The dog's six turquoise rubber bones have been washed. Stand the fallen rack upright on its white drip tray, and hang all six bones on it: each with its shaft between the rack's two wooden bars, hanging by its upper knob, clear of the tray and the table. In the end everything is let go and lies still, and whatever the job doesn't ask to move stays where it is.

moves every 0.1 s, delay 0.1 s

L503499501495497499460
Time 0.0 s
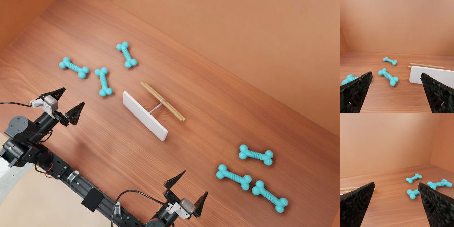C572 R523695258568500573573514433092 L415698331560506580580496440091

L507497502491494499460
L515490505482487496474
L517474510477478493492
L526467517472469490500
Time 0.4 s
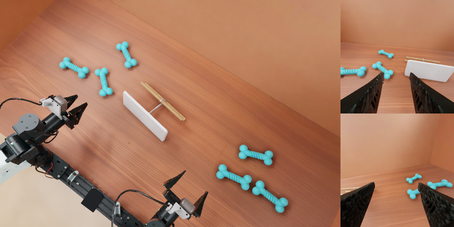C572 R523695258568500573573514433092 L423702329561523576579490440046

L531467523470463489500
L544471525468460486500
L556470525469459483500
L568476523469461480500
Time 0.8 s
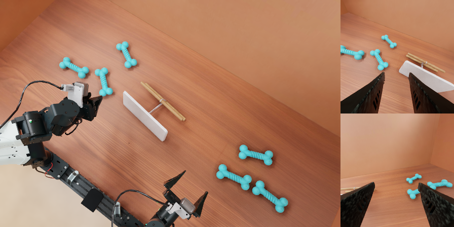C572 R523695258568500573573514433092 L437700333534557575594480473044

L575480522470462478500
L576493519469464479500
L578503515468467480500
L573516511465468481500
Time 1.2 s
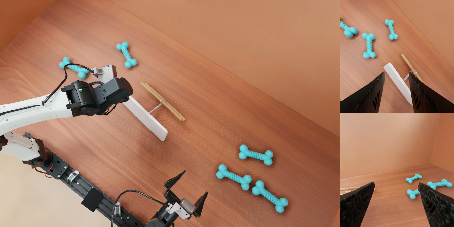C572 R523695258568500573573514433092 L463699340510582556594473522044

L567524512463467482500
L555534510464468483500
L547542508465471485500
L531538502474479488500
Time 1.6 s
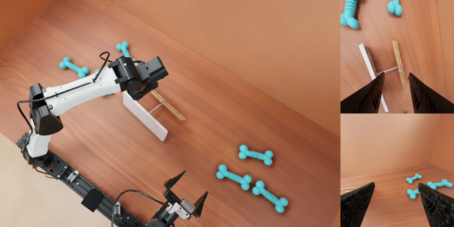C572 R523695258568500573573514433092 L480710344506595530580478555044

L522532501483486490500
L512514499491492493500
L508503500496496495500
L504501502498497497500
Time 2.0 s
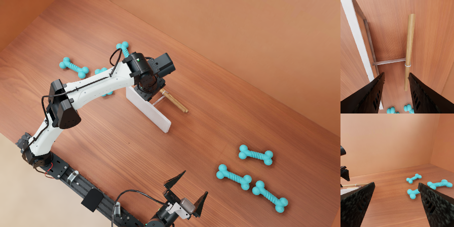C572 R523695258568500573573514433092 L485720344509599513570484570044

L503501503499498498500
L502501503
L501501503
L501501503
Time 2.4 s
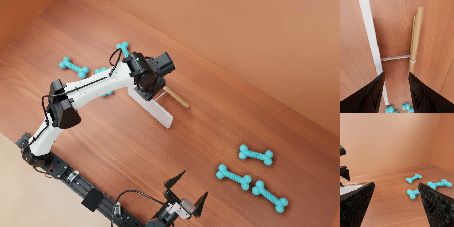C572 R523695258568500573573514433092 L486720345510599513569483571044

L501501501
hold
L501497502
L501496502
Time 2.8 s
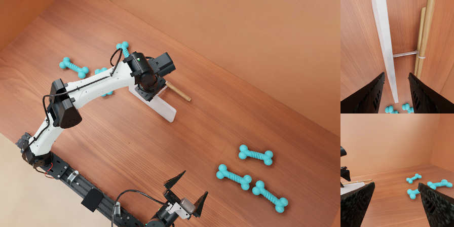C572 R523695258568500573573514433092 L486721344511599511568484571044

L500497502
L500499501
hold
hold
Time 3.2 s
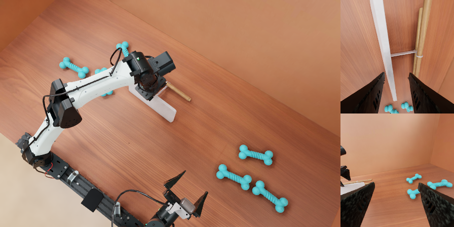C572 R523695258568500573573514433092 L486720345512599512568483571044

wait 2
L499493501501499499500
L500485502
L501476512506496495500
L503470523510494491500
L501481533512493491500
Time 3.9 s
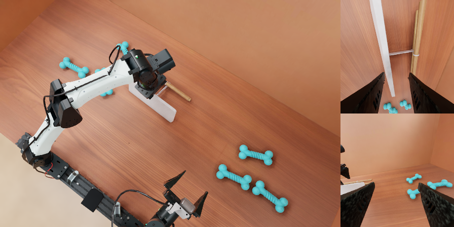C572 R523695258568500573573514433092 L488717347515598515566479572044

L499487540513493491500
L497500536510495495500
L496510529507497498500
L499521522504499500500
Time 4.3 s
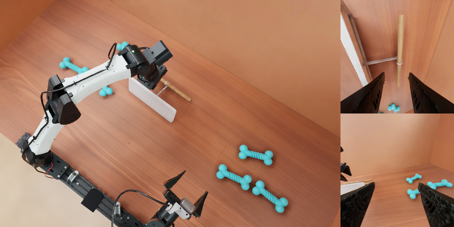C572 R523695258568500573573514433092 L490718359522594525558467574044

L500535516502500502500
L500546511500501504500
L498550507499501506500
L498540504500502505500
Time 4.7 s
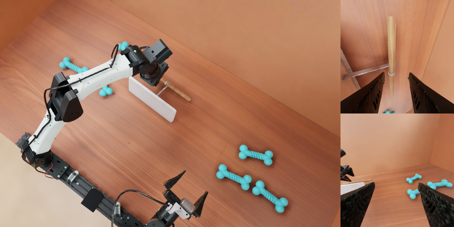C572 R523695258568500573573514433092 L492726365524593528556463574044

L498530503500502504500
L496518502501502503500
L496512501501501503500
L495509500501501503500
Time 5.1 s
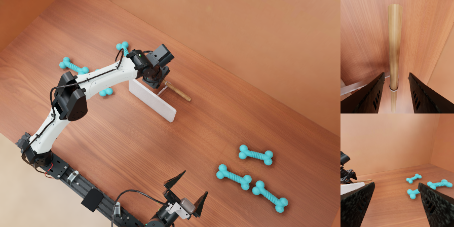C572 R523695258568500573573514433092 L492733366523593527557464574044

L495508499501501503500
L495508499501501503500
L495508499500501503500
L496504500
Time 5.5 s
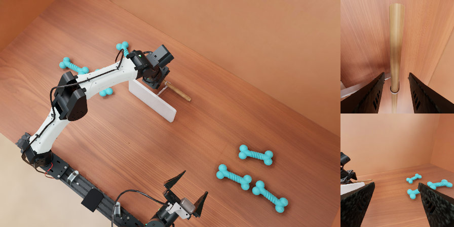C572 R523695258568500573573514433092 L492734366523594527557465574044

L497502500
L498502500
L498502500
hold
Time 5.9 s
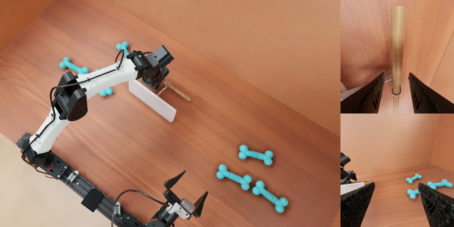C572 R523695258568500573573514433092 L491735366522594527558465574044

hold
L499501500500500500495
L499501500500500500495
L499501500500500500492
L501498501500500499492
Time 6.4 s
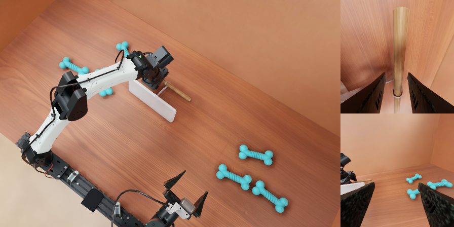C572 R523695258568500573573514433092 L491736366521594527558466574038

L501498500500500499492
L501498500500500499492
L501498500500500499492
L502498500501500499492
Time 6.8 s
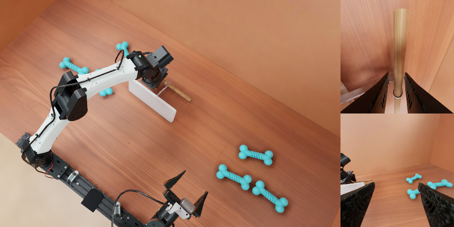C572 R523695258568500573573514433092 L491736366521594527558466574026

L501498500500500500492
L501498499500500500492
L501497499500500500492
L500498499500500500493
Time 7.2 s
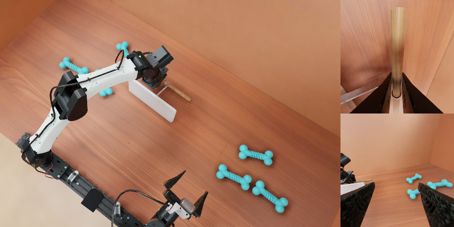C572 R523695258568500573573514433092 L491736367522594528558465573015

L501498499500500500494
L501498499500501500495
L501498499500501500495
L504483501502501499506
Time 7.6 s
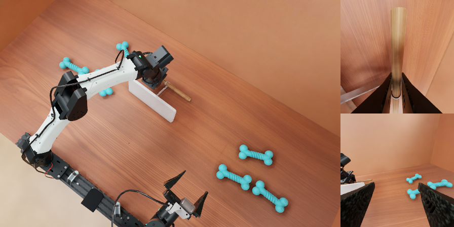C572 R523695258568500573573514433092 L491736367522594528558465574015

L506469503504502498500
L525451514515504490500
L544437524526506481500
L552427525535506475500
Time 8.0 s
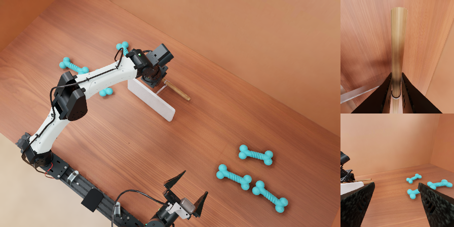C572 R523695258568500573573514433092 L493732369524592532559460571015

L552421514539505474500
L541419499538503475500
L533415492537501475500
L518419485534497475500
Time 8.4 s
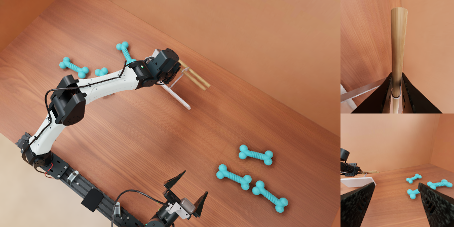C572 R523695258568500573573514433092 L511720375549563561546422543015

L508423483532495473500
L494434479528492474500
L485444476525491474500
L481468476520492477500
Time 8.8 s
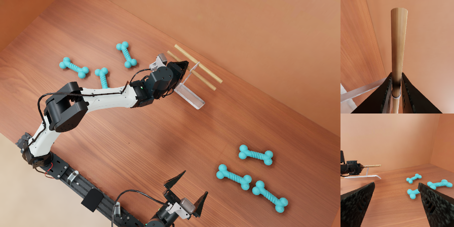C572 R523695258568500573573514433092 L517708370560524576520403514015

L482487477516492480500
L489509486510494487500
L496535492504496495500
L498545496
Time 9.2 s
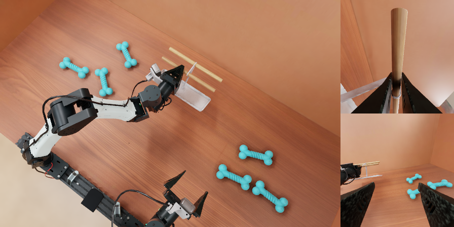C572 R523695258568500573573514433092 L513706364557498582500400497015

L498535497
L498517492501501497500
L497522488
L494525482
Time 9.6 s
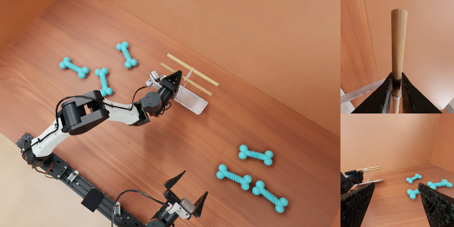C572 R523695258568500573573514433092 L511715364554496584498400497015

L490529477499502502500
L488531473498502503500
L487533471497502504500
L487534470496502505500
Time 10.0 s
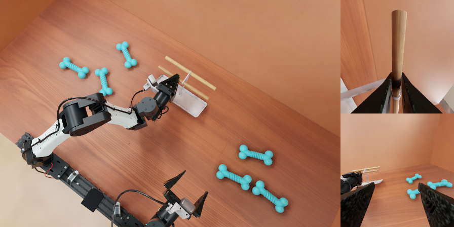C572 R523695258568500573573514433092 L508716360554491584494400493015

L486535470495502506500
L486534470495503506500
L487533471495503505500
L488532472496504505500
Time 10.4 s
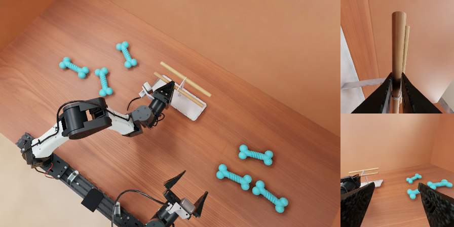C572 R523695258568500573573514433092 L503718353553490585494400492015

L489529473496504505500
L494525479496504505500
L498521485497504504500
L498521486497504504500
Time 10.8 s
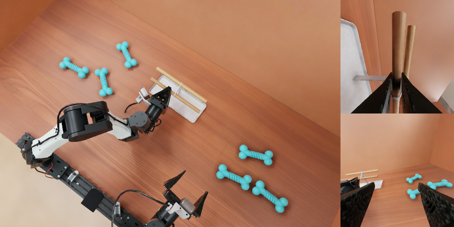C572 R523695258568500573573514433092 L501721350553491585495400493015

L498521486497504505500
L498522486496504505500
L498522486496504505500
L498521486497504505500
L498520486497504505500
L499512492497504505490
L500504498497504504490
L500503497497504504530
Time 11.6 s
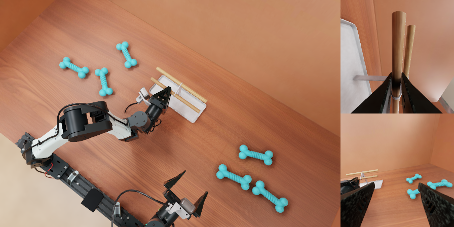C572 R523695258568500573573514433092 L501721350553493585496400494015

L500504495498504503530
L501502494499504501519
L502495494499504498500
L502495494499504498500
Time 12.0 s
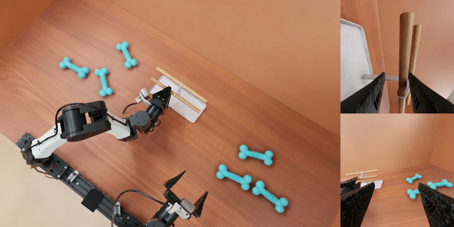C572 R523695258568500573573514433092 L501724350553497585501400496043

L502494495500504498500
R504500503499503501500 L494491483499505500500
R507499506499506503500 L485489471499507503500
R511504508496516508500 L480496477497500515500
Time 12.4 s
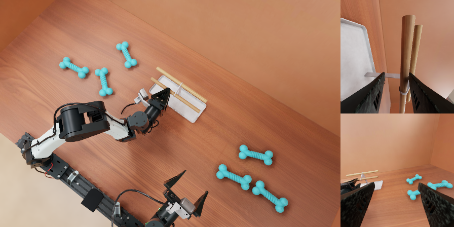C572 R523695259568500573572514433092 L498725347556500583503400498043

R515503506495525511500 L483502485496494526500
R524500503495537512500 L472499499497488533500
R532497499497546512500 L458493509499484535500
R536505500497551513500 L439488513501484537500
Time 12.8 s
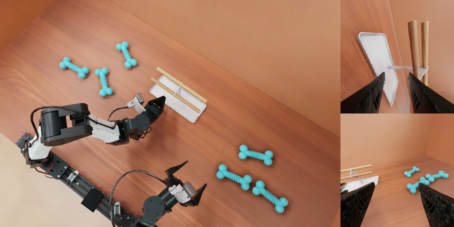C572 R525701266578519559558512420092 L491731341550528582540409507043

R536508501500552512500 L428485514502484537500
R532509505505550508500 L419483515503485537540
R528508510510546504500 L415482517504486537540
R525509513514543501500 L416483514504488539526
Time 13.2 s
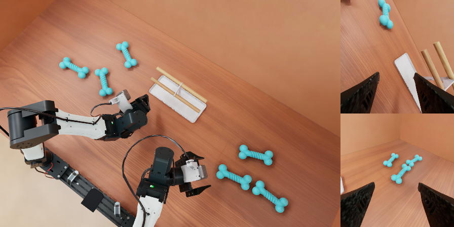C572 R534713267590543509514492401092 L468730342521550584577439517073

R525514516515542500500 L417484512503490541508
R527527517516537498500 L428489511502492541500
R528539519517532497500 L438494511502493540500
R522537512514521496500 L459503513503496529500
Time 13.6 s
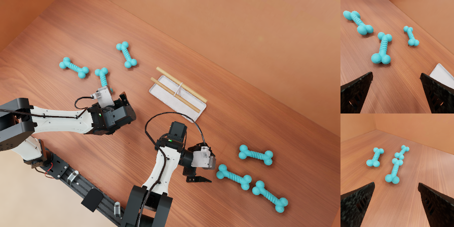C572 R542722271583548472475489404092 L441729343488556582595482526090

R517531507511512496500 L478510517505497518500
R510515505508505496500 L487510513505498512500
R506505503504502497500 L488508508504499511500
R503501501 L491501506504499507500
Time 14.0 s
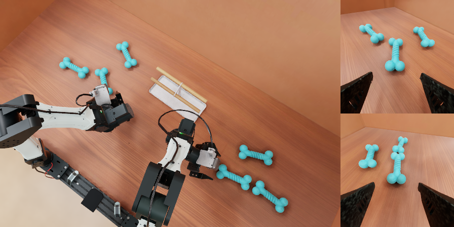C572 R546732273580550467462498407092 L434732346478554581596497528090

R502501500 L493499506504499506500
R502501499 L492499505504498506500
R502501499 L493499505504498505500
R502501499 L494500504503498504500
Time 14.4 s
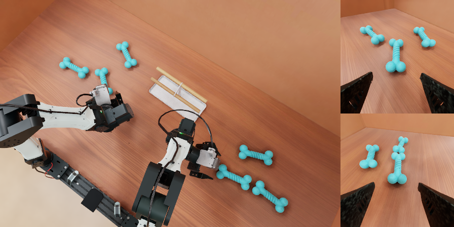C572 R546732273580550467462499407092 L433732346477552582596499528090

R502501499 L496499503502499503500
L498499501
hold
R501498500
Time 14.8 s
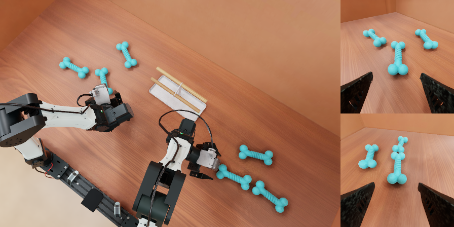C572 R546733273580550466461499408092 L432732347474549583596502529090

hold
hold
hold
hold
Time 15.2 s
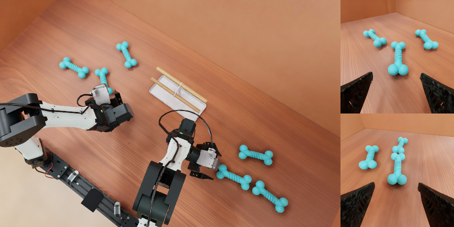C572 R547732273580549466461499408092 L432732347474549583596502529090

R504502499500502500500 L501505503
R508505498 L501510506
R514511496500503500500 L499516511500499500500
R517514495 L495521514
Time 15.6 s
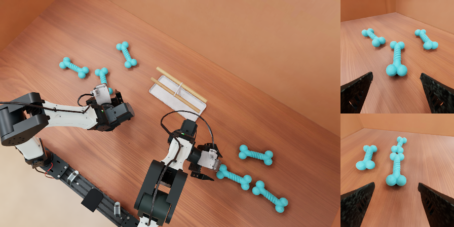C572 R549734272580549465459501409092 L433734349474549583595500530090

R516516494 L494522515
R513516491495499502500 L493521514498501503500
R507515489493498503500 L495517510497502503500
R504513490493498504500 L496514507497502503500
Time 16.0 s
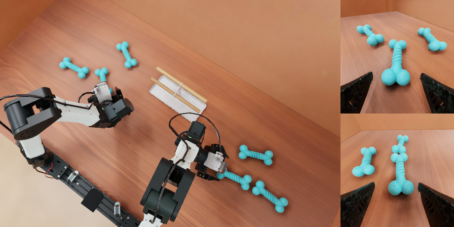C572 R555738272580549464456506410092 L431740354473547584595499532090

R500508493494497503500 L499509503497502502500
R498506495495498503500 L501506500497502501500
R497505495495498503500 L502504499497502500500
R497504495496498503500 L502503499
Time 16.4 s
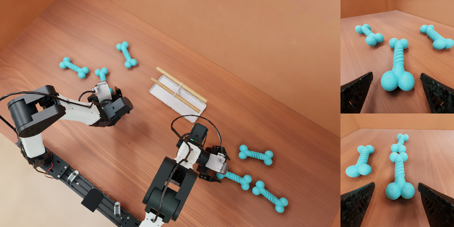C572 R556740271580549464457504410092 L430742356472547583595502531090

R497503495496498503500 L502503499
R497503495496499502500 L502503499
R498502498498499502500 L501502500
R498501499
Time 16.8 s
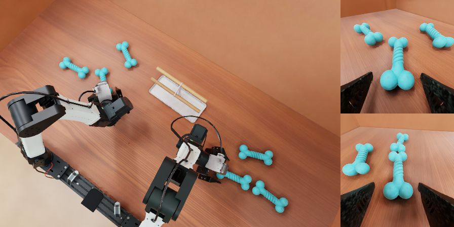C572 R556741270579549464458501409092 L430742355473549583595503530090

R498501499
hold
hold
hold
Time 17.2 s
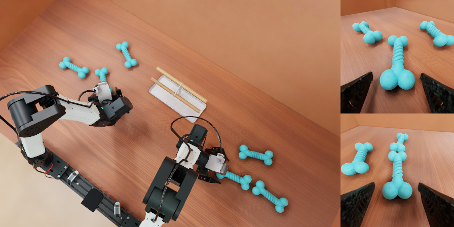C572 R555741270579549463458500409092 L430743355473550582596503529090

hold
R499500501500500500460 L501499500501500500460
R500500501500500500460 L500499500501500500460
R500500501501500500460 L500499500501500500460
R501500501501500500460 L500499500501500500460
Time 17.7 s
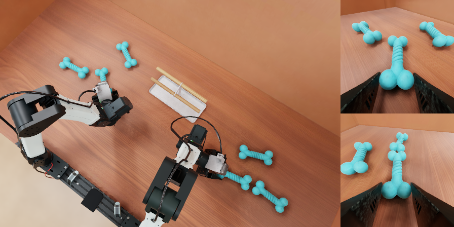C572 R555741269579549463458499409059 L430743355474550583596502529059

R500500501500500500460 L500499500500500500460
R500500501500500500460 L500499500500499500460
R500488503505499504490 L501485500498499497490
R500477504509498508490 L502472501495499494490
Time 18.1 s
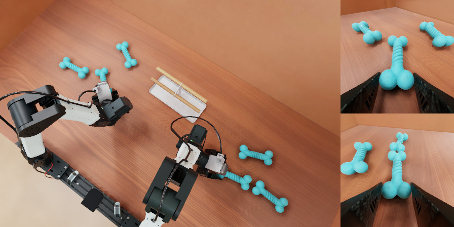C572 R555741269579549463458499409059 L430743355473550582596503529059

R498461511519496517490 L509455505488498481490
R498450516527495522490 L519441512482496468490
R498441526532493526490 L530435517478495458490
R497437538536492528490 L537438517475496455490
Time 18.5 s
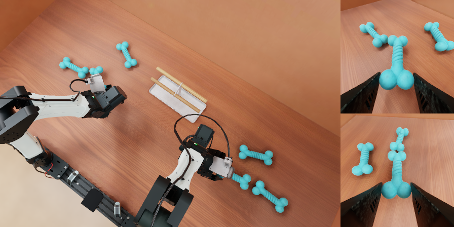C572 R554731269568569473459505409059 L427731355475566571594500533059

R495435549538491529490 L542445515473497455490
R492435554540490529490 L546448513471498455490
R489440559540490529490 L550449514471498454490
R486442560541490529490 L553453514470499454490
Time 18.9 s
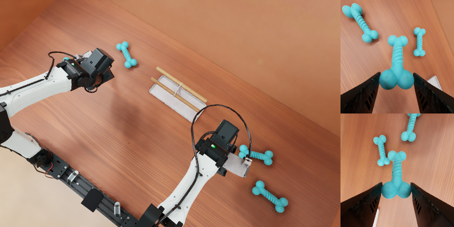C572 R553713279542591502458521412059 L435713362501588548586474545059

R485452563541490530490 L555466512468499456490
R483465562539489532490 L556473508466500456490
R478483563538489533490 L563478506467500457490
R475489565538490533490 L567480503468500457490
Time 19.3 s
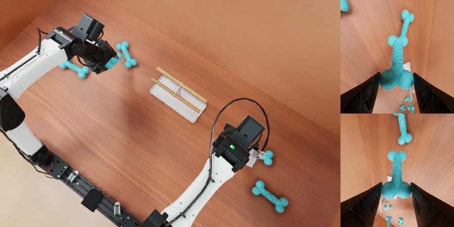C572 R550701295513592538455540420059 L447704370535591523569459560059

R471498563529493525490 L570492492476500468490
R468507557519495518490 L569501483484501479490
R469511542510497511490 L557503480490501487490
R468515530504498509490 L547503477493501491490
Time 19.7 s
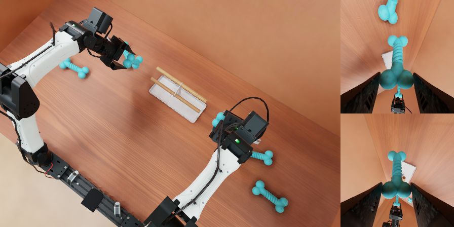C572 R543703314492578562451551429059 L467707369559581506556455570059

R479511515501499507490 L528498485495500494490
R490505508501500505490 L514500489495499496490
R495501505502500504490 L507500493495500497490
R495500505502500503490 L506499494496500497490
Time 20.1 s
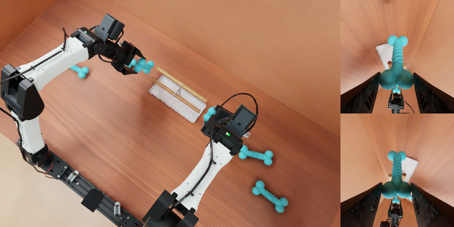C572 R539705317489578562449549429059 L472707367561579505554454570059

R495500505502499503490 L507497495497501497490
R495500505502499503490 L507497494497501497490
R495500505502499502490 L506498495497501497490
R496500504 L505498497498501498490
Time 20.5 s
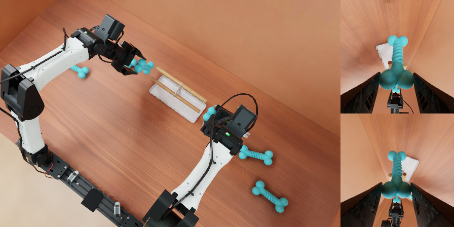C572 R539705317488577563448549430059 L473707366562579504553455571059

R496500502 L503499498
R498500501 L503499500
L502499500
L502500501
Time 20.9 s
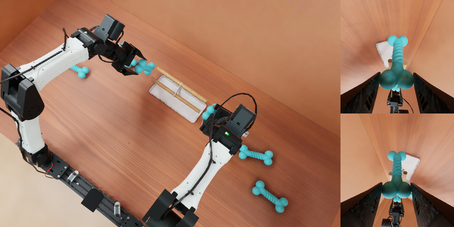C572 R538705318487576563448549430059 L473707365563578503553455572059

L502499501
L502498501
L502497501
L501497501
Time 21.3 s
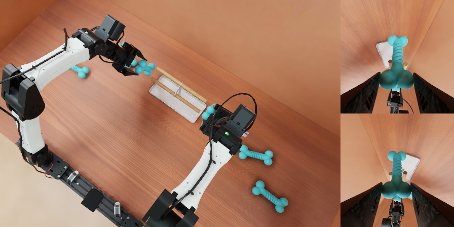C572 R538705318487576563448549430059 L473707365563578502553455572059

L500497501
hold
hold
hold
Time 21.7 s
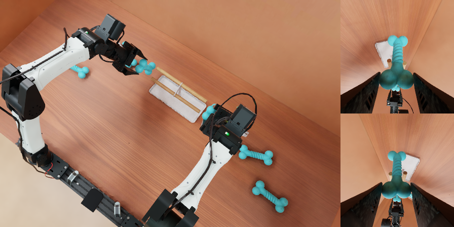C572 R538705318487576563448549430059 L474707366563578503553455572059

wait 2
R495503503499499501490 L505503496
R490506507 L511506491499501501490
R484508512498499501490 L517508487
R482508514498499502490 L520510487500501501490
R482509516 L521511488
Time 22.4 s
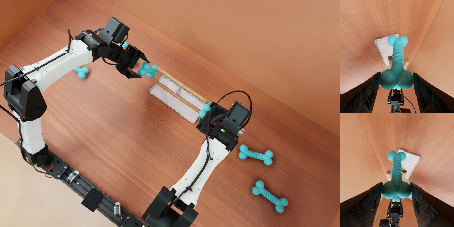C572 R534707321484577562450548428059 L478707362563578500555455571059

R483509517 L521512488500500501490
R481509518498501501490 L521514487
R481510518498502501490 L523516486
R481511519498502502490 L524514486
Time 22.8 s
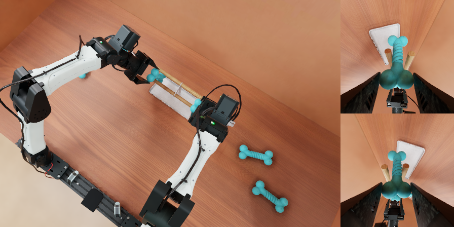C572 R527710327483576562451548427059 L486710357564577499557455569059

R479512519498502502490 L524513484500498501490
R478511519498502502490 L524513484
R476511519499502502490 L524516483501498501490
R478510518499503502490 L521515487501497501490
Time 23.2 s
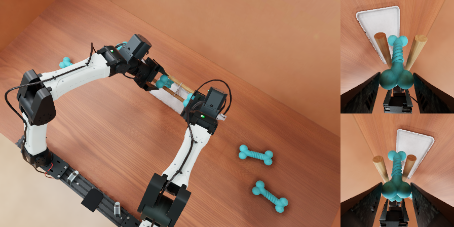C572 R520712334483576563451548428059 L495712351565576499557453567059

R481510516499503501490 L518514489501496501490
R488509512499504500490 L513513495501495501490
R492509510499504500490 L511513497501495501490
R497507506499504500490 L506512500501495501490
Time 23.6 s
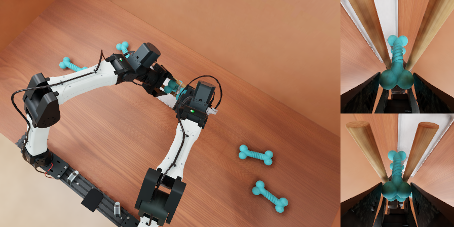C572 R514714340483575564450550429059 L502713347566575501555450567059

R501506504499504500490 L503509504502496501490
R502504501499503499490 L500508504501497501490
R502504500 L499509502
R502504500 L499509502
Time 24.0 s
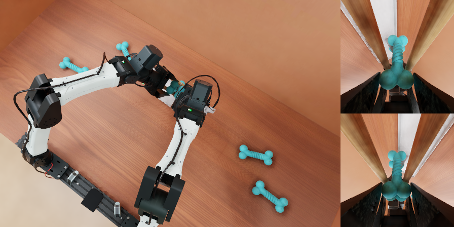C572 R513714341483574565449550430059 L504714347567575503554449568059

R502504499 L499508502
R502504499 L499508502
R501504499 L499508502
R501504499 L498507501
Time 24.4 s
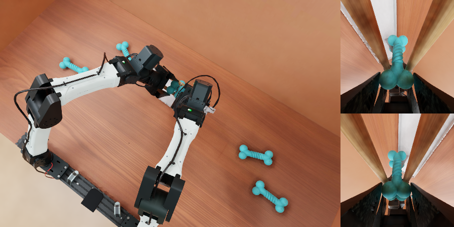C572 R513714342484574565448550430059 L504714347567574504553449568059

R501504499 L497507501
R501504499 L497506500
R501504499 L498505500
R501504499 L498503500
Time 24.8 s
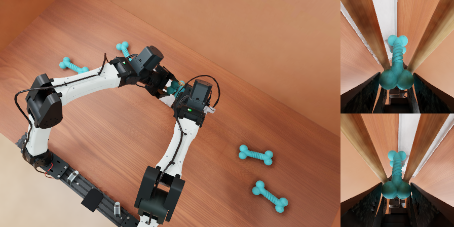C572 R513714342484574565448550431059 L504715347566575504553449568059

R501504499 L498503500
R501504499 L498503500
R501504499498501500533 L499503500500500500532
R501504499498501500533 L499503499500500500532
R501504499499501500526 L498503499500500501525
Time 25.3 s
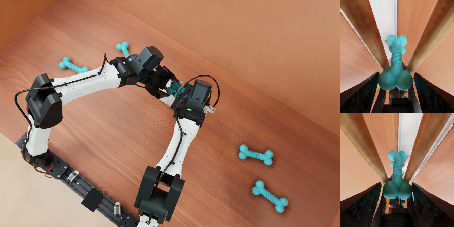C572 R513715342484574565448550430077 L504716347566575504553449568077

R502501499
R502499499 L500497500
R502497499 L501496500
R505485492502501499500 L494486501501499498500
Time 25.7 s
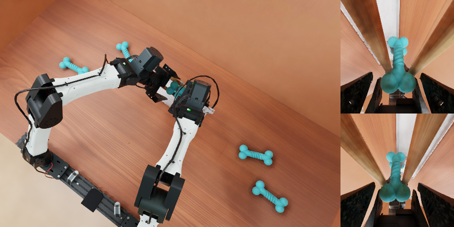C572 R513716342485575564448549430090 L504717347566575504553450568090

R508473484504503498500 L487475502502498497500
R518463468502503495500 L472464507504497498500
R531451455501502491500 L461448513507496497500
R549463450490500482500 L456460536514495508500
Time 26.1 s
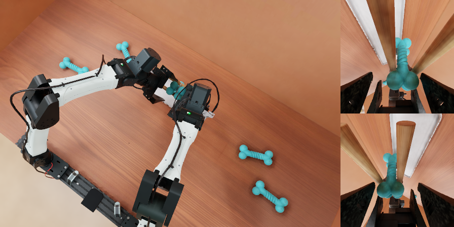C572 R514714335485577562446546429090 L500715346564576504553451569090

R559480452480496474500 L457479555521495519500
R567493458475492469500 L460498565525498528500
R574499462475490467500 L459510570526501532500
R578510457472490468500 L451521569524503536500
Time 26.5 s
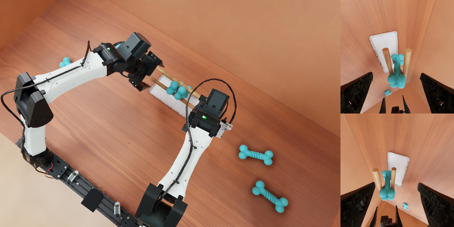C572 R532711316503593537457535417090 L484710361543588520563455563090

R579513454470491468500 L446522568522505538500
R579514454467491468500 L446520560520507540500
R578514452465491467500 L448519554519509542500
R572517456469492471500 L455522542515510540500
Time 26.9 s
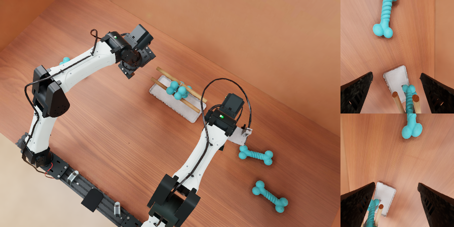C572 R551719303524596511469518407090 L470719375511594531579473555090

R567519458474493476500 L460525534512510538500
R548521465481495485500 L470523526509507528500
R531524472486497492500 L479519520507505518500
R516516483492497497500 L486507515505503510500
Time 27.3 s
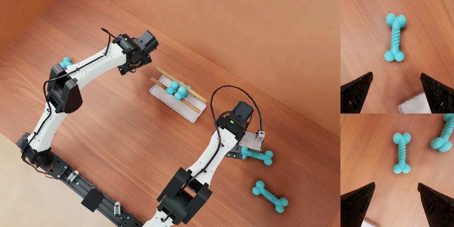C572 R570728293546588492476503403090 L460730383481590540590499544090

R508506490495498498500 L489502511504501506500
R505500494497498499500 L490502508502500504500
R506499495498499498500 L491503506501500503500
R505499495 L492503506501500503500
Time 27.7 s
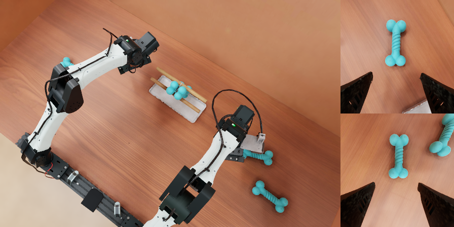C572 R571730292547588490478501402090 L460730384480588543590500543090

R505499495 L492502506
R504498496 L493501505
R504497497 L495502503
R502498499 L498501501
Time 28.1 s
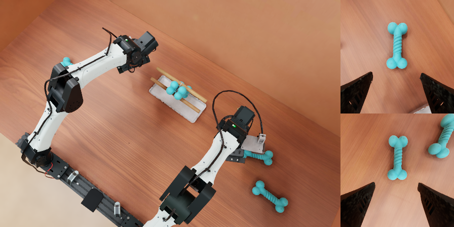C572 R572730291547587489478499402090 L458731385478587543590502543090

R501498500
hold
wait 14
R503502500 L500504503
R507506499500501500500 L499508506
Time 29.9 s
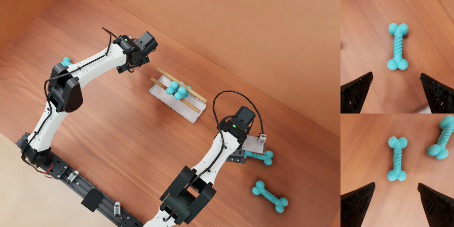C572 R572730290548587489479499402091 L457731386477587543590502543090

R510515497 L497517510
R512524496 L495523512
R510532496498500502500 L492527510
R506540494496499504500 L490529506497500502500
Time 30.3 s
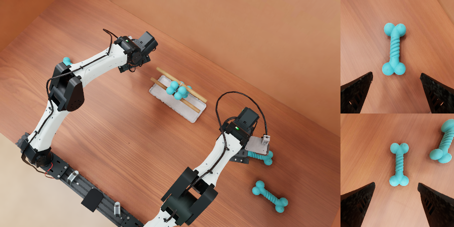C572 R577730291551586491477504403091 L458735389479587545590499543090

R502538495495499505500 L492524503497500502500
R500532496496499505500 L494519502
R499523498497499504500 L496511501
R499518499498499503500 L496507499
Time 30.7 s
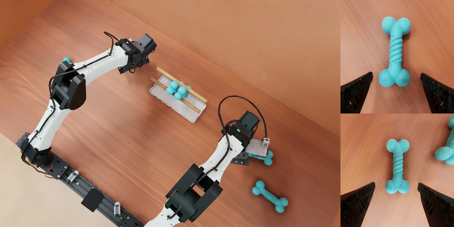C572 R579737290550586490477502403091 L456742391478587544590501544090

R498517499498499503500 L496505498
R497517498498499504500 L497505498
R496518498497499504500 L497504498
R497517498498499504500 L497503499
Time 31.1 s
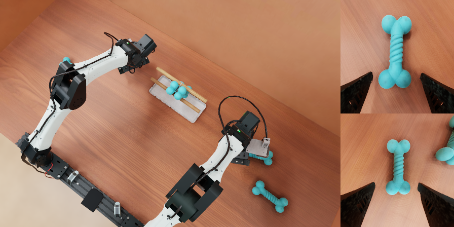C572 R579737290550586490477502403091 L456742391477587544590501544090

R497515499498499503500 L498503499
R498508499 L499502500
R499503500
hold
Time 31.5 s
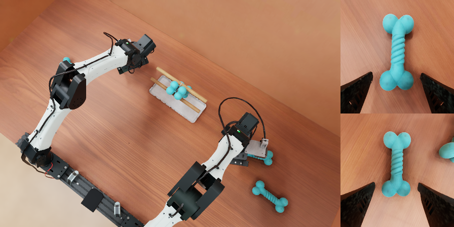C572 R578741289548587488478499403091 L455743391477587543590502544090

hold
hold
hold
R499503500
R499505501
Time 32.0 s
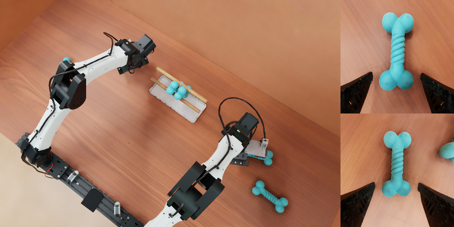C572 R578741289548587489478499403091 L455743391477587543590502544090

R499505500500500500460 L500499500500500500460
R499503500500500500460 L500500500500500500460
R498501500500500500460 L500500500500500500460
R498501500499500501460 L500500500500500500460
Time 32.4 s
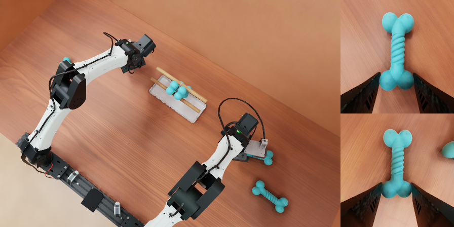C572 R578742289548587489478500402059 L455743391477587543590502544059

R498501500499500501460 L500500500500500500460
R499500500500500500460 L500500500500500500460
R494490497501500502490 L496488494498501497490
R488480493502500503490 L493477488496501494490
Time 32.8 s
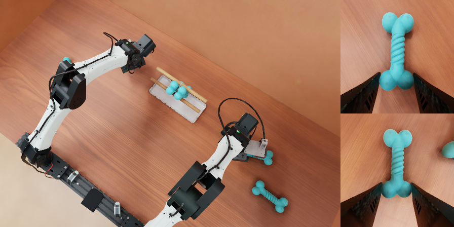C572 R578742289548587489478500402059 L455743391478587543590502543059

R478463495511498511490 L491462481488502482490
R471446499521497518490 L494445479482502471490
R472432513531497522490 L500432481479502461490
R473425524536496523490 L508425483479503456490
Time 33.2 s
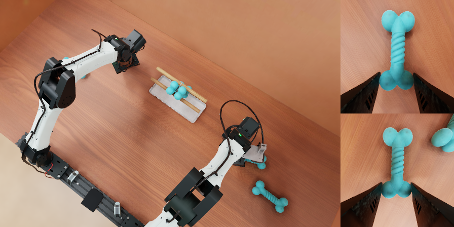C572 R570737285532595493479500402059 L450738386491595529589495545059

R471424538539495524490 L516426480478505455490
R469421549542494524490 L521429477477506454490
R466421555543494524490 L528429479478506452490
R464420556543494524490 L532425481480506450490
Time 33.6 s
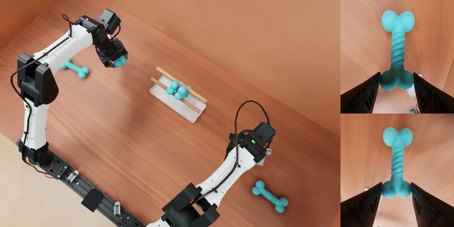C572 R559723290501598521475521405059 L448724381527596503582475552059

R463425555543494525490 L534426482481505450490
R463431553542495527490 L534431480480505450490
R464444547541495529490 L537441476479505451490
R465455544541495530490 L540451472478505451490
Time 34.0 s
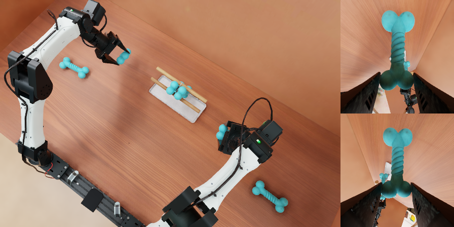C572 R548709304474581552470545416059 L455712378566574484566454560059

R467475537536495529490 L545471464483505464490
R463492527529495530490 L547481457487503477490
R469497519520496523490 L541478458491503487490
R473499513512497518490 L535472461492503492490
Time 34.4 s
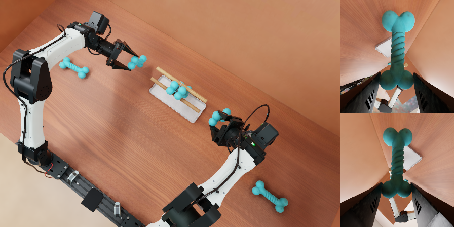C572 R542708315458552574460563433059 L467715372584548475551444565059

R479493509508497512490 L520467476495501493490
R485489507506497508490 L509468487497500494490
R490486505505497506490 L503468492498500495490
R492486505505497504490 L504468493500501494490
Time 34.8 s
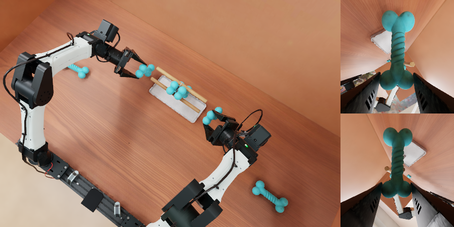C572 R538710316452544576454561436059 L473716365584546472551447568059

R493486504505497503490 L504467493502502494490
R493486504504498502490 L504467493502502494490
R494488504504498502490 L504471494502502494490
R496490503503498501490 L503480496501502496490
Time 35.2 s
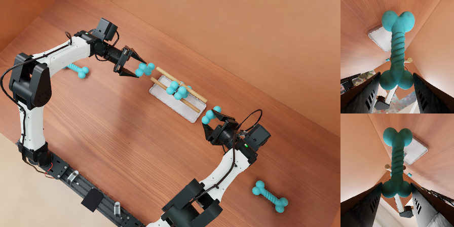C572 R537709317450541576453561436059 L473711365586544472550445568059

R499491502 L502492498
R501493502
R502494502 L501500502
R503494502 L501500502
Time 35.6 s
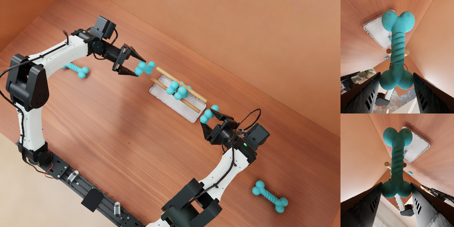C572 R535708317448539576452561437059 L473708364586541471549444567059

R502495502 L501501502
R502496501 L501502502
L501503501
L500504500
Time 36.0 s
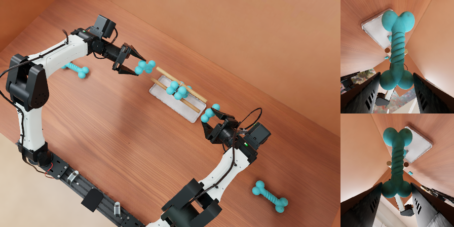C572 R536707318449539577453562437059 L474706364587541472549444567059

L500505500
L500505500
L500505500
L500504500
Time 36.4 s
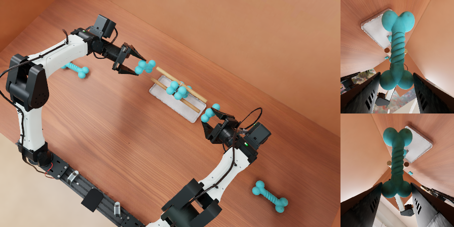C572 R536707318449539577453562437059 L474706364587541472549443566059

L500504500
L500504500
L500504500
L500504500
L500504500
L500503500
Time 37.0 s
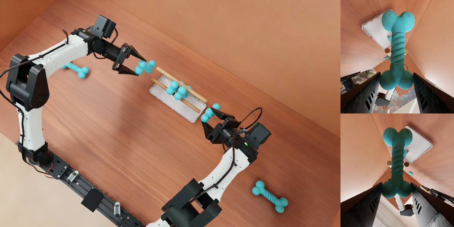C572 R536707318449539577453562437059 L474707364587541472549443566059

hold
hold
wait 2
R494503505499500500490 L506504496499500501490
R489506510498499501490 L512506492498501501490
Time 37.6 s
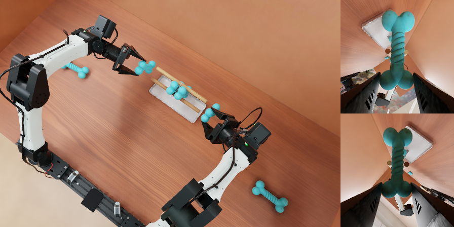C572 R536707318449539577454563437059 L474707364587541471549444567059

R483509515496498503490 L518510487496501502490
R479512516494499506490 L520514485494501504490
R482514518495500506490 L519515486494500504490
R485517517494501507490 L518515489494500504490
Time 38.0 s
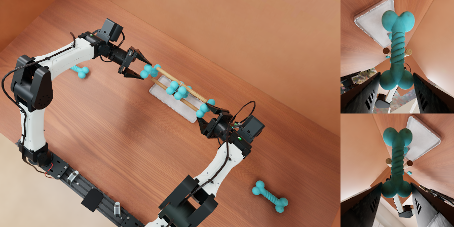C572 R531707323447539575457564436059 L480709360585541468551444566059

R484521515492501509490 L518513489495499503490
R480523517493500510490 L519513489495499503490
R479525518493500509490 L520513487494499503490
R481525516492501509490 L520515486493499504490
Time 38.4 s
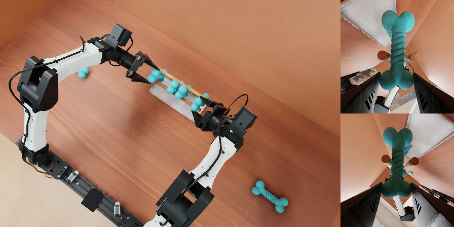C572 R526707329445539574456562435059 L487711357585541466553446566059

R484526513491502509490 L518516488494498504490
R486527512491503508490 L516515490494497505490
R491526510491503507490 L514514492495497505490
R493526507491504507490 L511513494496497504490
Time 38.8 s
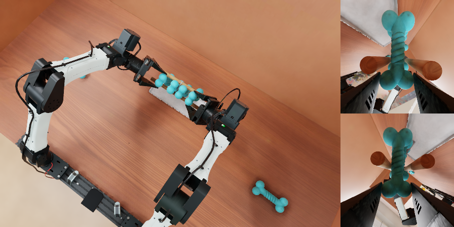C572 R521709335443538573455560434059 L494713353584540464553447566059

R497524505493504506490 L508512497496497503490
R500521504494504505490 L506510498497497503490
R499521500494503504490 L502508500497497503490
R499521499494502504490 L500507500498497503490
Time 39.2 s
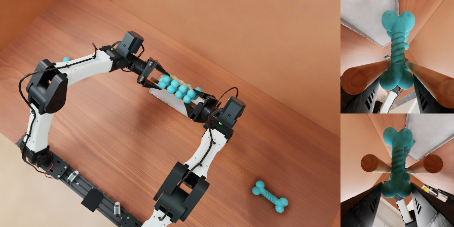C572 R520710337444538574452557434059 L497715353585540465552449568059

R499521499494502503490 L500507500498498502490
R499521499495502503490 L500507499498498502490
R499521499495502503490 L499507499499498502490
R499521499495501503490 L499507499499499502490
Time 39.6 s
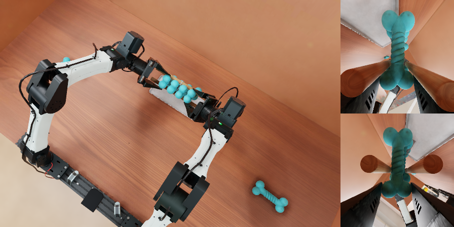C572 R520710337444538574451557434059 L497715353585540466552449569059

R498520497495501503490 L498507498498499503490
R498515497496501502490 L498506499499499503490
R498508497497501502490 L498506499499499502490
R498505498 L498506499
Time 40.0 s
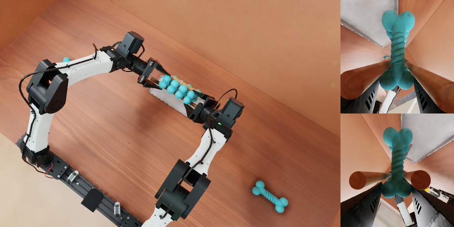C572 R520714338445540573450554433059 L497715353585540466552449569059

R498505498 L498506499
R498505498 L498506499499499503490
R498505498 L498506499499499503490
R498504498 L499506499
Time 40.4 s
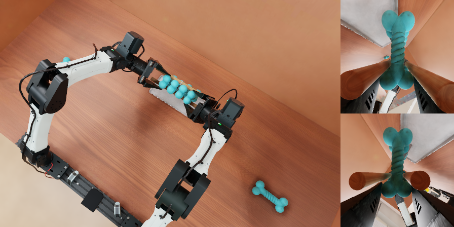C572 R520714338445539573449554433059 L497715353585540466552449569059

R498504498499500500533 L499505499499499502532
R498504498499500500533 L499505499499499502532
R499503499499500500526 L499505499499499502525
R503495503 L501498502
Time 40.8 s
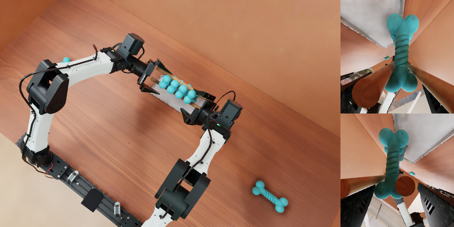C572 R519716336444541572449552431090 L496717352584542466553452570089

R503494503 L500496502
R503494503 L500496502
R506482496503501498500 L494485503502499497500
R509470489505503496500 L487474504503498496500
R518460471504505495500 L469462504504497497500
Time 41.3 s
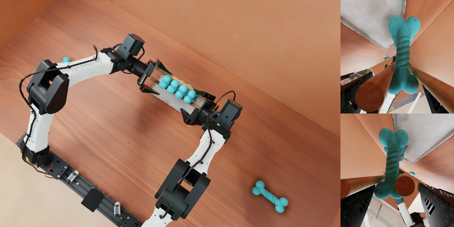C572 R519716336444541572449551431091 L496718352584542466552452570090

R524453454503505493500 L451452506505495498500
R540463446494508485500 L435460516509492508500
R547478446485508477500 L430473522513491518500
R555491448478507469500 L430488526518492525500
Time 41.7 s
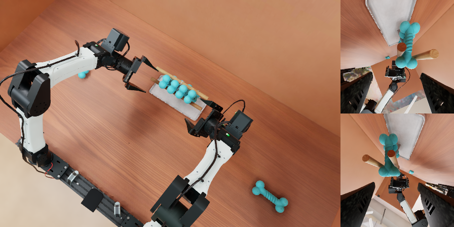C572 R525709321449550570443541429091 L480711352581550470552462576090

R564493448475506464500 L432493533523493528500
R570495445474506463500 L431494538525493529500
R573499441473507464500 L429494540525493529500
R572503438471507467500 L426496539523493530500
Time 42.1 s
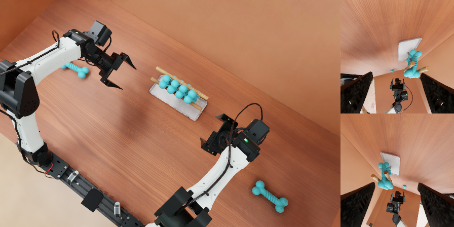C572 R540711304469580552447531421091 L457715357561576480557475578090

R571506435469507469500 L424498538521493532500
R571509434467508471500 L423500537520492534500
R570514432465509472500 L422501537520491536500
R568519430462511473500 L423502535520490539500
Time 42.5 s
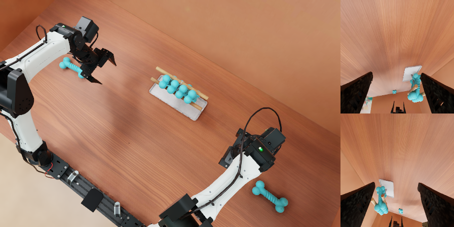C572 R559713286497597526447520417091 L435721365533594494558486581090

R567518429459512472500 L423505531519489543500
R564519433466510476500 L432508524516488543500
R561519438473508479500 L440511520514487542500
R545518450483505487500 L455516515511489533500
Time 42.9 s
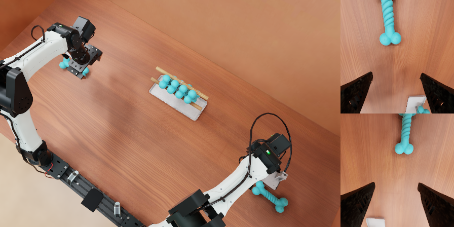C572 R577722268521597490442504418091 L416724373494599509554495584090

R527522461488503494500 L467520510508491526500
R512518476492501498500 L480512506506495516500
R505511485494500499500 L488503506505497510500
R503505490496500499500 L492498505504498506500
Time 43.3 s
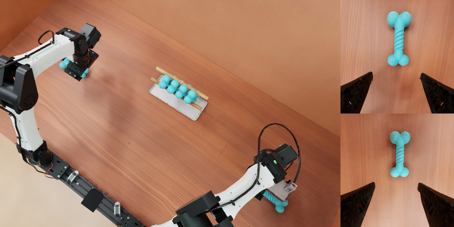C572 R585728259528594480439501421091 L407730375471595513547503588090

R504503491497500499500 L495498504503499504500
R504503491 L496498504502500503500
R504503491 L497499503502500503500
R502502494 L497499503
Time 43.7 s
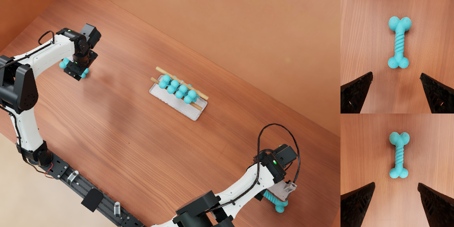C572 R586728258529593479440500420091 L406730375468594514546503589090

R502502494 L499499502
R502501496
R501501498
hold
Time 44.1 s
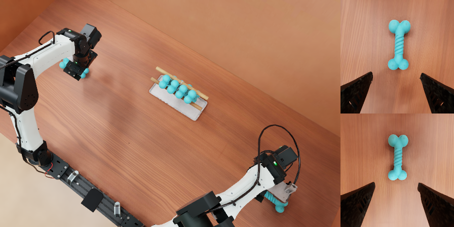C572 R586728257529593477440499420091 L405730375466593515546503589090

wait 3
R501505499 L499505502
R502510497 L498510503
R503520494 L495520502499501500500
R504527492 L491528501
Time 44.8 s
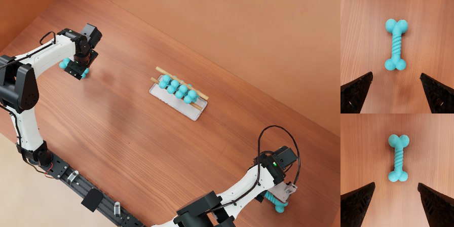C572 R587730257530593478439500420091 L406731377467593517546500589090

R504529493 L490530499497502501500
R503527494 L488529499497501501500
R501520496 L487521498497501501500
R501514498 L488516498497501501500
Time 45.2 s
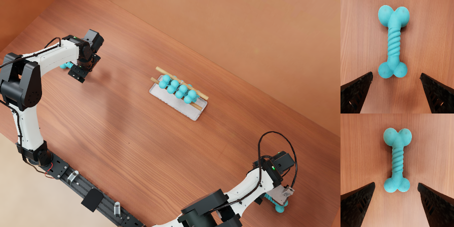C572 R589740254529593477439500421091 L405741378468593518547500588090

R500507499 L491509498497501501500
R500503500 L492505498
L493503498
L493502499
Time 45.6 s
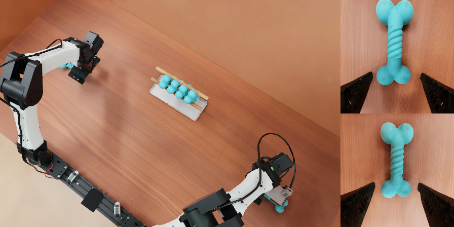C572 R589742254529593477439499420091 L404743378467593517548501588090

L493502499
L493502499
L494502498
L497502498
L499501498
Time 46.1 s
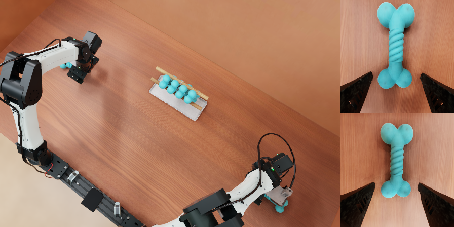C572 R589742254529593477439499420091 L403743378467593516548502588090

hold
hold
R499500501501501500460 L500500499500500499460
R500500500501501500460 L500500499500500499460
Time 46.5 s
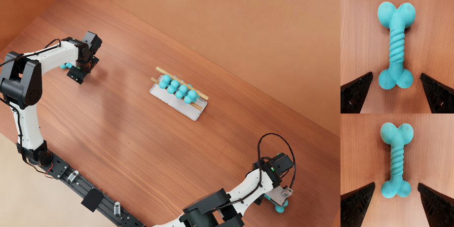C572 R589742254529593477439499420080 L403744378467593516548502588079

R500500500501501500460 L500500500500500499460
R500500500500500500460 L501499500500500499460
R500499500500500500460 L501499500500499499460
R500500500500500500460 L501499500500499499460
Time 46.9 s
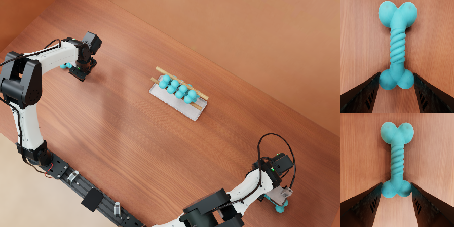C572 R589742254529593477439499420059 L402744378467593516548503588059

R498485502 L504486496
R497470504 L507474491
R488451520507497503490 L523456488498504487490
R487431539516495503490 L539439492499507474490
R483423559529491505490 L556428500500511461490
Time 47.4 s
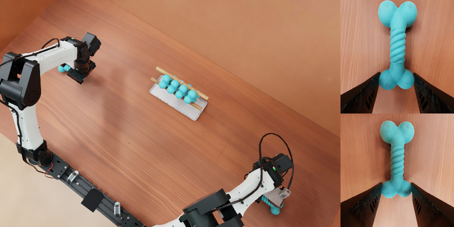C572 R583740253518595476441491420059 L403741372470595507549509587059

R477421574538488508490 L565427502499514454490
R468429581542485512490 L570434498496516451490
R461439583543483515490 L573439493494517450490
R455445585543482516490 L579440491493518449490
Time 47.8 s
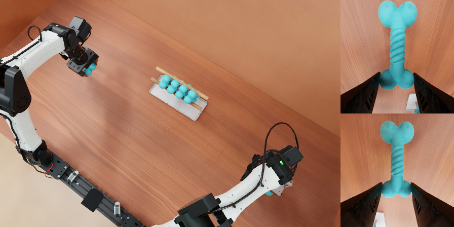C572 R575724269503600506447507415059 L419724371511599503557491582059

R451446587543482516490 L583439489493518447490
R448448587544481518490 L582446489492518447490
R446451585545481520490 L581456486490518448490
R447458579546480522490 L578465484488519448490
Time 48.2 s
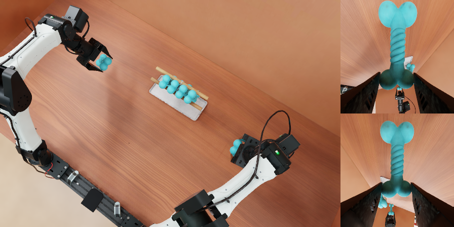C572 R561714292480589541456530415059 L440710370556582491558469575059

R449467573547480525490 L575466484489519448490
R455475562546480525490 L573471481491517454490
R458479550544481525490 L570476478491515461490
R465485537536484519490 L552488474489511475490
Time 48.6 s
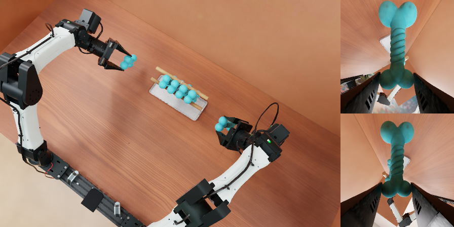C572 R547710311452558566460552425059 L462707370584549478549445567059

R472489528530488514490 L534501473486507487490
R480486519521492508490 L518503480488504494490
R486484512514495505490 L510498487491502497490
R490485508510497502490 L507493491494502497490
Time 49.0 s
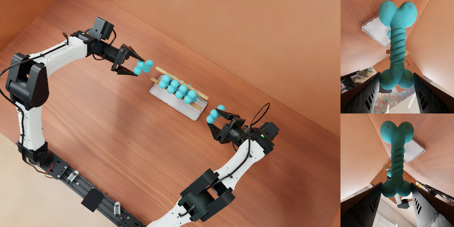C572 R541711318439535571459562433059 L472708365589535470546443568059

R492486507508497501490 L506492492496503497490
R492487506507497502490 L506492492497503496490
R492486506506498501490 L506491493497503496490
R495488507506498500490 L504493494498503497490
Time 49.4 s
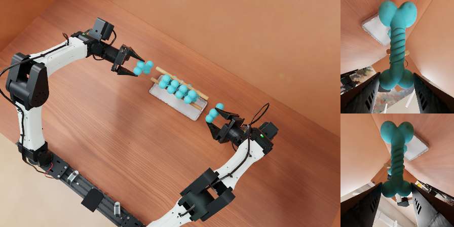C572 R540710319438532571458564435059 L472708364589534470545444570059

R496491504504499500490 L504495495498502498490
R498493502 L503496497
R500495500 L502497499
R500496500 L501498501
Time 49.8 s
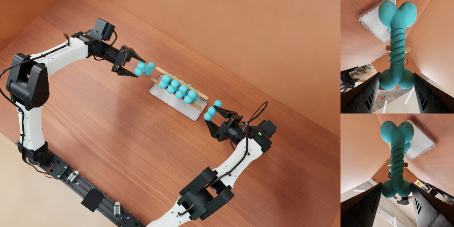C572 R539709320436528572459566437059 L473707363589531467545445571059

R500496499 L501499502
R500497499 L501499502
R500497499 L501499502
R500497499 L501499502
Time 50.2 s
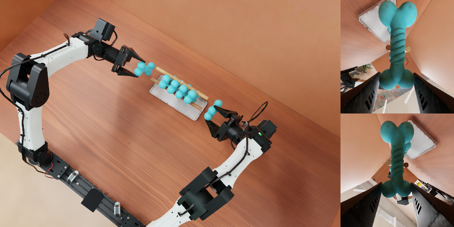C572 R539709320436528572459566438059 L473707363589531467545445571059

R500497499
R500497499
R500497499
R500498499
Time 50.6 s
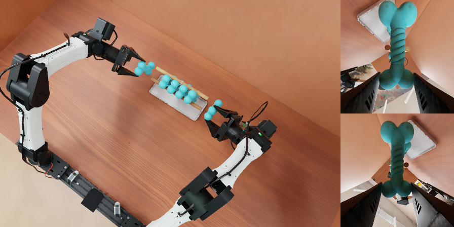C572 R539708320436528572459566438059 L474707363589531467545445570059

hold
hold
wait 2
R495503505498499501490 L505503497500501501490
R489505510497498502490 L510505493
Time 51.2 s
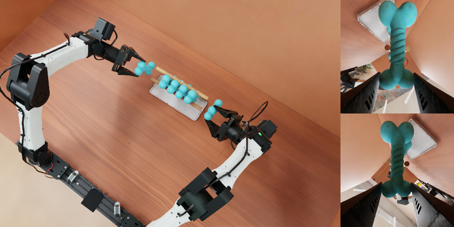C572 R539708320437528572459566438059 L474707363589531467545445570059

R483508515495497503490 L516509490499502502490
R480512518493497504490 L518513489498501503490
R484514517493498505490 L517517491497500504490
R488515515493499505490 L515518493498499505490
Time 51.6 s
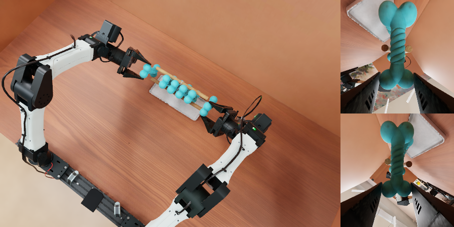C572 R534708325434529569460565435059 L480708360588531465547444568059

R491518514493500505490 L513518494497499505490
R491520515492500504490 L513519495498499505490
R491522515492500505490 L512517496498498504490
R491523515491500506490 L512514497499498503490
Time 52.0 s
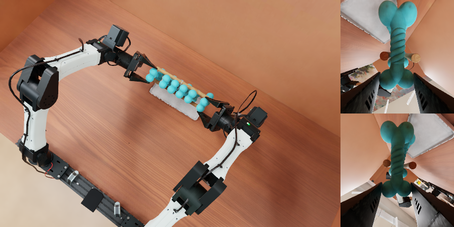C572 R531708329433530568460562433059 L485712358587532463549445568059

R495523513491502506490 L510513498498497503490
R499524511492502506490 L508512499498497503490
R501523507492503506490 L504511501498497503490
R501523506493502505490 L501510501498497503490
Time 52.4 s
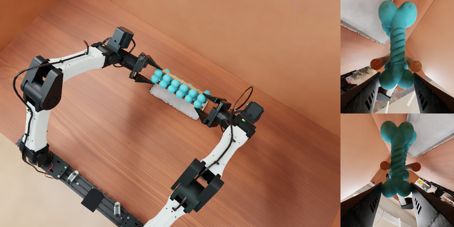C572 R530709332433530568457558431059 L490713358588532464548445568059

R500524504493501504490 L499509501499497503490
R500523503494501503490 L498508500499498503490
R500523503495500502490 L498508499499498503490
R500524503495500501490 L498508499
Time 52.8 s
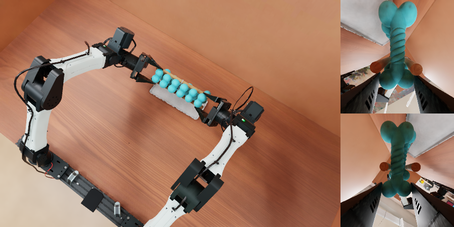C572 R530709333434530568454556431059 L490713358588532465547445569059

R500521502496500501490 L498508499
R500512502 L497507499
R500505501 L498506499
R500505501 L498504500
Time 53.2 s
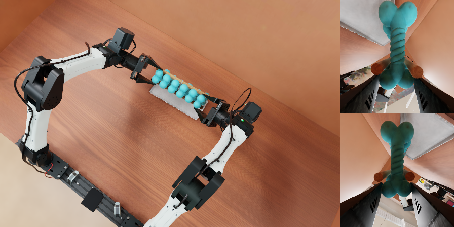C572 R530713333433531567454554429059 L490714358588533466548446570059

R500504501 L499502501
R500504500 L499502501
R500504500 L499502501
R500503500 L499502500
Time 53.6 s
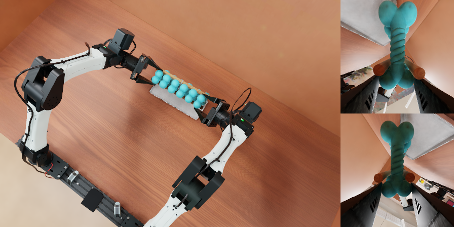C572 R530713333433531567454554429059 L490715358588533466548447570059

R500503500 L499502500
R500503500 L499502501
R500503500 L499502501
R500503500 L499502501
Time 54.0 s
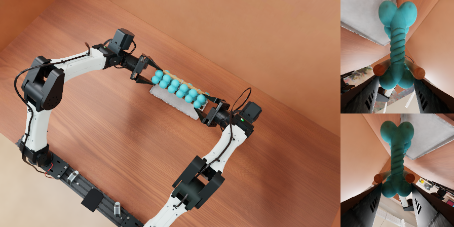C572 R530714334433531567454554429059 L490715358588533466548446570059

R500502499 L499502501
R500502499
R500502500
hold
R500502499
hold
R500501500499500500533 L499501500500500500532
R500501500500500500533 L499501500500500500532
R500500500500500500526 L500499500500500500525
R500490500503500500500 L502492500501501498500
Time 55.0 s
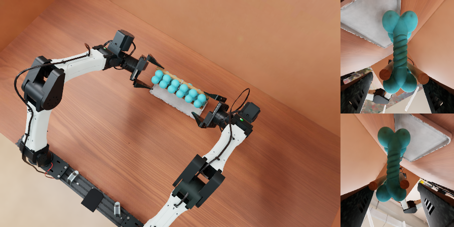C572 R529717333433535566454551427090 L489717358587536467548448571090

R501487500504500500500 L502491500501502497500
R500487500504500500500 L502491500501502497500
R503478492504501500500 L494481500502500496500
R505468485504503500500 L487471500502499496500
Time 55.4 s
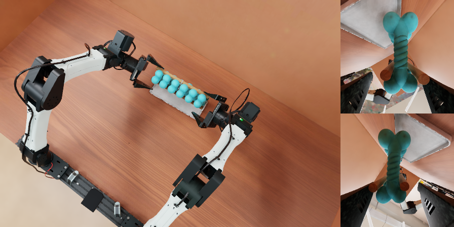C572 R529718334434535566454551427090 L489717358587536467548448570090

R515456472505507499500 L470460501503495495500
R525446461506510498500 L455450506504492495500
R538449457506513496500 L446452516504488495500
R543458458506514496500 L446460521504487495500
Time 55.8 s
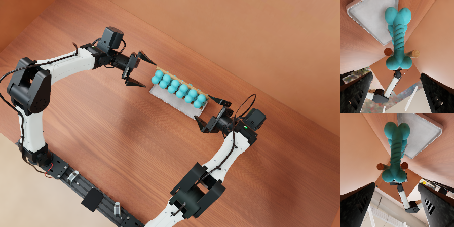C572 R534708326439534571450553432091 L480708359590535473543445572090

R535472466504511497500 L456476517502490497500
R526481474503508499500 L467485513501492498500
R513487485503505499500 L482491505500496498500
R504488492503502498500 L490493499
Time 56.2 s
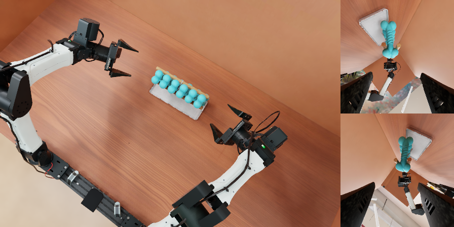C572 R547701315450533580442556440091 L466701365593534486532442575090

R499487496503500499500 L495493498
R499487496 L496492498
R500487497 L496491498
R500487497503500498500 L496491498
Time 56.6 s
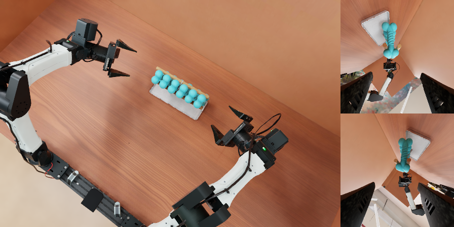C572 R547701315450533580442556441091 L466701365593534486532442575090

R500488497503500498500 L497492499
R500490498 L498495500
R500496499
hold
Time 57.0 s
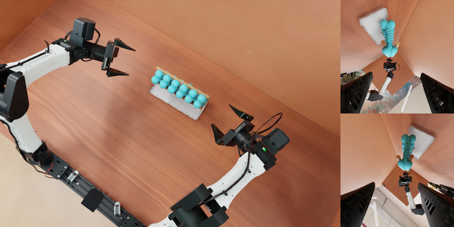C572 R546698314450532581443558442091 L465699365594532487531441575090

R501503499
R501503499
R501503499
R501503499
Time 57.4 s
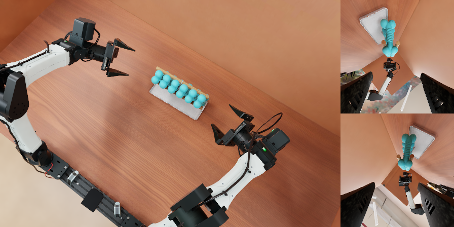C572 R546698314450531581443559442091 L465699365594532487531441575090

R500503500
R500503500
R500502500
hold
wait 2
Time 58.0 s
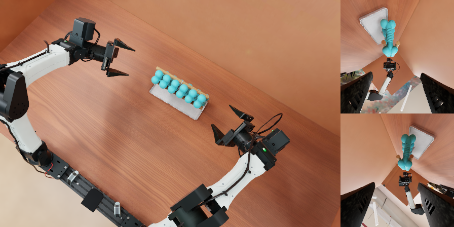C572 R546698314450531581443559442091 L465699365594532487531441575090

hold
hold
hold
hold
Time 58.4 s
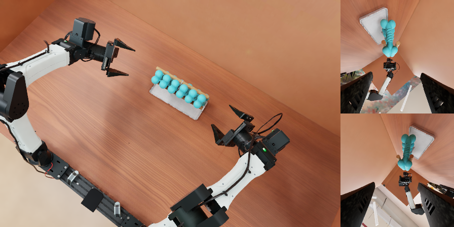C572 R546698314450531581443559442091 L465699365594532487531441575090

hold
hold
hold
hold
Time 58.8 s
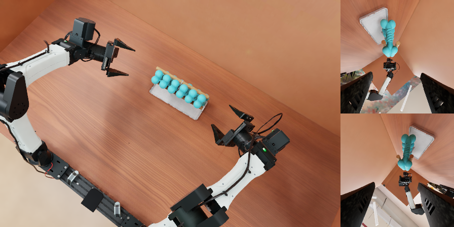C572 R546698314450531581443559442091 L465699365594532487531441575090

done
